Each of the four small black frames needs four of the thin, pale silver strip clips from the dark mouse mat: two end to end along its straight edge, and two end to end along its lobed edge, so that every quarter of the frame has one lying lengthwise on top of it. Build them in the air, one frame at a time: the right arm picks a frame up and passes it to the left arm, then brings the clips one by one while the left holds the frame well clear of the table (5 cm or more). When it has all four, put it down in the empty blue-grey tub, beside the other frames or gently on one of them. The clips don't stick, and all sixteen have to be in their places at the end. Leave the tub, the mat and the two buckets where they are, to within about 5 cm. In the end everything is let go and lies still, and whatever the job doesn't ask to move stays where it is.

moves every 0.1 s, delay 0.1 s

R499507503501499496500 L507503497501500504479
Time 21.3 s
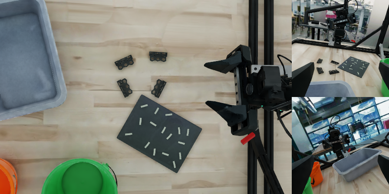C599 R556652260402486516510537592080 L452663260600500497497485401080

R498515506502498492500 L514507494502500509479
R496531514505495482500 L529514487504501519487
R494544519508493474500 L541519482505501527500
R493554524509492469500 L550524477507502533500
R493557525510492468500 L553525477507501535500
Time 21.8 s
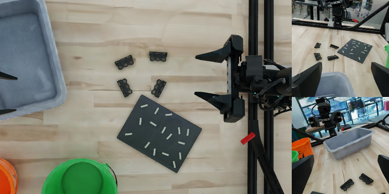C599 R553670268402519508513524596080 L468671253593537497500490400060

R493558526510491467500 L551525477507502534500
R493558526510491467500 L547522479506501532500
R492555524509492470500 L534517484505501523500
R492553522509493472500 L522511489503501515500
R493537514505496484500 L510506495501500507500
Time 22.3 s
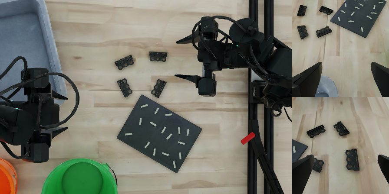C599 R550700279426567502505503600080 L488681244566575500500500400060

R494524506502498494500 L503502499
R496510501
R499503501
hold
hold
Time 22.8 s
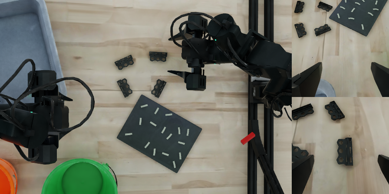C599 R549706280430571502503501600080 L488682244564577500501500400060

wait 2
R498504500500500500464
R496508500500501500464
R495511500500501500476
R496511500500501500494
R498507500
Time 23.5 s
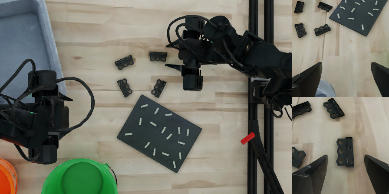C599 R548709280430571503504501600045 L489682244564577500501500400060

R499503500
hold
hold
hold
R499503499
R498506499
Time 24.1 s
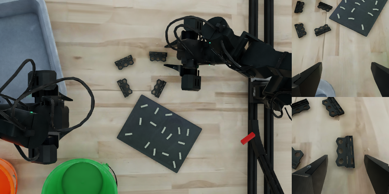C599 R547711280430571503505501600045 L489682244564577500501500400060

R498508500
R498509500
R499506500
R500504500
R500502500500500500460
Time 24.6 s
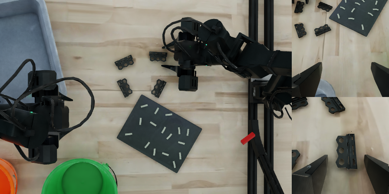C599 R546713280430571503504501600045 L489682244564577500501500400060

R500501499500500500460
R500500499500500500468
R501500500500500500475
R500500500500500500475
R500500500500500500475
R500493500
R500485500
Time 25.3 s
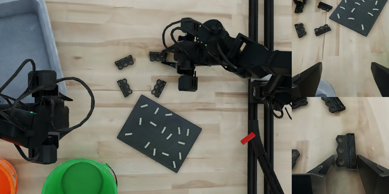C599 R546713280430571503505501600026 L489682244564577500501500400060

R487476487
R474471475
R464471465500499501490
R461473461
R458474458
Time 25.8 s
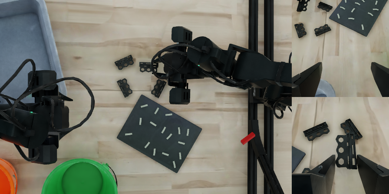C599 R534701267430571502502500600026 L489682244564577500501500400060

R459475458500499500490
R458475459
R458475458500498501490
R458477463
R458480469
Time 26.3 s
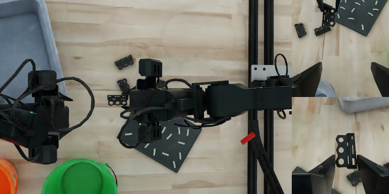C599 R515690249430571501501499600026 L489682244564577500501500400060

R467489482
R476496494
R489500501
R496499500
hold
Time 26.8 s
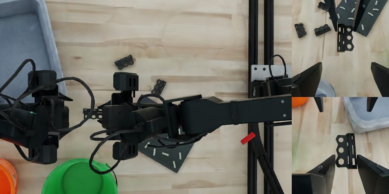C599 R503687243430571501501499600026 L489682244564577500501500400060

hold
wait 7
L506505500500501500478
L513509500500501499478
L516512500500501500486
L516512499
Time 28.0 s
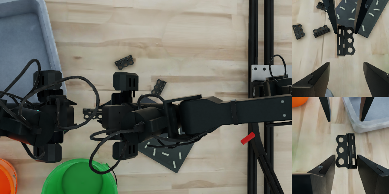C599 R503687243430571501501499600026 L492685244564577500500500400039

L513507499
L511503500
L507500500
L504500500
L502500500500500499462
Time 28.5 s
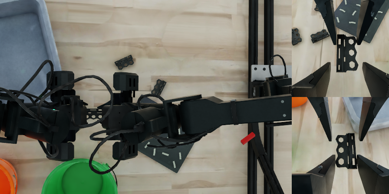C599 R503687243430571501501499600026 L497687244564577500500500400039

L500500500500500499462
L499501500500500500475
L500500500500500501475
L500500500500500501475
hold
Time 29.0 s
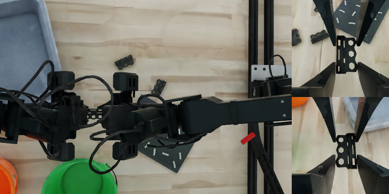C599 R503687243430571501501499600026 L497687244564577500500500400026

hold
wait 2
R500500500500499500514
R500500500500499500508
R500500500500500500506
hold
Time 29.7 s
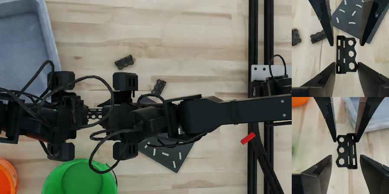C599 R503687243430571500500499600034 L497687244564577500500500400026

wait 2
R507498500
R515495499
R530503494500499500500
R541512488500498500500
R542530480500496499475
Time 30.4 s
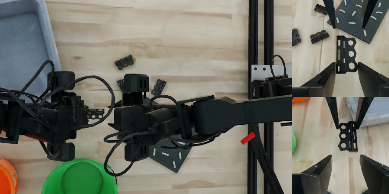C599 R511687241430571500499499600034 L497687244564577500500500400026

R536541475500496499475
R531547474500496499485
R528545476500496499500
R514535486
R502524494
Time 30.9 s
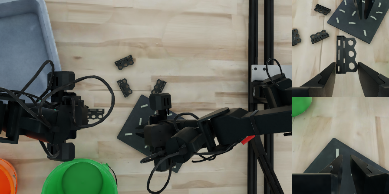C599 R529708229431572495492499600009 L497687244564577500500500400026

R497511500
R500504500
hold
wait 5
R497502498
R493503497
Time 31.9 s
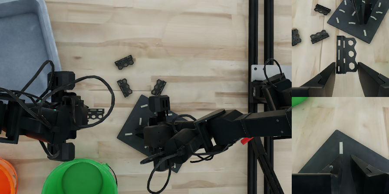C599 R528711229431572495492499600009 L497687244564577500500500400026

R491503496
R491503495500501501500
R492505497
R492505498
R495505499
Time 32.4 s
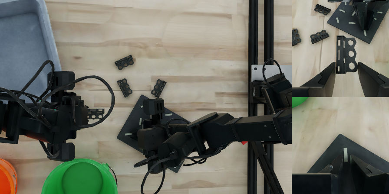C599 R524713228431572496493498600009 L497687244564577500500500400026

R497503499
R500500500500500500500
R500500500500500500500
R502496500
R502496500
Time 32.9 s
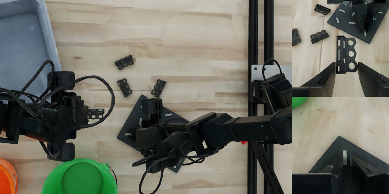C599 R524713228430572496493499600009 L497687244564577500500500400026

R501498499
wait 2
R499501500
R498502499
R498501499500500500491
R499500499500500500491
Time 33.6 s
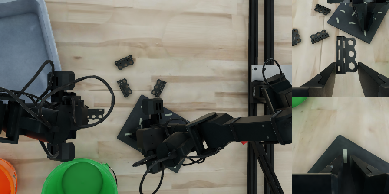C599 R524713228431572496493499600003 L497687244564577500500500400026

hold
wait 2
R499492500
R499484501
R495466509500501500498
R492452517499503500498
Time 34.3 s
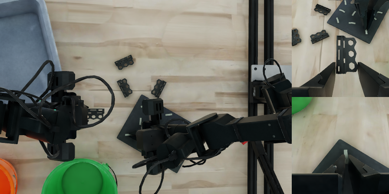C599 R523709228431572497493498600003 L497687244564577500500500400026

R490444523500504500498
R489442525500504500498
R482449523500504500498
R477459520500503500498
R469481512
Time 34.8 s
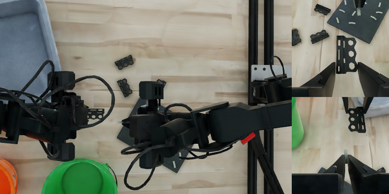C599 R516683239431572501500499600003 L497687244564577500500500400026

R463497505
R469507501
R476505501
R488503500
R496501500
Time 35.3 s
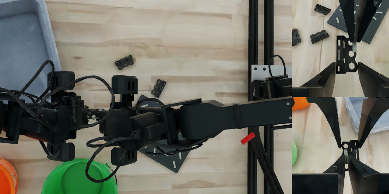C599 R501683241431572502501499600003 L497687244564577500500500400026

hold
hold
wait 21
R496502500
R492505502
R490506501
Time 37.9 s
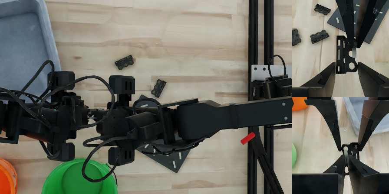C599 R500684241431572501501499600003 L497687244564577500500500400026

R491506500
R495504500
R498503500
R499501500500501500514
R500500500500501500507
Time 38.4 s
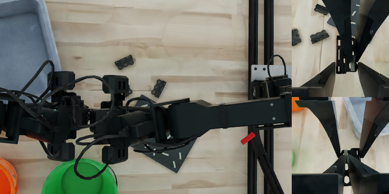C599 R497686241431572501501499600004 L497687244564577500500500400026

hold
hold
hold
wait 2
R504494500
R509488500
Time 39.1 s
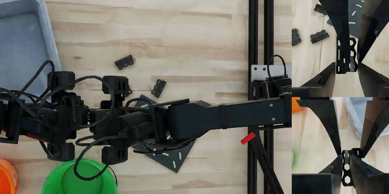C599 R498685241431572502501499600009 L497687244564577499500500400026

R531489500500499500500
R549494500500498500500
R555515504500494500500
R552533508500490500500
R550544510500488500500
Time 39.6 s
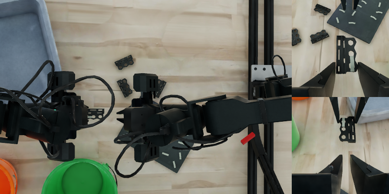C599 R519687243431572496494499600009 L497687244564577499500500400026

R548545510500488500500
R544546510500488500500
R540545509500489500500
R522533504500493500500
R506524500500497500500
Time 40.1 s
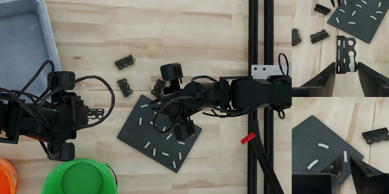C599 R538706247432572484477500597009 L497687244564577499500500400026

R498511499
R500504500
hold
hold
hold
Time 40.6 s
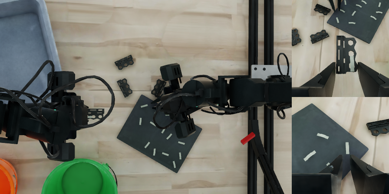C599 R539710247432571483475500597009 L497687244564577499500500400026

hold
R494501500
R489503500
R488504500
R491506499
R495505499
R497505499
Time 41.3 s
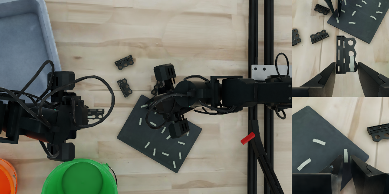C599 R535712247432571483475500597009 L497687244564577499500500400026

R499502500500499500491
R499500500500500500491
hold
hold
hold
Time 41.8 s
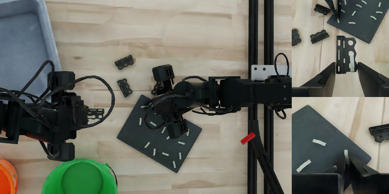C599 R535713246432572482475500597003 L497687244564577499500500400026

R499494500
R500488500
R492473499500503500498
R484462498500507500498
R477454497500511500498
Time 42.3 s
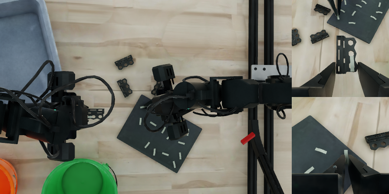C599 R531704246432572486479500598003 L497687244564577499500500400026

R474452496500512500498
R472450495500512500498
R471451495500512500498
R469466497499509500498
R467481499500506500498
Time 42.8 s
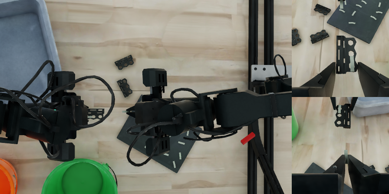C599 R516682244430572500499499600003 L497687244564577499500500400026

R466496500500503500498
R466503500
R474507501
R481505500
R490502500
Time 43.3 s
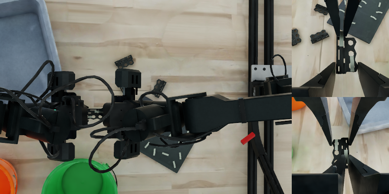C599 R503682244430572502502499600003 L497687244564577499500500400026

R497501500
hold
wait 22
R495503499
R491505500
R489505500
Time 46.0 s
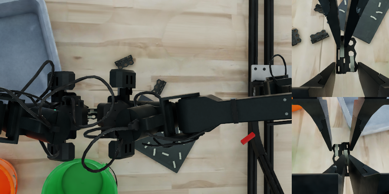C599 R500683244431572502502499600003 L497687244564577499500500400026

R491505500
R495504500
R497502500
R499501500500500500514
R499500500500500500507
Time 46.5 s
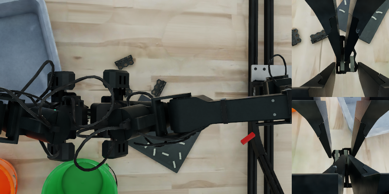C599 R497686244431572502502499600005 L497687244564577499500500400026

hold
hold
hold
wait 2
R503494500
R506489500
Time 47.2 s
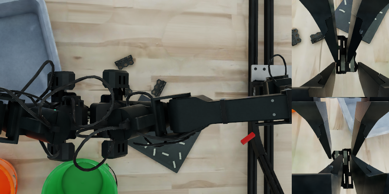C599 R497685244431572502502499600009 L497687244564577499500500400026

R525487499
R542489498500502500500
R551507492500509499500
R550521488500515500500
R549532484500519500500
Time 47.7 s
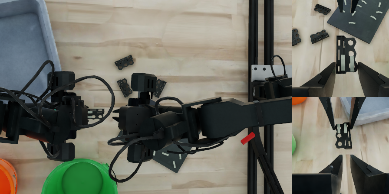C599 R517685241432572509511498599009 L497687244564577499500500400026

R546534483500521500500
R544536483500522500500
R544536483500522501500
R540536485500520501500
R536536487500518500500
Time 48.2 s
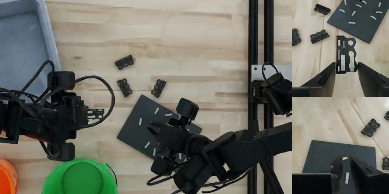C599 R539702233439571534546497589009 L497687244564577499500500400026

R519528494500510500500
R505520500500504500500
R498510502
R500503501
hold
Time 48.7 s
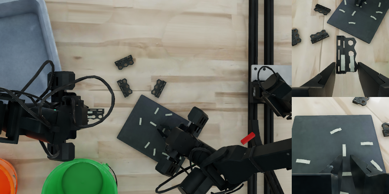C599 R543710233443571540554496584009 L497687244564577499500500400026

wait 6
R496502502
R492504502
R492506503
R493507503
R496506502
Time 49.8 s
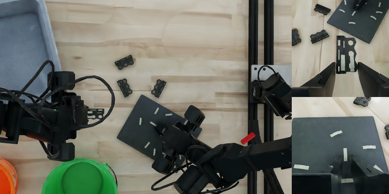C599 R541712234443571540555497584009 L497687244564577499500500400026

R498504502
R500503500500499500491
R500501500500499500491
hold
hold
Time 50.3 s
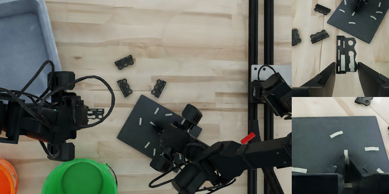C599 R540713234442571540554497584003 L497687244564577499500500400026

hold
R499493500
R498486500
R486472503500492500498
R474462507500484500498
R465455511500479500498
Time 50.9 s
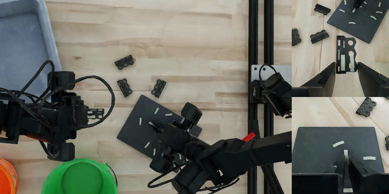C599 R535704235439572533545497589003 L497687244564577499500500400026

R462454511500477501498
R460453512500476501498
R460454512501476500498
R462466509500481500498
R464479507500486501498
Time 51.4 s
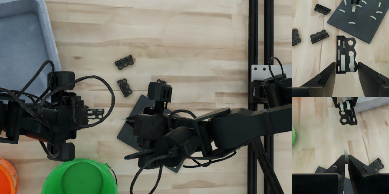C599 R516683240431572506507498600003 L497687244564577499500500400026

R472496504500493500498
R480505502
R490506501
R497501501
R499499500
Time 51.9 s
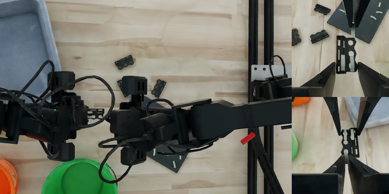C599 R507683241431572502502499600003 L497687244564577499500500400026

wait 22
R496503500
R492504501
R492506501
R492505501
R495504501
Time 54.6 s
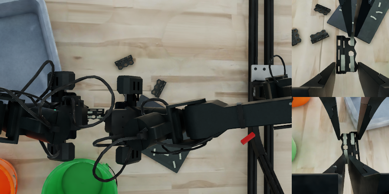C599 R504685241431572502502499600003 L497687244564577499500500400026

R498504500
R500503500500500500514
R500502501500500500507
hold
hold
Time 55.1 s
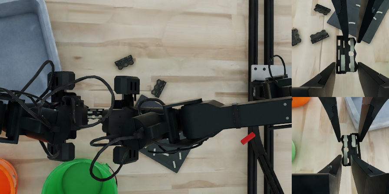C599 R503686241431572502502499600010 L497687244564577499500500400026

hold
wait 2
R504494499
R506486499
R525489500
R542495499500499500500
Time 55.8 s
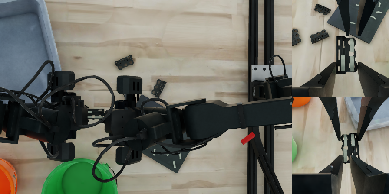C599 R506683241431572502501499600009 L497687244564577499500500400026

R552513498500497500500
R553526499500497500500
R554533499500497500500
R554532498500496500500
R553532498500496500500
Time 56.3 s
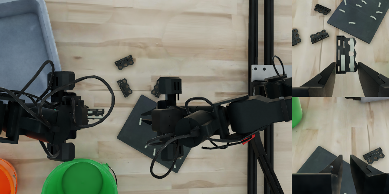C599 R532692240431572498496499600009 L497687244564577499500500400026

R553531499500497500500
R549531499500497500500
R544532499
R523526499500499501500
R505520500
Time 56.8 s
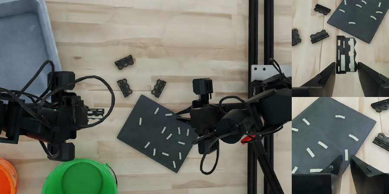C599 R556707240431572495491499600009 L497687244564577499500500400026

R497509500
R499503500
hold
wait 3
R494501501
R489503503
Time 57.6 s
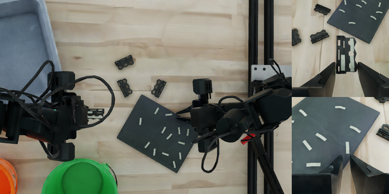C599 R556711240430572495492499600009 L497687244564577499500500400026

R488504502
R491505500
R495505499
R498505500
R499503500500501500491
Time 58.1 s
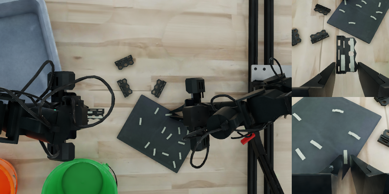C599 R552713241430571495491499600009 L497687244564577499500500400026

R500501500500501499491
hold
hold
hold
R500494500
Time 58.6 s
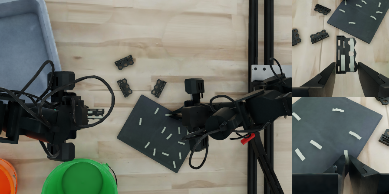C599 R551713240431572495492499600003 L497687244564577499500500400026

R500487500
R486477501
R473469503500502500498
R461463504500503501498
R458463504500503500498
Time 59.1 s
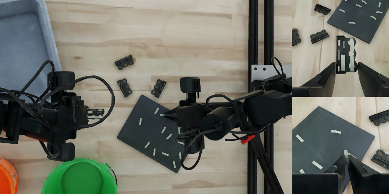C599 R544703241431572496494499600003 L497687244564577499500500400026

R455462505500503500498
R456463505500503500498
R456464505500503500498
R456465505500503500498
R459476504
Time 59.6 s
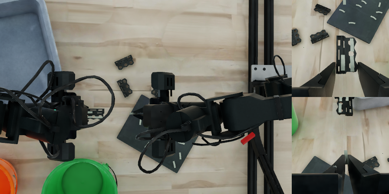C599 R519684243430572501500499600003 L497687244564577499500500400026

R463488503500502500498
R474500502
R482505500
R492506500
R497501501
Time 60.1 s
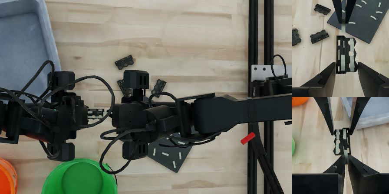C599 R508683244431572502502499600003 L497687244564577499500500400026

hold
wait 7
R496502500
R491504501
R490506500
R491505500
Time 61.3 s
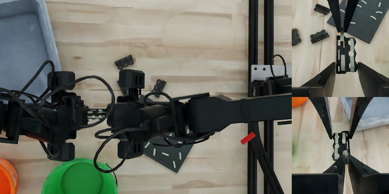C599 R505684244431572502502499600003 L497687244564577499500500400026

R495505499
R498503499
R500502499500499500514
R500502499500499500507
hold
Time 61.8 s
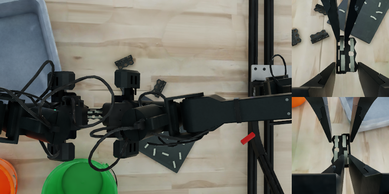C599 R503685244431572502502499600008 L497687244564577499500500400026

hold
hold
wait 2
R504492500
R508486500
R520494503500511500500 L496501504
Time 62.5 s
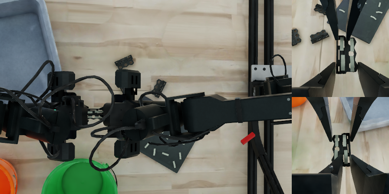C599 R505683244431572501501499600009 L497687244564577499500500400026

R531504507500522500500 L493500508501499500490
R529523511500534499533 L485500516500497500490
R520532514500541500533 L479499521500496500490
R516537515500544500522 L472501528500495501490
R516537515500544500505 L469501531500495500490
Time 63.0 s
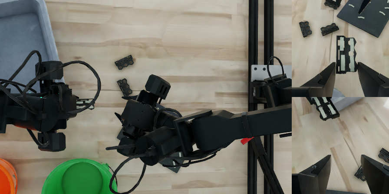C599 R516692249440572535548498588038 L490687250564577502504500400026

R515537514501542501500 L467501532500494501490
R515538514501540501500 L467501533500494501490
R508531510500525501500 L468500532500494501490
R501523508500510500500 L467502532500495501490
R498512503 L467501532500494501490
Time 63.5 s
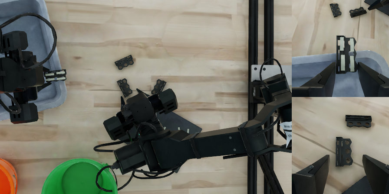C599 R522710256471571564590496544041 L472687268562578510516500401026

R500504501 L468500533500494500490
L471500529500495500490
L474501525500496501490
L482501517500497501490
L488500511
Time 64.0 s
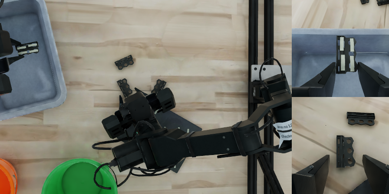C599 R522711256471571564589496545041 L459687281561578514523500403026

L495500505
L498500502
L500500500
hold
hold
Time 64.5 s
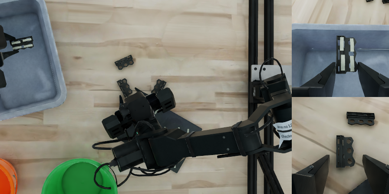C599 R522711256471571564589496545041 L457687283560578515524500403026

L500504500
L500508500
L500518500
L500526500
L499536501
L500540501
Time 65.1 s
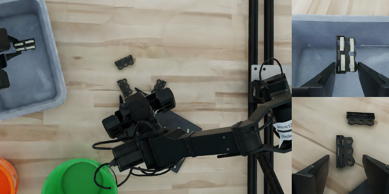C599 R522711256471571564589496545041 L457696283560578515524500403026

L499537501
L500531501
L500522500
L500514500
L499507500
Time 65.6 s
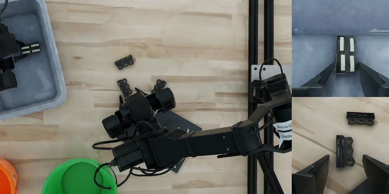C599 R522711256471571564589496545041 L457711283561578515524500403026

L499503500
hold
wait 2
L499502500
L499504500
L500504500
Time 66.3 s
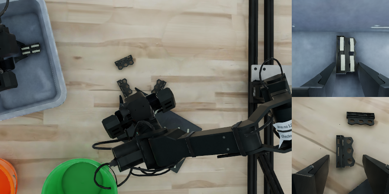C599 R522711256471571564589496545041 L457712283560578515524500403026

L500504500
L500504500
L500504500
L500504500
L500500500
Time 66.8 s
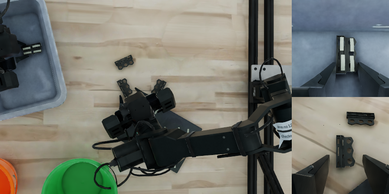C599 R522711256471571564589496545041 L458713284562577515524500403026

L500500500
hold
hold
hold
hold
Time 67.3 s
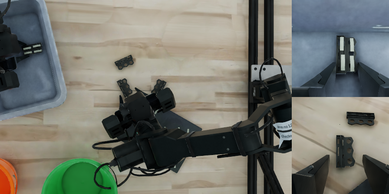C599 R522711256471571564589496545041 L458713284561578515524500403026

R500502501 L499501500500500500514
R499503501
R500506502 L499494500
R500508502 L499487500500500500493
R499506502 L504468501500500499492
R499504501 L507454502500500499494
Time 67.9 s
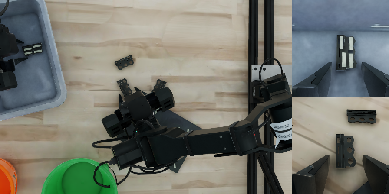C599 R522713257471571564590496544041 L458708284561578515524500403031

R500502501500500500460 L511446496500501500511
R500501501500500500460 L515444491500502499511
R500493500500500500472 L526458476501504498508
R500485500500500500475 L533474464501506499500
R494474494500485500475 L537488455500507499500
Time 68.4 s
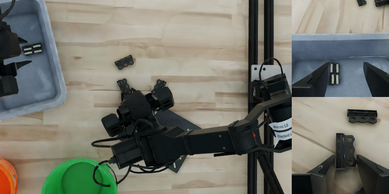C599 R522712257471571564590496544026 L466688277561578512519500402041

R488467488500471501475 L538494454500507498500
R483467484501461501490 L538498453500507498500
R483469483501459501490 L539496453500508498500
R483471482501458501490 L536496456500507498500
R483471481500457500490 L534497458500506498500
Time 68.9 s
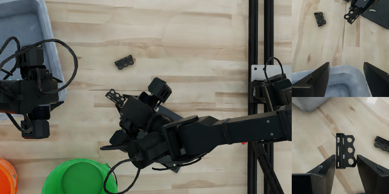C599 R514696249439571534546497589026 L486686252564577503505500400041

R480473483500460500490 L524498471500504499500
R477475484501462501490 L516498481500503499500
R477485491501478501490 L507498492
R478493497500492501490 L503498497
R488499500 L501498500
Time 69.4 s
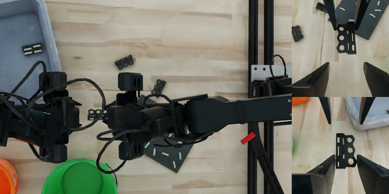C599 R505687243429571500499499600026 L493686243564577500500500400041

R496500501
hold
L501498499
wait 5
L503502500
L507504500499500501500
L509505500
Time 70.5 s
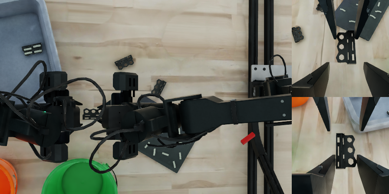C599 R503687243429571501500499600026 L494686244565576501501500400041

L509505500
L505505499
L503501500
L501500500501500500460
L501500500501500500460
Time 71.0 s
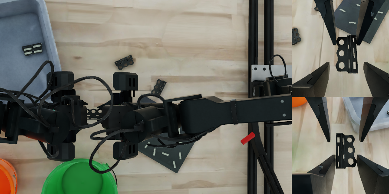C599 R503687243429571501500499600026 L497688244564577500501499400029

L500500500500500500472
L500501500500500500475
L500500500500500500475
L500500500500500500475
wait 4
R500500500500500500514
R500500500500500500508
R500500500500500500506
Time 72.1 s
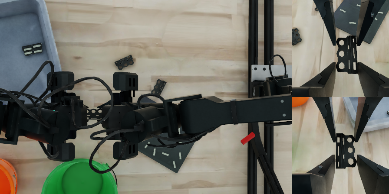C599 R503687243429571501500499600034 L497688244564577500501500400026

hold
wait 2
R507497500
R513494500
R529499495500495499500
R541505491500490499500
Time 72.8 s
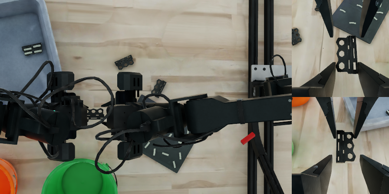C599 R506685243429571500499499600034 L497688244564577500501500400026

R546520482500476499475
R543530475500465500475
R543535471500460499485
R543535471501460499500
R539535473501464500500
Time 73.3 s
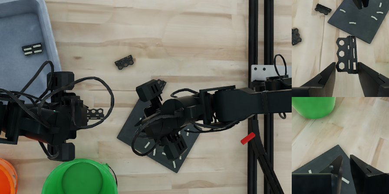C599 R531698231442571462446501584008 L497688244564577500501500400026

R535535475500468500500
R519527484499481499500
R505519491500493500500
R498510498
R500504499
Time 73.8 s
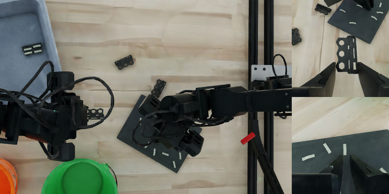C599 R539709223454571446424501565008 L497688244564577500501500400026

hold
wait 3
R497503496
R494506493
R493507492
R494508493
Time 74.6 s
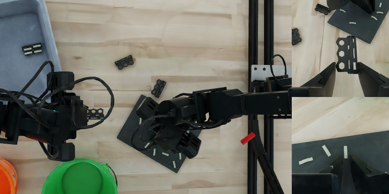C599 R538711221455571446424501565008 L497688244564577500501500400026

R496507496
R498505498
R499502500500499500491
R500501500500499500492
hold
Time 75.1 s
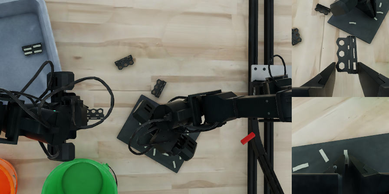C599 R536713220455571446424501565003 L497688244564577500501500400026

hold
hold
R500493501500501499498
R500485501
R490471512500513500498
R481461523500524501498
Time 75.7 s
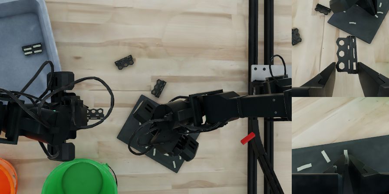C599 R536708221453571448426502568003 L497688244564577500501500400026

R474456532500533500498
R472454535500536500498
R471453536500537500498
R471453537500537501498
R469464529500530501498
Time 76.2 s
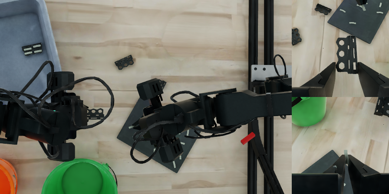C599 R522688237433572481473500596003 L497688244564577500501500400026

R467475523500523500498
R464492513500512500498
R463502506500505500498
R470507502
R478504501
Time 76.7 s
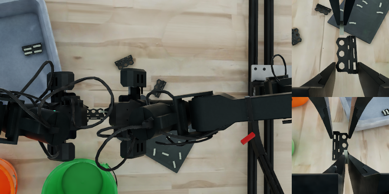C599 R505682245431572501501499600003 L497688244564577500501500400026

R489503500
R496500500
hold
hold
R495501500
R491503500
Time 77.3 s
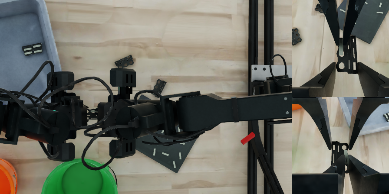C599 R501683245431572501501499600003 L497688244564577500501500400026

R490505500
R492506500
R495504500
R497503500
R498500500500500501514
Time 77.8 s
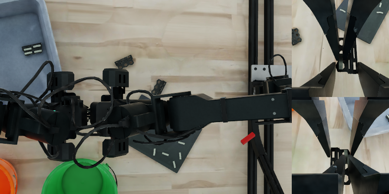C599 R498686245431572501501499600003 L497688244564577500501500400026

R500500500500500500507
hold
hold
hold
hold
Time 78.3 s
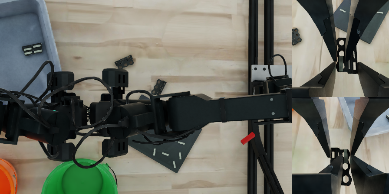C599 R497686245431572501501499600009 L497688244564577500501500400026

hold
R503495500
R506489500
R525487499500502500500
R543491498500503500500
R548514493500516500500
R544532488500527500500
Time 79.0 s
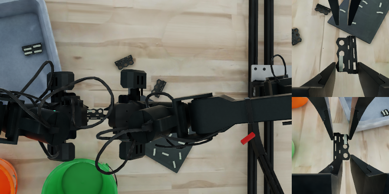C599 R509682244431572504505499600009 L497688244564577500501500400026

R540544485500535500500
R536546486500537500500
R531546487500533500500
R527545489500530500500
R514533496501517500500
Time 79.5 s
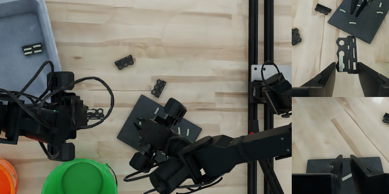C599 R529705237447572545561496579009 L497688244564577500501500400026

R503522501500507501500
R498510503
R500504501
hold
hold
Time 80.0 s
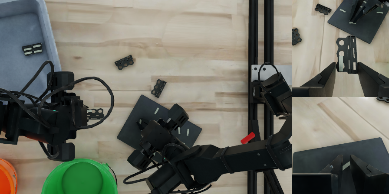C599 R530710237449571548566497575009 L497688244564577500501500400026

hold
R500500501500495500500
R500500501500489500500
R500500502501476499500
R500499502501467500500
R500499502500460500500
R500499502500458500500
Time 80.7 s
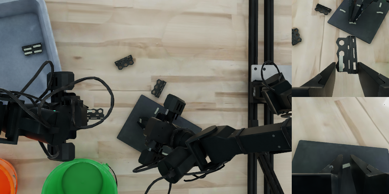C599 R529710238434572522530498596009 L497688244564577500501500400026

R500498502500457500500
R501498501500457501500
R502499501500458500500
R502498500500457500500
R502498501500457500500
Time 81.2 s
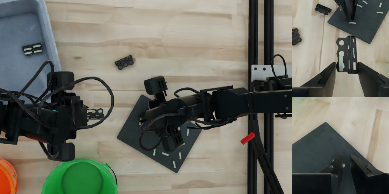C599 R530709238435572475464500593009 L497688244564577500501500400026

R503498502499457501500
R503499502499457500500
R503498502499457500500
R503498503500459501500
R503499503500462501500
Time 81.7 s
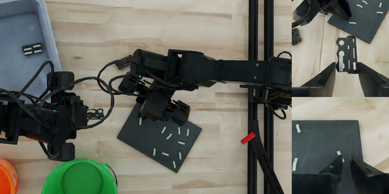C599 R531708239474570433407502537009 L497688244564577500501500400026

R502503502500474500500
R502507501499485499500
R500506501500495500500
hold
hold
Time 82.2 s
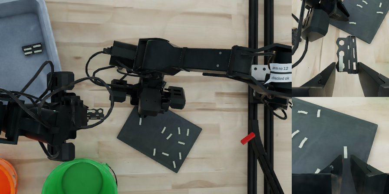C599 R532710240492569428401501512009 L497688244564577500501500400026

hold
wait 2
R500503497500499499500
R500506494
R499507493
R499507493
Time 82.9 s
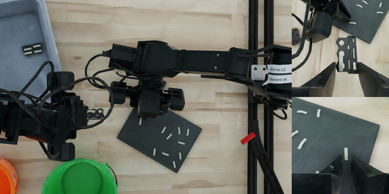C599 R532711238493569428401502511009 L497688244564577500501500400026

R499506495
R500505498
R499503500500500501491
R500501499500500500491
hold
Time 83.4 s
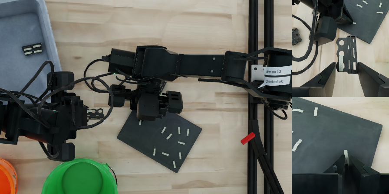C599 R532713237493569428401502511003 L497688244564577500501500400026

hold
hold
R500492500500501500498
R499484500500503500498
R493474502500518500498
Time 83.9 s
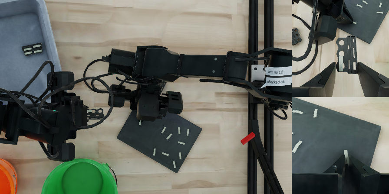C599 R532710237492569429401501513003 L497688244564577500501500400026

R488469503500532500498
R484467504499541500498
R485467504499543500498
R485467504500544500498
R485467505500544500498
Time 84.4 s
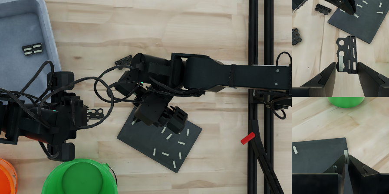C599 R524695238451571450430502571003 L497688244564577500501500400026

R485467505500544500498
R486468506500543500498
R480471506500540500498
R475476506500536501498
R468490504500521500498
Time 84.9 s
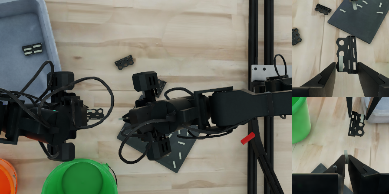C599 R516682241431572491487500599003 L497688244564577500501500400026

R462501502500509500498
R468506501
R476505500
R488502500
R495500500
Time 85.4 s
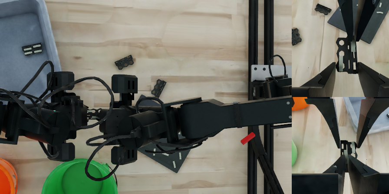C599 R501683241431572501501499600003 L497688244564577500501500400026

hold
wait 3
R496502500
R492503500
R491505501
R492506500
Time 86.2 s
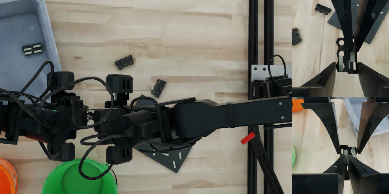C599 R499684242431572501501499600003 L497688244564577500501500400026

R495505500
R497503500
R499501500500500500514
R500500500500500500507
hold
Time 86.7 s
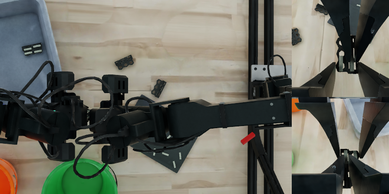C599 R497685241431572501501499600008 L497688244564577500501500400026

hold
hold
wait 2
R503493500
R506488500
R524487501500499500500
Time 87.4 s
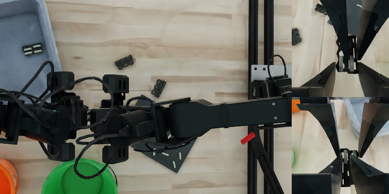C599 R498684242431573501501499600009 L497688244564577500501500400026

R541489500500498501500
R550507503500485500500
R552522506500473500500
R550533509500464500500
R548537509500461500500
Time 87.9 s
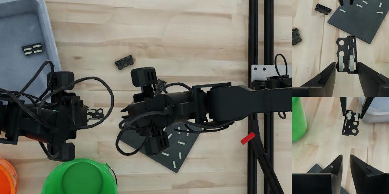C599 R519686243433572483476500597009 L497688244564577500501500400026

R547538510500460500500
R547538510500460501500
R543537507499464500500
R538536506500468500500
R521528501500481500500
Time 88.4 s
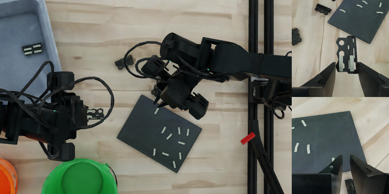C599 R542703248457570443421502562009 L497688244564577500501500400026

R506520498499493500500
R499510497
R500504499
hold
hold
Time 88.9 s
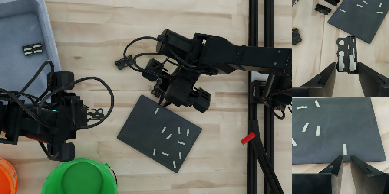C599 R545710247464570438415502552009 L497688244564577500501500400026

R498503496
R496505492
R495507491
R496508493
R498506497
R499505499
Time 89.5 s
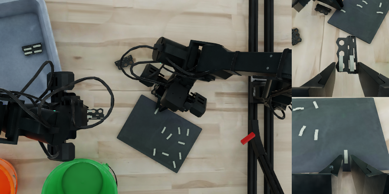C599 R543712244464569438414502552009 L497688244564577500501500400026

R500503499500500500491
R501502499501500500491
hold
hold
hold
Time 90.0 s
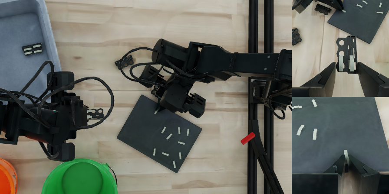C599 R543713244464570438414501552003 L497688244564577500501500400026

R499492501500501500498
R499485501500502500498
R484471500500516500498
R470461500500529500498
R461454500499539500498
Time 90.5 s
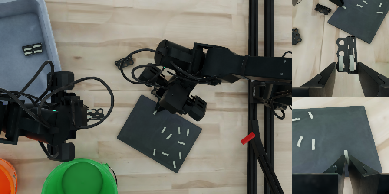C599 R537703244453571447427502568003 L497688244564577500501500400026

R460454500499542500498
R459453501500543501498
R459454501500543500498
R460466501500535500498
R461477501500528500498
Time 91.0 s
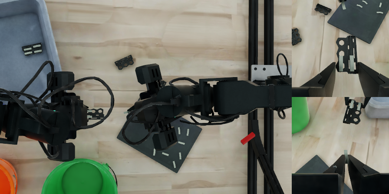C599 R516683244431572492489500599003 L497688244564577500501500400026

R470493501500515500498
R478503500500505500498
R490507501
R496501500
hold
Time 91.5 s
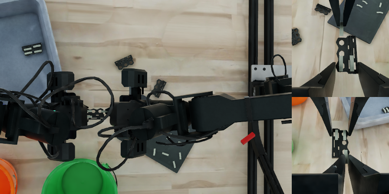C599 R507683245431573501501499600003 L497688244564577500501500400026

hold
R495501499
R491503500
R490505500
R492505500
R495504500
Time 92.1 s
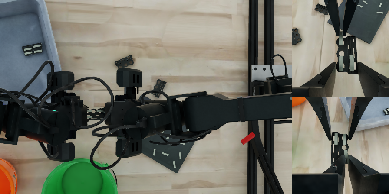C599 R504685245431573501501500600003 L497688244564577500501500400026

R497503500
R499501500500500501514
R500501500500500500507
hold
hold
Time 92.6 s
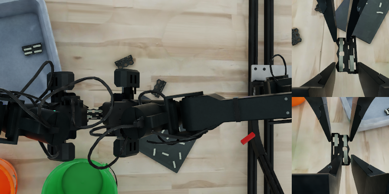C599 R504686245431572501501500600009 L497688244564577500501500400026

hold
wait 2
R502494500
R505488500
R521488495500501501500
R537492490500502501500
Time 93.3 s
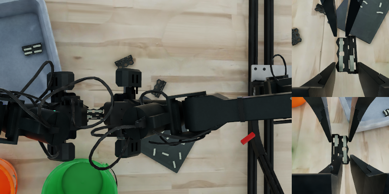C599 R505683244431572501501500600009 L497688244564577500501500400026

R544509480500506500500
R543521473500509499500
R542527468500510499500
R541527468500510500500
R542528469501510500500
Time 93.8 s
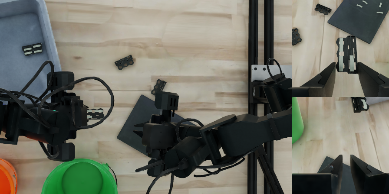C599 R526689233432572510513498599009 L497688244564577500501500400026

R542527469500510500500
R542527469500510500500
R542528470500510500500
R537528472500510500500
R532528474500509501500
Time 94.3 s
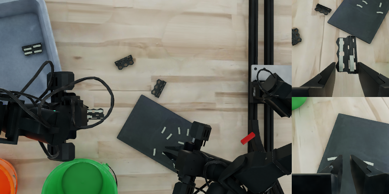C599 R549704216435572524531497595009 L497688244564577500501500400026

R516523487500505501500
R502518497
R497510502
R500503500
hold
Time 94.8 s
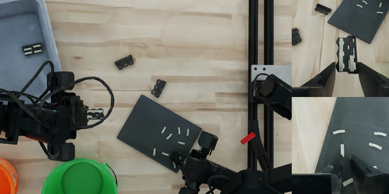C599 R552711213435571527535497593009 L497688244564577500501500400026

hold
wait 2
R495501499
R491501498
R490503500
R493506502
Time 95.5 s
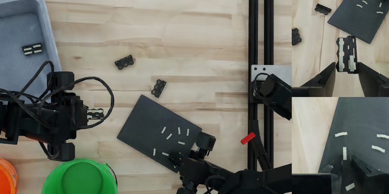C599 R550711213435571527536497593009 L497688244564577500501500400026

R496506502
R499505501
R500503501501501499491
R500501500501501500491
hold
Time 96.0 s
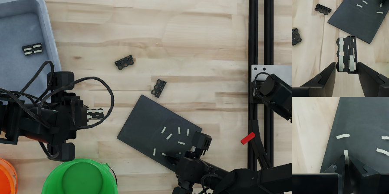C599 R549713213435571528536496593003 L497688244564577500501500400026

hold
hold
R499493501
R498486502500499500498
R486475511499495500498
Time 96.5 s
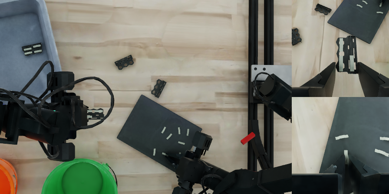C599 R549712213435571528536496593003 L497688244564577500501500400026

R474468522500492500498
R465465531501490500498
R462465533500489500498
R460464533500488500498
R460464533500487500498
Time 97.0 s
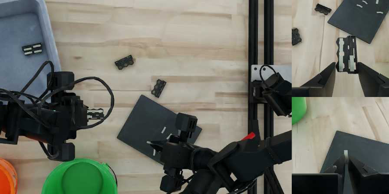C599 R532695227432572515519497598003 L497688244564577500501500400026

R460464533500488500498
R461465533500488500498
R462474527500491501498
R464484521500493500498
R472498510500496500498
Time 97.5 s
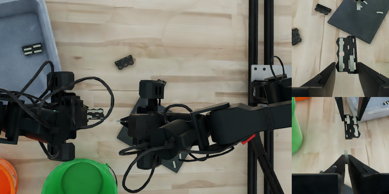C599 R512681241431572502502499600003 L497688244564577500501500400026

R479505503
R490505499
R496500499
hold
hold
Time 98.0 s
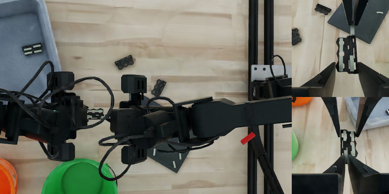C599 R507682241431572501500499600003 L497688244564577500501500400026

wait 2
R496502500
R492504500
R491505501
R492506501
R495505501
R497503500
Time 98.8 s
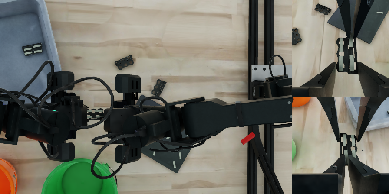C599 R504685242431572501501499600003 L497688244564577500501500400026

R499501500500500500514
R500501500500500500507
hold
hold
hold
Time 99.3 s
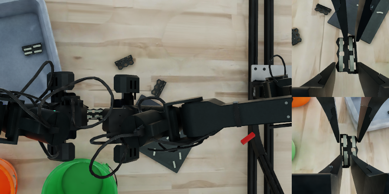C599 R503685242431572501501499600009 L497688244564577500501500400026

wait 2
R503494500
R505488500
R518489507500498500500 L496500504
R531495513500495500500 L492500507500499501490
R529513528500491500533 L483501514500497501490
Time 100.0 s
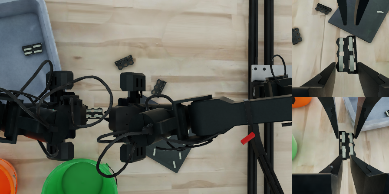C599 R510682244431572499498499600009 L496688245564577500501500400026

R522526539500487500533 L476500520500495500490
R518532544500485500522 L469501526500494501490
R518532543500485500505 L466500529500494501490
R518533543500485500500 L464501530500494501490
R518533544500485501500 L463500530500494501490
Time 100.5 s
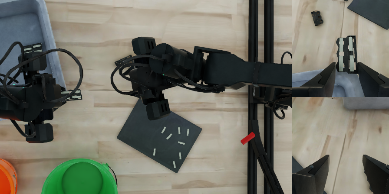C599 R520696265433572481474501597041 L480688257563578507511500401026

R515532539500486501500 L463501529500493501490
R512532534500488500500 L464500529500493501490
R504524518500493500500 L467501527500494501490
R499518506 L470501524500495501490
R497509499 L479501516499497501490
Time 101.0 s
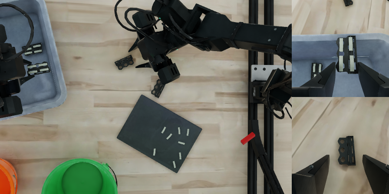C599 R525709277436571470459502591041 L465688270560579513521500402026

R499503500 L487499510
L494500504
L498500501
hold
hold
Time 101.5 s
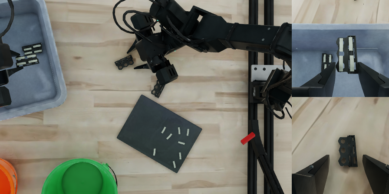C599 R525710277436571470459502591041 L460688274559579513523500403026

hold
L500504500
L500508500
L500517500
L500525500
L500535500
L500540500500499500490
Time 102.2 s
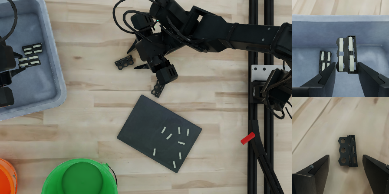C599 R525710277436571470459502591041 L460697274559579513523500403026

L500537500
L500531500
L500520500
L500514500
R499503500 L500509500
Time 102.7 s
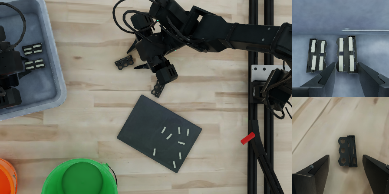C599 R525710277436571470459502591041 L460710273560579514523499403026

R497506500 L500506501
R497508501 L499504500
R497509500 L499503500
R498506500 L500503500
R499504500 L500502500
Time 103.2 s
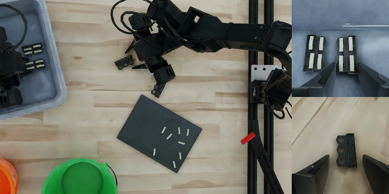C599 R524713277436571470459502591041 L460713274560579514523499403026

R500502501500500500460 L500501500500500500514
R501501500500500500460
R501500500500500500472
R500500500500500500475 L500500500500500500493
R500500500500500500475 L500500500500500500491
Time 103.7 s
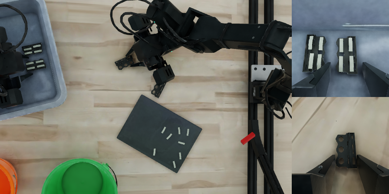C599 R524714277436571470459502591026 L460713274560579514523499403036

R500500500500500500475 L500500500500500500494
hold
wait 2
R500492500 L500493500
R500484500 L500486500
R494474485500505500490 L503467501500500500512
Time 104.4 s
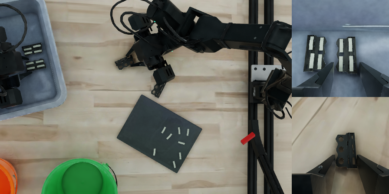C599 R523712277436571470459502591026 L460712274559579514523499403031

R488468471500510500490 L506452501500500499512
R483467457499515500490 L513444496500501499508
R481469454500517501490 L519444490501502499500
R480470450500518501490 L531461474501506499500
R481469450500518501490 L539478463500508498500
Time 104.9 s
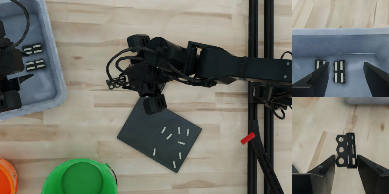C599 R515696258431571487482500598026 L468687269560579512519500402041

R478472455500516501490 L543492457500509498500
R474475461500515501490 L544496457500509498500
R475485479500509500490 L542498458500509498500
R480495493 L540497460500508498500
R489501501 L528498472500505499500
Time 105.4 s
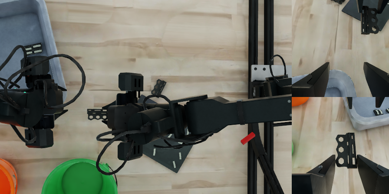C599 R504687243429571501501500600026 L487686250563577503504500400041

R496501500 L518499482500503499500
L508500493
L503499497
hold
hold
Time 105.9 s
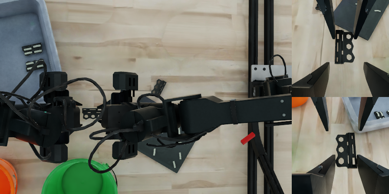C599 R503687243430571501501499600026 L494685243564577500500500400041

hold
L503501500
L506503501500501500500
L507505501
L507505501
L505503500
L503501500
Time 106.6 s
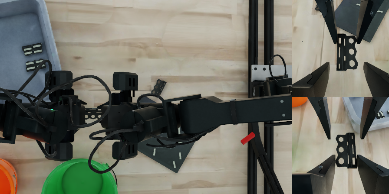C599 R503687243430571501501499600026 L496687244564577500500500400041

L501500500500500500460
L501500500500500500460
L500500499500500500471
L500500500500500500475
L500500500500500500475
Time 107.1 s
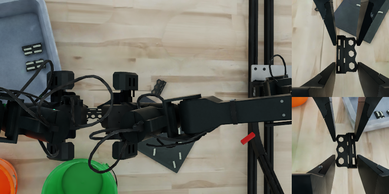C599 R503687243430571501501499600026 L497687244564577500500500400026

L500500500500500500475
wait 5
R500500500500500500514
R501500500500500500508
R500500500500500500506
hold
hold
hold
R507497500
R514495500
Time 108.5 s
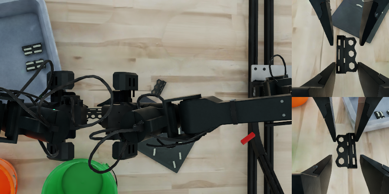C599 R503687243430571501501499600034 L497687244564577500500500400026

R530497496
R543500492500502500500
R550511485500505500475
R551518479500508500475
R551522476500509500485
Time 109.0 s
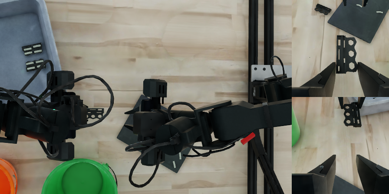C599 R524689237430571505506499600011 L497687244564577500500500400026

R551522476500509499500
R551522476500509499500
R551521476500508500500
R551521477500508500500
R551522477500509500500
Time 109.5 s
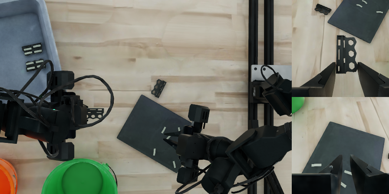C599 R549699225432571516520498598009 L497687244564577500500500400026

R546523479500509500500
R541523480500508500500
R522521488500504500500
R506518496
R498510501
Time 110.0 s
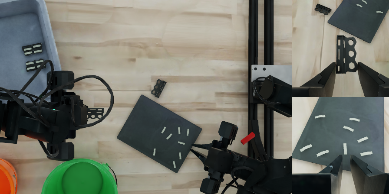C599 R564709219434571524531497595009 L497687244564577500500500400026

R499503501
hold
hold
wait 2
R495502503
R491503504
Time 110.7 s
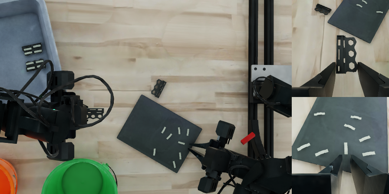C599 R564710219434571524531497595009 L497687244564577500500500400026

R490505503
R492507502
R495506501
R498504501
R500502501500500500491
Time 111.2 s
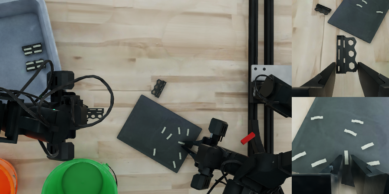C599 R560713220434571524531497595009 L497687244564577500500500400026

R500501500500500500491
hold
hold
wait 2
R499492500
R498485501
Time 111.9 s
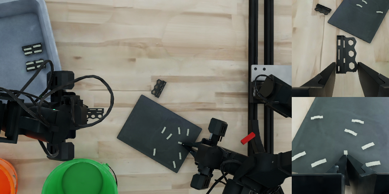C599 R560713220433571524531497595000 L497687244564577500500500400026

R481474509500496500500
R466468517500493500500
R455465523500491500500
R453465524500491500500
R451463524500491501500
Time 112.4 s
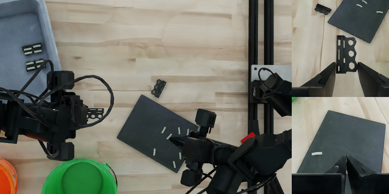C599 R546699227432572517522497598000 L497687244564577500500500400026

R451463524500490500500
R450464524500490500500
R450464524500490500500
R454474519500492501500
R456483515500494500500
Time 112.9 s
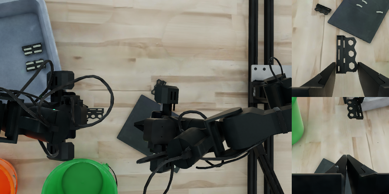C599 R519681239431572504504498600000 L497687244564577500500500400026

R459496508
R460503504
R469507501
R476505501
R488503500
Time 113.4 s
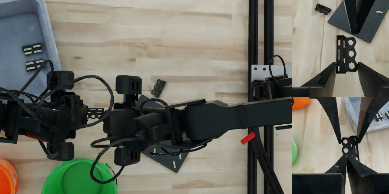C599 R503682241431572502502499600000 L497687244564577500500500400026

R496500500
hold
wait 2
R507500500500500500514
R514499500500500501509
R531505495500501500507
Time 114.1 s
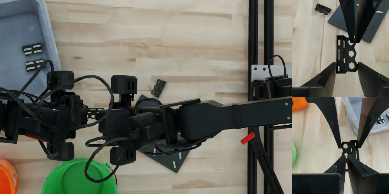C599 R504683241431572502501499600009 L497687244564577500500500400026

R544509491500503500500
R551516485500506500500
R552521480500507500500
R553523477500508500500
R552523478500508500500
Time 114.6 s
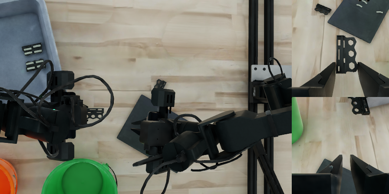C599 R525689234431572508509498600009 L497687244564577500500500400026

R552523479500508500500
R552523479500508500500
R553523479500508500500
R552522479500508500500
R548523481500508500500
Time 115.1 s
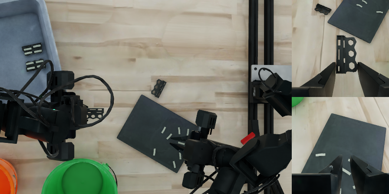C599 R554701223433572519524497597009 L497687244564577500500500400026

R543525482500507500500
R523522490500504501500
R506518497
R498510501
R499503500
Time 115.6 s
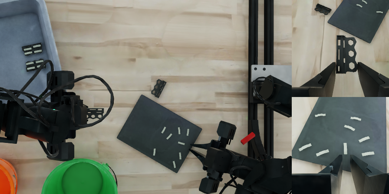C599 R564709219433571524530497595009 L497687244564577500500500400026

hold
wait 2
R495502503
R490505505
R490507504
R492507502
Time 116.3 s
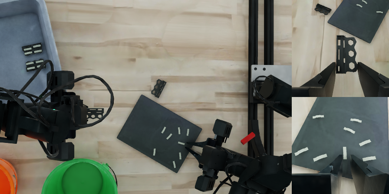C599 R562711220433571524530496595009 L497687244564577500500500400026

R496506501
R498504501
R499502501500500500491
R499501500500500500491
hold
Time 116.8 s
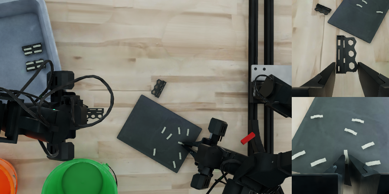C599 R560713220433571524530497595003 L497687244564577500500500400026

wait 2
R499492501
R498484501
R481474508499496500498
R466468516499493500498
R455465522500491500498
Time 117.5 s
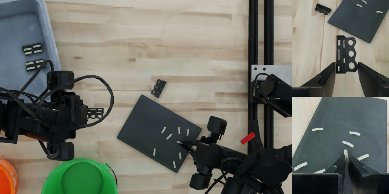C599 R553704224433571520525496597003 L497687244564577500500500400026

R452464524500491500498
R450463524500491500498
R451463523500490500498
R451463523499490501498
R451464524499491501498
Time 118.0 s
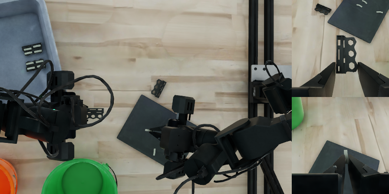C599 R531689234431572509511498599003 L497687244564577500500500400026

R453474519500493500498
R455483514500494500498
R458496508500497500498
R460503504
R469506501
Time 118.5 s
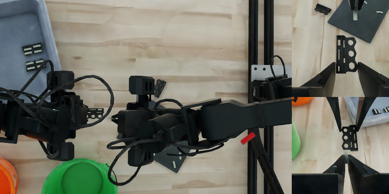C599 R509681241431572502502499600003 L497687244564577500500500400026

R476505501
R487502500
R496500500
hold
hold
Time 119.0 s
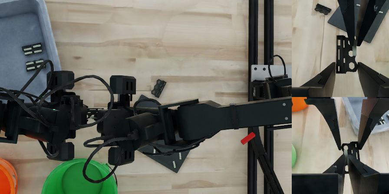C599 R501683241431572502502499600003 L497687244564577500500500400026

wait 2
R495501500
R491504500
R490505501
R491506501
R495505500
R498503500
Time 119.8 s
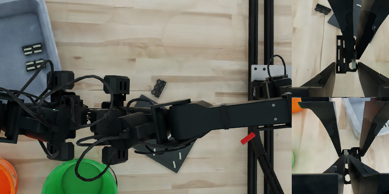C599 R497686241431572502502499600003 L497687244564577500500500400026

R499501500500499500514
R500501501500500500507
hold
hold
hold
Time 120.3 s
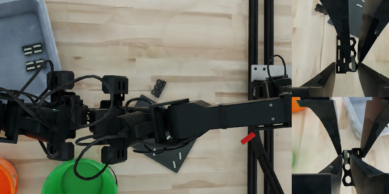C599 R497686241431572502502499600009 L497687244564577500500500400026

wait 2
R503494499
R507489500
R527488499500498500500
R545490498500496500500
R554507495500484500500
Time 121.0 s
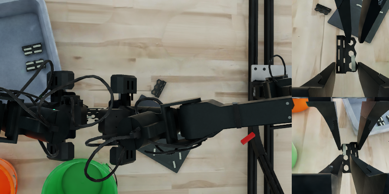C599 R507681241431572501500499600009 L497687244564577500500500400026

R555521492500472500500
R554532491500463500500
R552534490500461500500
R552535490500460500500
R553536491500460500500
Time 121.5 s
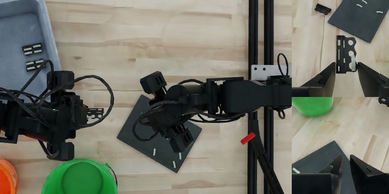C599 R531693237440572464450501587009 L497687244564577500500500400026

R549535490500463500500
R543535491500467501500
R525528493500480500500
R508521494499492500500
R500510496
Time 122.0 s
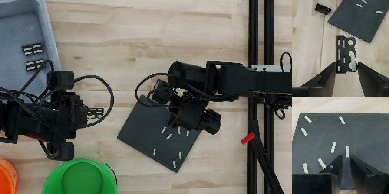C599 R551709233465570438414502550009 L497687244564577500500500400026

R500504499
hold
hold
hold
R496503498
R492506496
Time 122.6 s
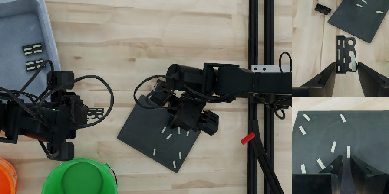C599 R551710232465570438414502550009 L497687244564577500500500400026

R492507495
R495507495
R498506497
R499505498
R500502500500500500491
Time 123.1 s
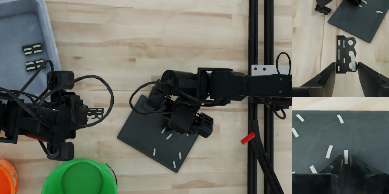C599 R548713230465570438414502550009 L497687244564577500500500400026

R500501500501501500491
hold
hold
hold
R499492501
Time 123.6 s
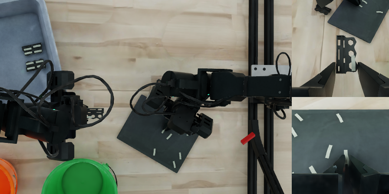C599 R548713230465570438414502551003 L497687244564577500500500400026

R498484501500502500498
R482470507500516500498
R469461513500530500498
R459455517500539500498
R456454519500542501498
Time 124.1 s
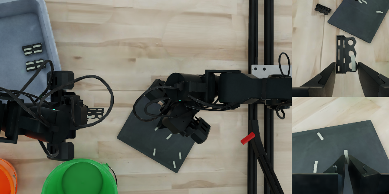C599 R538699235447572454436502577003 L497687244564577500500500400026

R455453519500544501498
R456453520499544500498
R457464517500536500498
R458474513500528500498
R459490507500515501498
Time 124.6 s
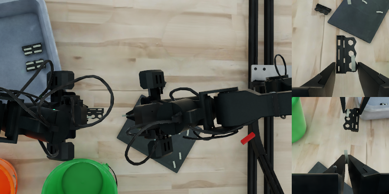C599 R515681243431572498496499600003 L497687244564577500500500400026

R460500504500506501498
R468506502
R476504501
R488503500
R496500499
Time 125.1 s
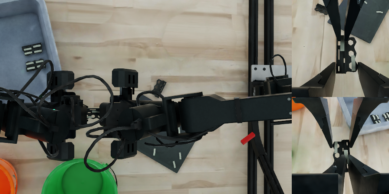C599 R502683245431572502502499600003 L497687244564577500500500400026

hold
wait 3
R495502500
R490504500
R490505501
R492506500
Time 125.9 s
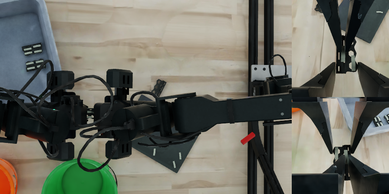C599 R498684244431572502502499600003 L497687244564577500500500400026

R495504500
R498503500
R499501500500500500514
R499501500500500500507
hold
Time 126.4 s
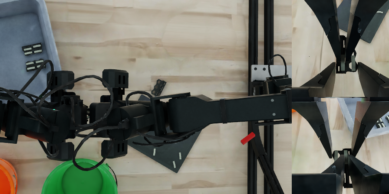C599 R497685244431572502502499600008 L497687244564577500500500400026

hold
hold
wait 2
R503494500
R506488500
R523486499
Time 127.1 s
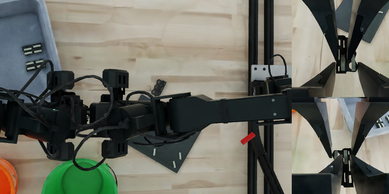C599 R498684244431572502502499600009 L497687244564577500500500400026

R539489498
R549503494500492500500
R552514490500484500500
R551525486500478499500
R549528485500476500500
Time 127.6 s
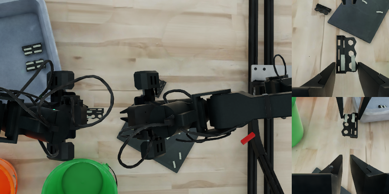C599 R521685241432572488483500599009 L497687244564577500500500400026

R548530485500474500500
R548530484500474501500
R549530484500475500500
R549531484500475500500
R543531486500477500500
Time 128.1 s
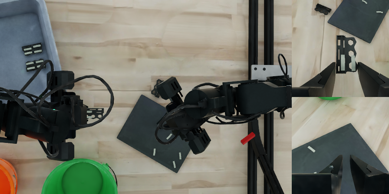C599 R543699234442572462446501584009 L497687244564577500500500400026

R538531487500479500500
R520524490500488501500
R506519494500496500500
R498509498
R499503500
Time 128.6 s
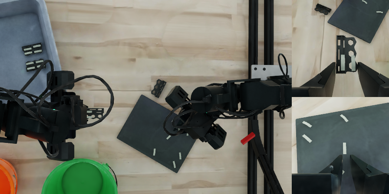C599 R555710229451571449429501570009 L497687244564577500500500400026

hold
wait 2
R497502496
R493503492
R491504492
R493506494
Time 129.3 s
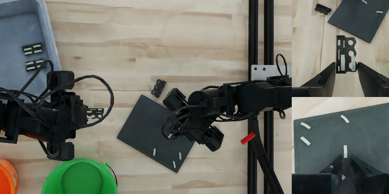C599 R553712227452571449428501570009 L497687244564577500500500400026

R496506497
R498503498
R499502500500500500491
R499501500500500500491
hold
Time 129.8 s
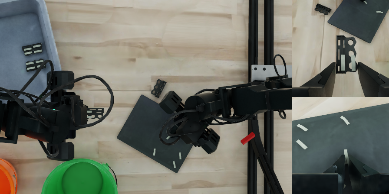C599 R552713226451571449428501570003 L497687244564577500500500400026

hold
hold
R500493500
R499487501
R485476506500510500498
R472468511500518501498
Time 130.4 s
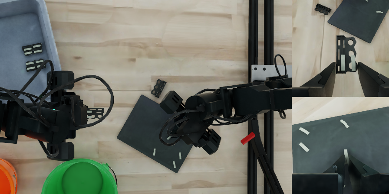C599 R551710226451571450429502571003 L497687244564577500500500400026

R461463516500525501498
R457462518500527500498
R455462518500527500498
R455462518500528500498
R455463518500528500498
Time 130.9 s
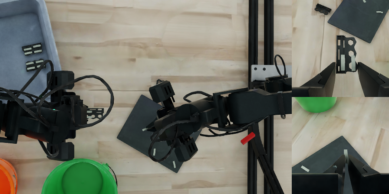C599 R531693234435572476465500594003 L497687244564577500500500400026

R456463518500527500498
R460476515500521500498
R463488511500515500498
R473500506500507500498
R481505502
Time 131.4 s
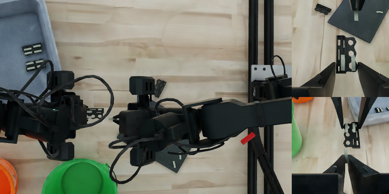C599 R510681241431572501500499600003 L497687244564577500500500400026

R491505500
R497501500
hold
hold
R496502500
R491504500
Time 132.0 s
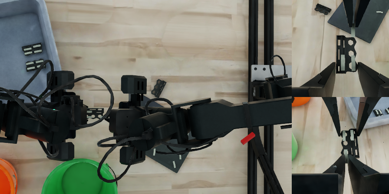C599 R506683241431572502502499600003 L497687244564577500500500400026

R490505500
R492505500
R495504500
R498503500
R499502500500500500514
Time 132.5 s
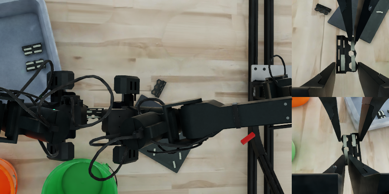C599 R503686241431572502502499600003 L497687244564577500500500400026

R500501500500500500507
hold
hold
hold
hold
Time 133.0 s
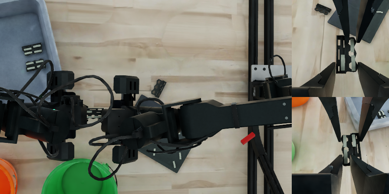C599 R503686241431572502502499600009 L497687244564577500500500400026

hold
R502494500
R505488500
R520489496500493500500
R535493492500486500500
R537509486500474500500
R531520483500465501500
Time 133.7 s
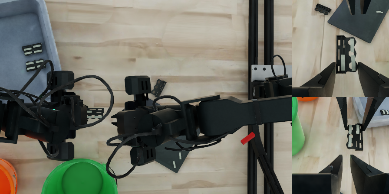C599 R512683239432572492488500599009 L497687244564577500500500400026

R528526481500460500500
R528525480500460500500
R528524480500460501500
R529525481499461500500
R529526482500461500500
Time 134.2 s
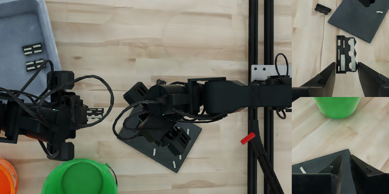C599 R527694230451571449429501570009 L497687244564577500500500400026

R529526482500461500500
R526526482500463501500
R525527483499466500500
R514522488499481500500
R504517492500493501500
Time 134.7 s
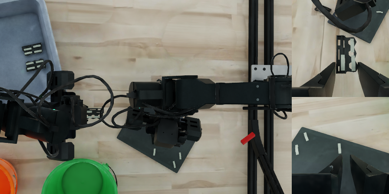C599 R541707221490570429401502516009 L497687244564577500500500400026

R499509496
R500503499
hold
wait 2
R499502495
R499505490
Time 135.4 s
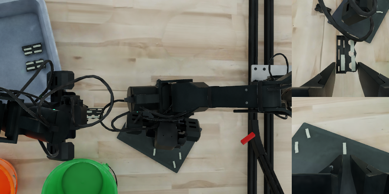C599 R542710220491570429401501513009 L497687244564577500500500400026

R499507489
R499508492
R499506495
R500505497
R500503499500500499491
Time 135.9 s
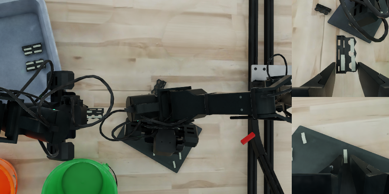C599 R541713216491570429401501513009 L497687244564577500500500400026

R500502500500500499491
hold
hold
hold
R500494501
R500487501
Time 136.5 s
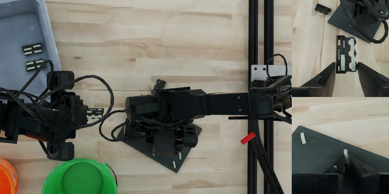C599 R541713216492570429401502513003 L497687244564577500500500400026

R490477509500513501498
R482471517500526501498
R477469523500536500498
R476470525500538500498
R475471526500539500498
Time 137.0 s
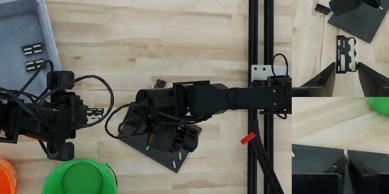C599 R534702222467571437412502548003 L497687244564577500500500400026

R474471526499539500498
R475470527500539500498
R476469527500539500498
R475469528500539501498
R475470527500538501498
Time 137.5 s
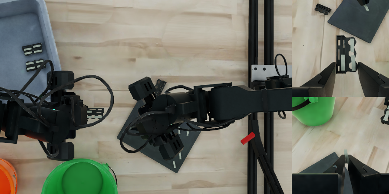C599 R521688236436572473462500592003 L497687244564577500500500400026

R473479522500531501498
R472488517500524500498
R477499509500512500498
R482503503500504500498
R490504500
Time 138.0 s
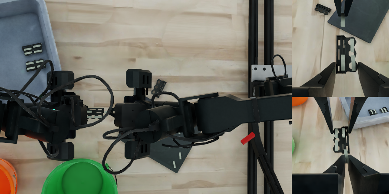C599 R508682244431572502502499600003 L497687244564577500500500400026

R496500499
hold
hold
R495501500
R491503501
R491505500
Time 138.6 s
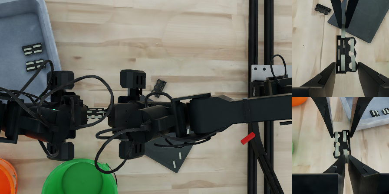C599 R505683244431572502502499600003 L497687244564577500500500400026

R492505500
R495504500
R497502500
R499501500499500500514
R500501499499500500507
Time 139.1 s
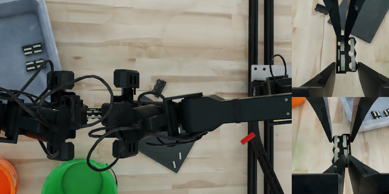C599 R503685244431573502502499600004 L497687244564577500500500400026

hold
hold
hold
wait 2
R503494500
R505488499
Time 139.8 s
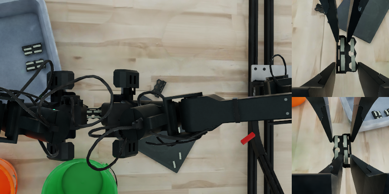C599 R503685244431573502501499600009 L497687244564577500500500400026

R521489503500495501500 L497500503
R536493506500489501500 L493500507
R543511514500476500533 L485499516500497500490
R542525519500466500533 L480499521500496500490
R543533523500461500522 L473500528500495499490
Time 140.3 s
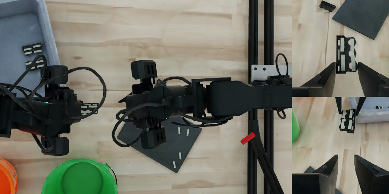C599 R517685248432572485480501598028 L493687248564577501502500400026

R542532522500461501505 L470501531500495499490
R542532522500461501500 L468501533500495500490
R543533522500461501500 L469499533500495500490
R537531520500465502500 L468500533500494500490
R533532517500469501500 L468500532500494500490
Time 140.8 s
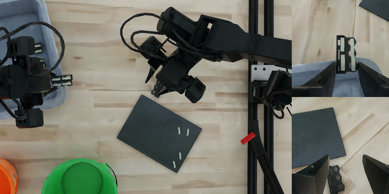C599 R539700259456570444423502564041 L477687264564577508512500401026

R517525508500482500500 L468501532500495500490
R505518500500493500500 L468501532500495500490
R499509498 L471500529500495500490
R500503499 L475500526500496500490
L483500517500497500490
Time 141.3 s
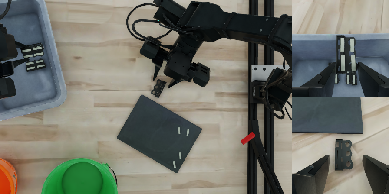C599 R545709262468569436411502546041 L461687281563577514522500402026

L489500511
L495500505
L498500502
hold
hold
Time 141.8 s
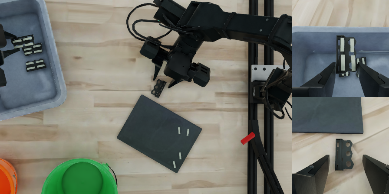C599 R545709262468569436411502546041 L458687284562577515523500403026

hold
L500506500
L500512500
L500526500
L499537499
L499542499
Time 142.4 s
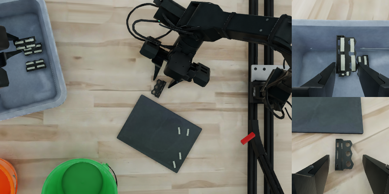C599 R545709262468569436411502546041 L458697284563577515523500403026

L500542500
L500532500
L500520500
R501505501 L500511500
R501508501500501500500 L499507499
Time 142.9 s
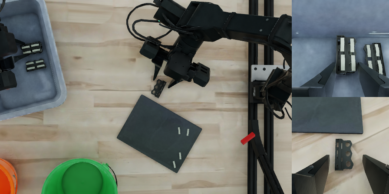C599 R545710262468569435411502546041 L458710284563576515523500403026

R501510499 L500504500
R500510498 L500504499
R500507499 L500502500
R500504500 L499502500
R500501500500500500460 L499501500500500500514
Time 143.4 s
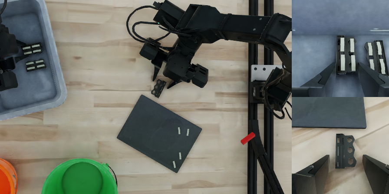C599 R546714261468569436411501546041 L458711284563576515523500403026

R500500500500500500460
R501500499500500500472
R500500500500500500475 L500500499500500500493
R501501500499500500475 L500500499500500500491
R500500500500500500475 L500500500500500500494
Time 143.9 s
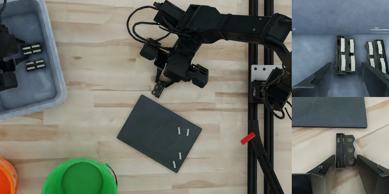C599 R546714261468569436411502546026 L458712283563576515523500403034

hold
hold
hold
R500492500 L500494500
R499484500 L501486500
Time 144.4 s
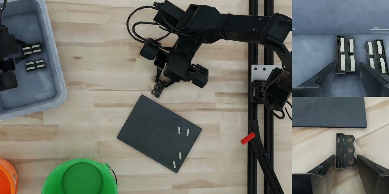C599 R545713262467570436411501546026 L458711283563576515523500403031

R483473491500515501490 L503470501
R467467483500529501490 L505458502
R454465476499539501490 L511449496500501500512
R451466475499542501490 L516447490500501500512
R449467474499544501490 L526462475500503500508
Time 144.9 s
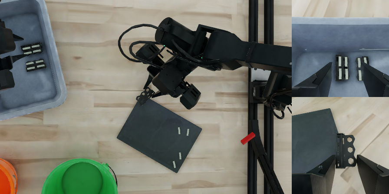C599 R532700254446570453436502577026 L461693282563577514522500402037

R449467474500544501490 L533479462500506500500
R450470477500540501490 L536492455500507500500
R451473480500536502490 L536497455500507500500
R462485489500520501490 L536499454500507500500
R473493496500507501490 L537499454500507500500
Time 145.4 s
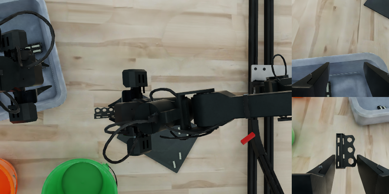C599 R507687243429571499497499600026 L478685263564577507511500401041

R488500501 L535499458500507500500
R496499499 L532499461500507500500
L522500473500504500500
L515499482500502500500
L506500493
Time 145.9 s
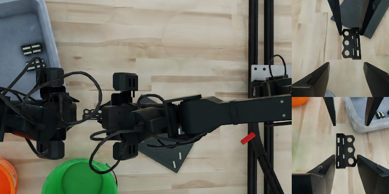C599 R503687243429571501500499600026 L493685244564577501501500400041

L503499497
hold
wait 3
L502506500
L505510500
L507509499
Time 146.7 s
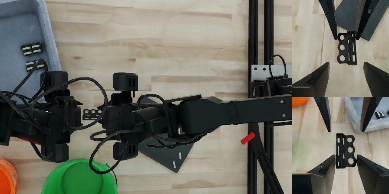C599 R503687243429571501500499600026 L494686244564577500501500400041

L509504499
L506501500
L503500500
L501500500500500500460
L501499499500500499460
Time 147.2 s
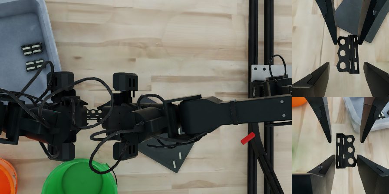C599 R503687243429571501500499600026 L497688244564577501501500400035

L500500499500500500471
L500500500500500500475
L500500500500500500475
L500500500500500500475
hold
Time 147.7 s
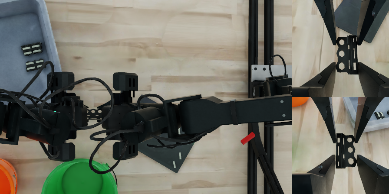C599 R503687243429571501500499600026 L497688244564577501501500400026

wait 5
R500500501500500500514
R500500501500500499508
R500500500500500500506
hold
hold
hold
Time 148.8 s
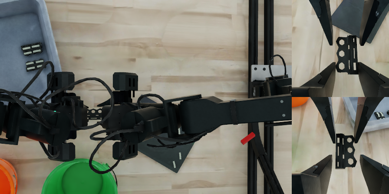C599 R503687243429571501500499600034 L497688244564577501501500400026

R506498500
R512494499
R529497497500505500500
R542501495500511499500
R546511489500525499475
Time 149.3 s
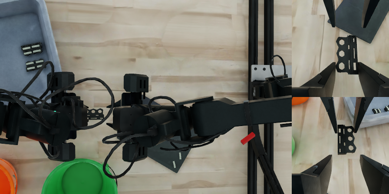C599 R510685242429571504504499600034 L497688244564577501501500400026

R544518485500535500475
R544522482500540501485
R544522483500540500500
R543521482500540500500
R543520482500540500500
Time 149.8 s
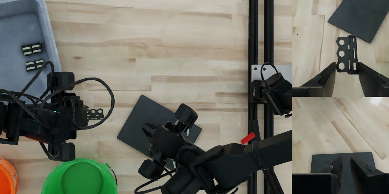C599 R533694234446571545561496579009 L497688244564577501501500400026

R543521481500540501500
R544521481500540500500
R541523483500537500500
R539525486500535499500
R523522493500521500500
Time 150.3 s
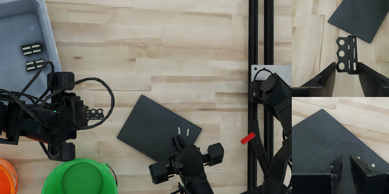C599 R556706226490569571598497517009 L497688244564577501501500400026

R508518501500508500500
R500510503
R499504501
hold
hold
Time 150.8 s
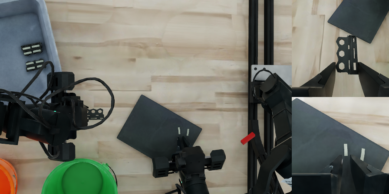C599 R558711226495569572599497510009 L497688244564577501501500400026

hold
R500501503
R500502507
R500505509
R500507508
R500506505
R500504503
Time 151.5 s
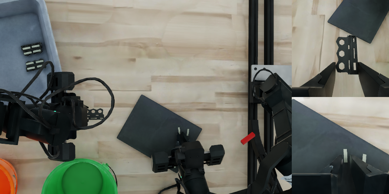C599 R558712229495569572599497510009 L497688244564577501501500400026

R499502501500499500491
R500501501500499500491
hold
hold
hold
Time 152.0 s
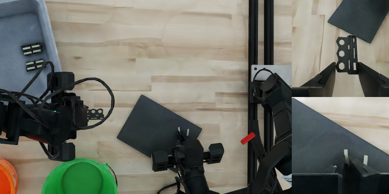C599 R558713229495569572599497511003 L497688244564577501501500400026

R500494501
R499487501
R486478506500487500498
R473472511500474500498
R464469515501464500498
R461469516500462500498
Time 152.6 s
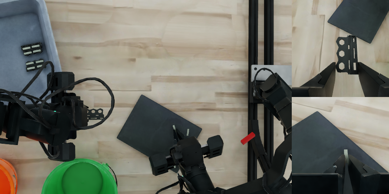C599 R551704232478570568594496534003 L497688244564577501501500400026

R460470516500461500498
R460470516500460500498
R460470516501460501498
R461470516501460501498
R461470515500461500498
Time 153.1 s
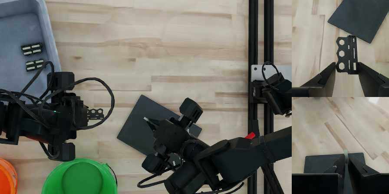C599 R531689239441571537550496586002 L497688244564577501501500400026

R460471514500461500498
R461481511500471500500
R462489508500480501500
R500500500500500500500
R500500500500500500500
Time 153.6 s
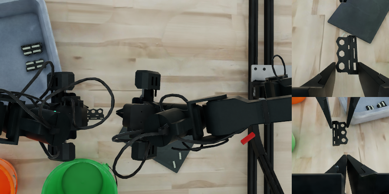C599 R513680244431572504505499600000 L497688244564577501501500400026

R496501500
R492497502500497501500
hold
hold
hold
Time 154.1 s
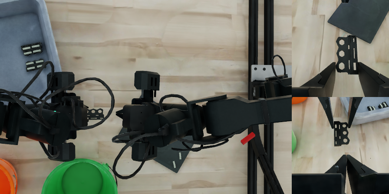C599 R513681244431572504504499600000 L497688244564577501501500400026

hold
R508500500500500500514
R517500500500500500509
R524514497500512500507
R527528494500524500500
R520540491500536500500
R512544491500541500500
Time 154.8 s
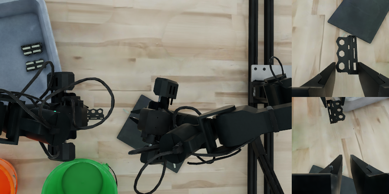C599 R522688242433572519525498597009 L497688244564577501501500400026

R508546491500541501500
R507546491500539501500
R502536496500524501500
R498524501501510500500
R496511502
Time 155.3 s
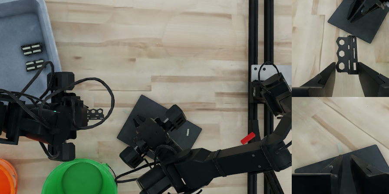C599 R526709240455571554574496567009 L497688244564577501501500400026

R499504501
hold
hold
hold
R498501501500497500500
R496501502500493500500
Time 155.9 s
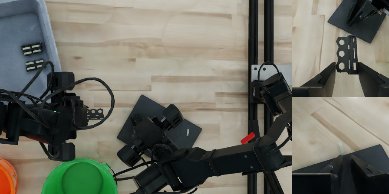C599 R526710240455571554574496567009 L497688244564577501501500400026

R492502505500487500500
R490504507500483500500
R491506506500487500500
R493507505500493500500
R496503502
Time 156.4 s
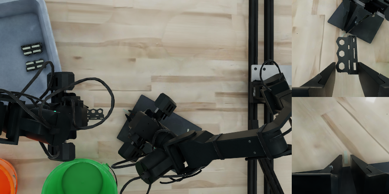C599 R522712243445571544559496580009 L497688244564577501501500400026

R499502501
hold
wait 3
R500501500
R500502500
R500504500
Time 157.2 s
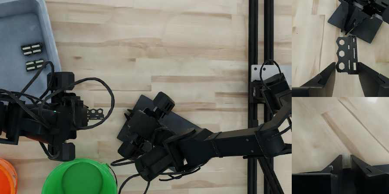C599 R521713243445571543558496581009 L497688244564577501501500400026

R500505500
R500504500
R500504500
R500504500
R500500500
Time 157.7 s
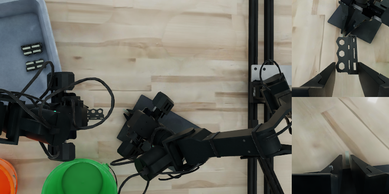C599 R521714243444570543559497581009 L497688244564577501501500400026

R500500500
hold
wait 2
R500501500
R501501500
R501502500499500500491
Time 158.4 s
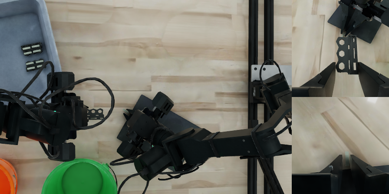C599 R521714243444571543559497581009 L497688244564577501501500400026

R501502501499501500491
R502501501
R501501501
hold
R500494500
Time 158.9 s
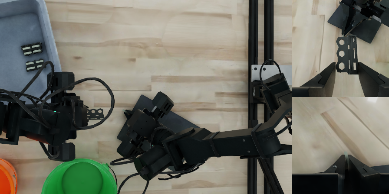C599 R521714243444571543559498581003 L497688244564577501501500400026

R501488500
R499471501500491500498
R497457502500482501498
R497447504501474501498
R497443503501470501498
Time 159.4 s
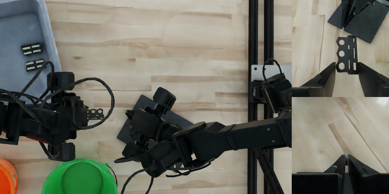C599 R521702243439572533545497589003 L497688244564577501501500400026

R494444503500470501498
R491447503500471501498
R480466503500481501498
R470485502500489501498
R466500501500496500498
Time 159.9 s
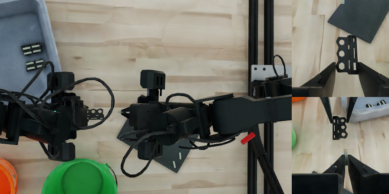C599 R513681244431572503503499600003 L497688244564577501501500400026

R465505502
R473505500
R481503501
R490500500
R496499500
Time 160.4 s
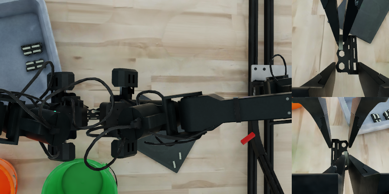C599 R502684245431572501501499600003 L497688244564577501501500400026

hold
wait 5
R495501500
R490502500
R490505500
R492506501
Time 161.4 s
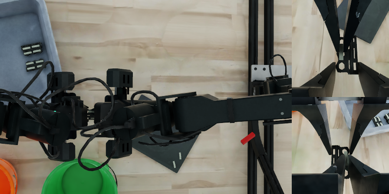C599 R499684245431572501501499600003 L497688244564577501501500400026

R495506500
R498504500
R499502500500500500514
R500500500500500500507
hold
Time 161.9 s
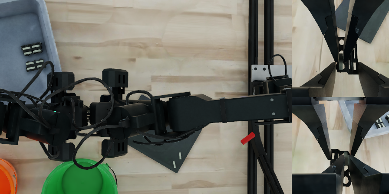C599 R497686245431572501501499600011 L497688244564577501501500400026

hold
hold
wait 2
R504494500
R507488500
R528488499500498500500
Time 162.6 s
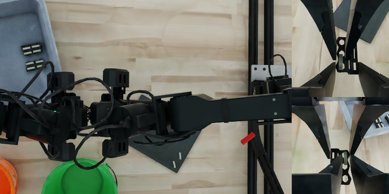C599 R498684245431572501501499600009 L497688244564577501501500400026

R546490498500496500500
R556505494500482500500
R557518491500469500500
R557527489500461500500
R555527488500458500500
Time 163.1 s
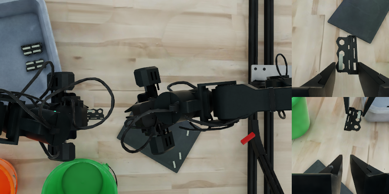C599 R524686242435572476465500594009 L497688244564577501501500400026

R555527488500457500500
R555527487500458501500
R556528488500458500500
R556528489500458501500
R552528489500460501500
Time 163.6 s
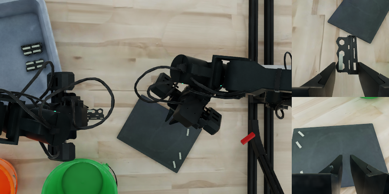C599 R550698236463570439415501552009 L497688244564577501501500400026

R549529489500463500500
R529525491500478500500
R511520493500491500500
R501511496
R500503499
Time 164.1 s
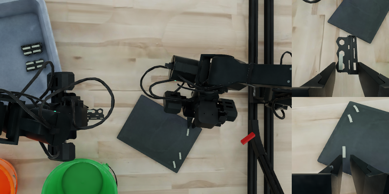C599 R565709232490569429401500513009 L497688244564577501501500400026

hold
hold
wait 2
R501504497500501500500
R501508494500502500500
R500510492
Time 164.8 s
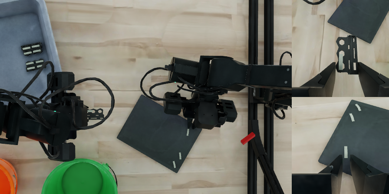C599 R566711231490569429401500514009 L497688244564577501501500400026

R499509492
R500507495
R500505497
R500502499500500499491
R501502499500500499492
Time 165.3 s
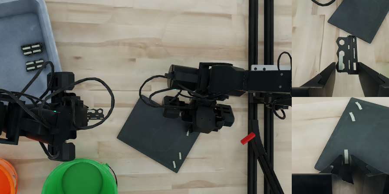C599 R565713229489569428401499515003 L497688244564577501501500400026

R502502500
R502501500
R503501500
R501495500
R500488500500501499498
R485478504500514499498
R470471507500526500498
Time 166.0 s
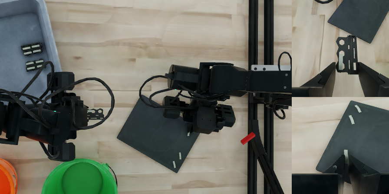C599 R564709229486569429402501520003 L497688244564577501501500400026

R458468510500535500498
R455468511500538500498
R453468512500540500498
R453468513499540500498
R454468513499540500498
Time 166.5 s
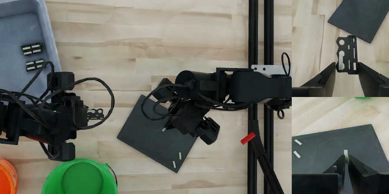C599 R543696234450571450430502571003 L497688244564577501501500400026

R454468513500540500498
R453469513500539500498
R453470513500538500498
R458480510500529500498
R461488507500520500498
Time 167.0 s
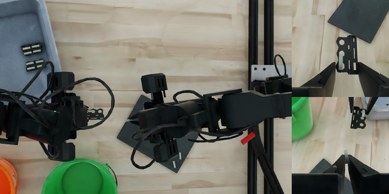C599 R517680241430572496494499600003 L497688244564577501501500400026

R463500504500509500498
R464505502500503500498
R472507501
R479505500
R490502499
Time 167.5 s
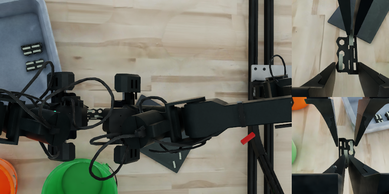C599 R502683242431572502501499600003 L497688244564577501501500400026

R497500500
hold
hold
R495502500
R491504500
R491506500
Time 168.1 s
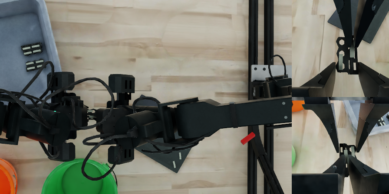C599 R500683242431572502501499600003 L497688244564577501501500400026

R492506499
R495505500
R497503500
R499501500499500500514
R500501500500500500507
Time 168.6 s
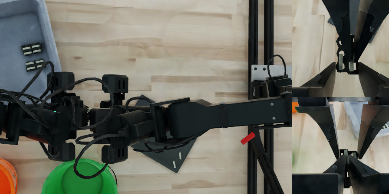C599 R497685242431572501501499600004 L497688244564577501501500400026

hold
hold
hold
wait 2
R503494500
R506488500
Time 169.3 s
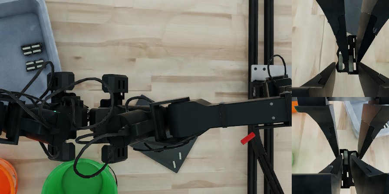C599 R497685242431572501501499600009 L497688244564577501501500400026

R523487498500501500500
R539489497500502500500
R548502485499512500500
R547511475499522500500
R544520468499530499500
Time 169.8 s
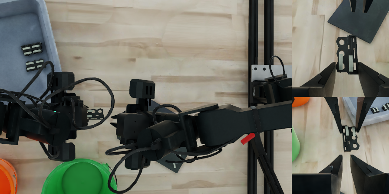C599 R515683236432572512516499599009 L497688244564577501501500400026

R540523467499533499500
R538524465499534499500
R538524464499534499500
R539524464499534499500
R539525464500534500500
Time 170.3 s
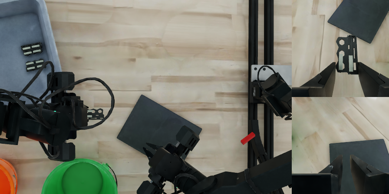C599 R533693222449573545564497577009 L497688244564577501501500400026

R540525463500534499500
R540525464499534499500
R536525468499531499500
R533526472499528499500
R519522486500516499500
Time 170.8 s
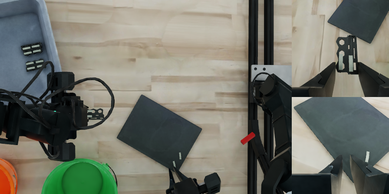C599 R552706205481573566595498530009 L497688244564577501501500400026

R506518498500506500500
R500509502
R500504500
hold
hold
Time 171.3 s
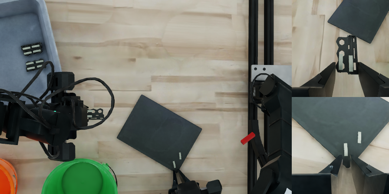C599 R555712203488573567598497520009 L497688244564577501501500400026

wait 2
R499500503
R499499506500499500500
R499502508
R499505508
R499505505
R499504503
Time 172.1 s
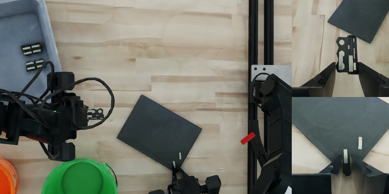C599 R555713206488573567598497521009 L497688244564577501501500400026

R500502501500499500491
R500501501500500500491
hold
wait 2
R500494501
R500486502500499499498
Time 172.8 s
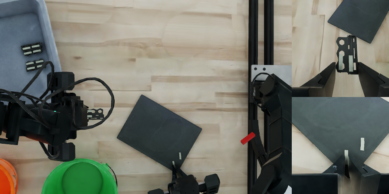C599 R555713206488573567598497521003 L497688244564577501501500400026

R487478513500487500498
R474472524500476501498
R465471534501468500498
R462471536500465500498
R461470538500464501498
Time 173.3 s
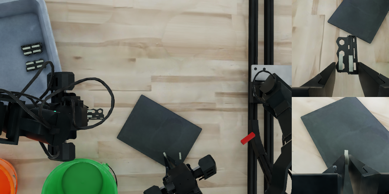C599 R542700218464574557582495558003 L497688244564577501501500400026

R461470538500464501498
R461470538501464501498
R461470537501463500498
R463471537500463500498
R463471536500464500498
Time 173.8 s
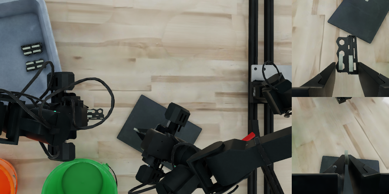C599 R522686236438576522531497595003 L497688244564577501501500400026

R465481528500472501498
R465489520500480501498
R473500510500490501498
R480505504500496500498
R490504499
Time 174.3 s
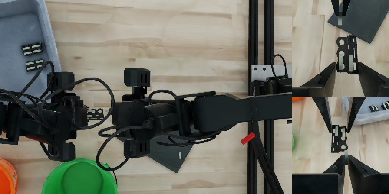C599 R508683245435576501501499600003 L497688244564577501501500400026

R497500499
hold
hold
R495502500
R491504500
R490504501
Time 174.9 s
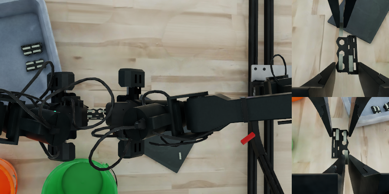C599 R505684245435576501501499600003 L497688244564577501501500400026

R492505500
R495504500
R498503500
R499500500500500501514
R499500500500500501507
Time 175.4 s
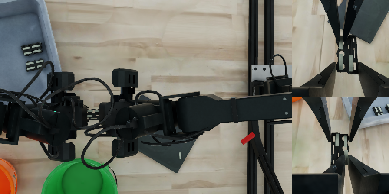C599 R503686245434576501501499600005 L497688244564577501501500400026

hold
hold
hold
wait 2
R504493500
R508486500
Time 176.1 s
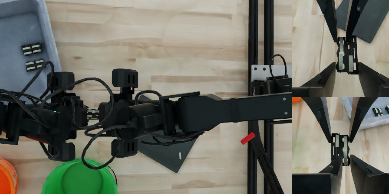C599 R504685245434575501501500600009 L497688244564577501501500400026

R526490494500491500500
R542496488500481500500
R547511480499468500500
R543520477499460501500
R542525474499456502500
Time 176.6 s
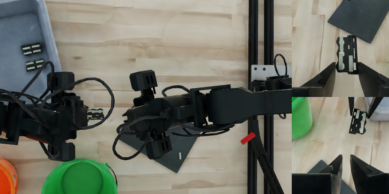C599 R520685239437575480470501595009 L497688244564577501501500400026

R543524474499456502500
R543523474498457502500
R543524475499457501500
R544525475499457501500
R544525475499456501500
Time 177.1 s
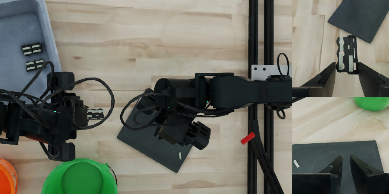C599 R544697225473572436409503542009 L497688244564577501501500400026

R541525477499459501500
R539526477499461501500
R524523484499476501500
R510520490499490501500
R501511496
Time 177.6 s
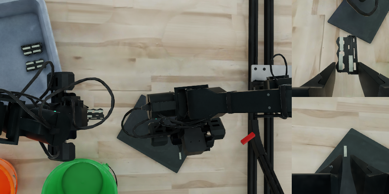C599 R559708217507569428400501492009 L497688244564577501501500400026

R501504499
hold
hold
hold
hold
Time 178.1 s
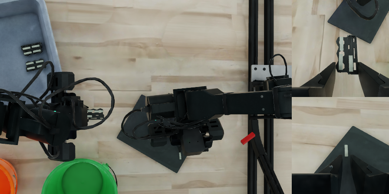C599 R560710216507569428400502492009 L497688244564577501501500400026

R499503496
R498506492
R499508491
R500509492
R501507495
R501505498
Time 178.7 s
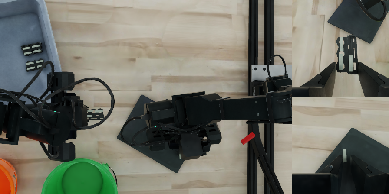C599 R559713212507569428400501491009 L497688244564577501501500400026

R500503500500500500491
R500502500500500500491
hold
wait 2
R499493501501502500498
R498485502
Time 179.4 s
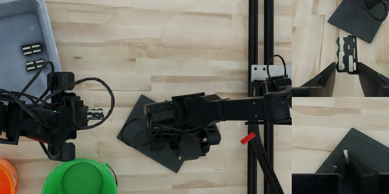C599 R559713212506569428400500492003 L497688244564577501501500400026

R484476510500517499498
R470471518499531500498
R461470523499541500498
R460471525500542500498
R459471526500543500498
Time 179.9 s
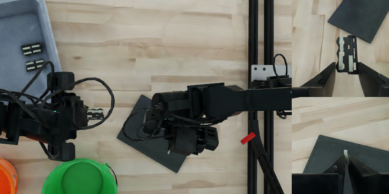C599 R547701219477570432406502534003 L497688244564577501501500400026

R460471527500543500498
R461471526500543500498
R460470527500544500498
R460470527500543501498
R460470528499543501498
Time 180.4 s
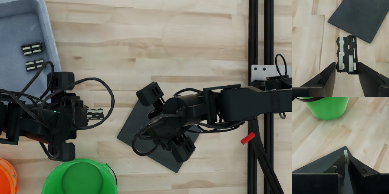C599 R524687234436572473462500593003 L497688244564577501501500400026

R461478523499536500498
R462485519500530500498
R470497510500516500498
R477504504500505501498
R489505500
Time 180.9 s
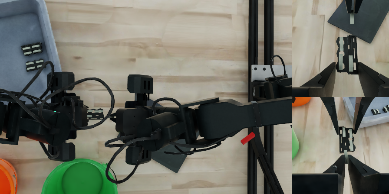C599 R508682242431572502502499600003 L497688244564577501501500400026

R496501499
hold
hold
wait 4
R496502500
R492504501
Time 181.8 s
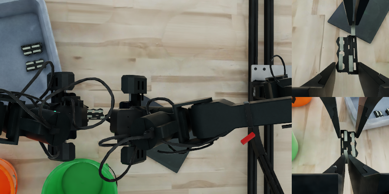C599 R506683241430572501501499600003 L497688244564577501501500400026

R491506501
R492506500
R495504500
R498503500
R500502500500500500514
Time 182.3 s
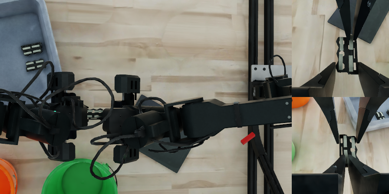C599 R503685242430572502502499600003 L497688244564577501501500400026

R500501499500500499507
hold
hold
hold
hold
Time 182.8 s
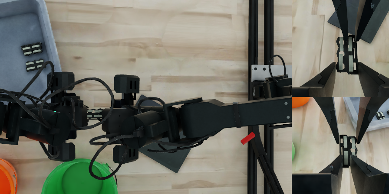C599 R503685242431572502502499600009 L497688244564577501501500400026

hold
R505495500
R509488500
R527487500500500500533 L496500503
R542488499500500500533 L492501506500499500490
R538493499500500500522 L483500514500497500490
R526495499500500500505 L476500520500495500490
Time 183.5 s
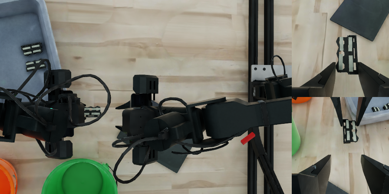C599 R515680241431572501501499600038 L495688245564577501502500400026

R512497500 L469500526500494501490
R504499500 L466500529500494501490
L464500530500493501490
L464500530500494501490
L464500529499494500490
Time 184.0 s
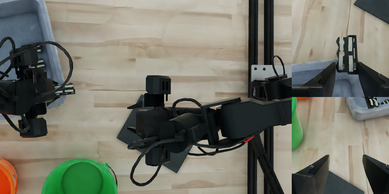C599 R519679241431572501501499600041 L477688260562578509514500401026

L464500530500494500490
L468501526500494501490
L472500523500495501490
L480500516500497500490
L487500511500498500490
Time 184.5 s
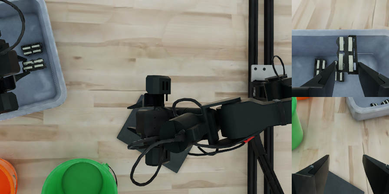C599 R519679241431572501501499600041 L461688273560578515523500403026

L495499504
L498499501
hold
hold
hold
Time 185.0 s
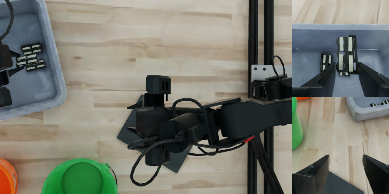C599 R519679241431572501501499600041 L460688274560578515524500403026

hold
L500506500
L500511500
L500525500
L500536500
L500541500
L500540500
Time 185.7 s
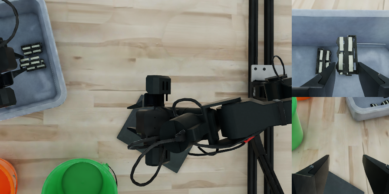C599 R519679241431572501501499600041 L460701274560578515524500403026

L500528500
L500518500
L500510500
L500507500
L500504500
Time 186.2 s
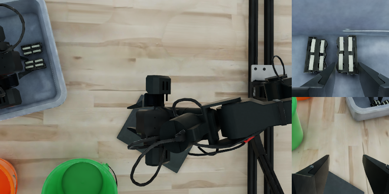C599 R519679241431572501501499600041 L460710274560578515524500403026

L500504500
L500502500
hold
L500501500500500500514
hold
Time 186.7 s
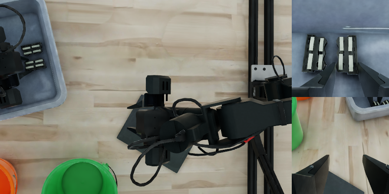C599 R519679241431572501501499600041 L460711274560578515524500403026

hold
L500500500500500500493
L500500500500500500491
L500500500500500500494
hold
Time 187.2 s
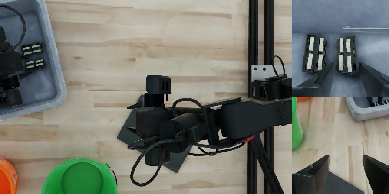C599 R519679241431572501501499600041 L460712274561578515524500403030

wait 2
L499493500
L499486500
L491470498
L484457496
L478452495500500501512
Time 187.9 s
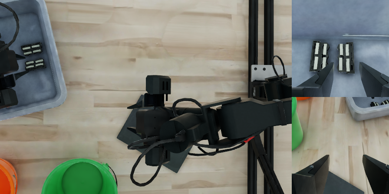C599 R519679241431572501501499600041 L458703273561578515524500403030

L479451496500500500512
L485464497500500499508
L490476498
L496489499
L499496499
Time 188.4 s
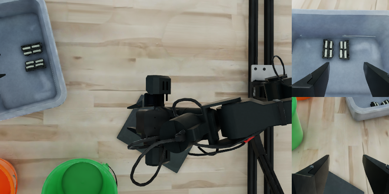C599 R519679241431572501501499600041 L450686271561578515524500403041

hold
hold
hold
hold
hold
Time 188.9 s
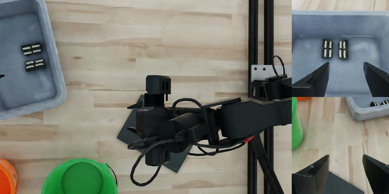C599 R519679241431572501501499600041 L450685271561578515524500403041

hold
hold
hold
hold
hold
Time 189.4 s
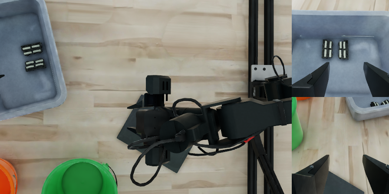C599 R519679241431572501501499600041 L450685271561578515524500403041

hold
hold
hold
hold
hold
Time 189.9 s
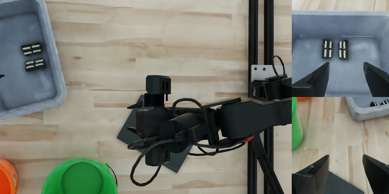C599 R519679241431572501501499600041 L450685271561578515524500403041

done
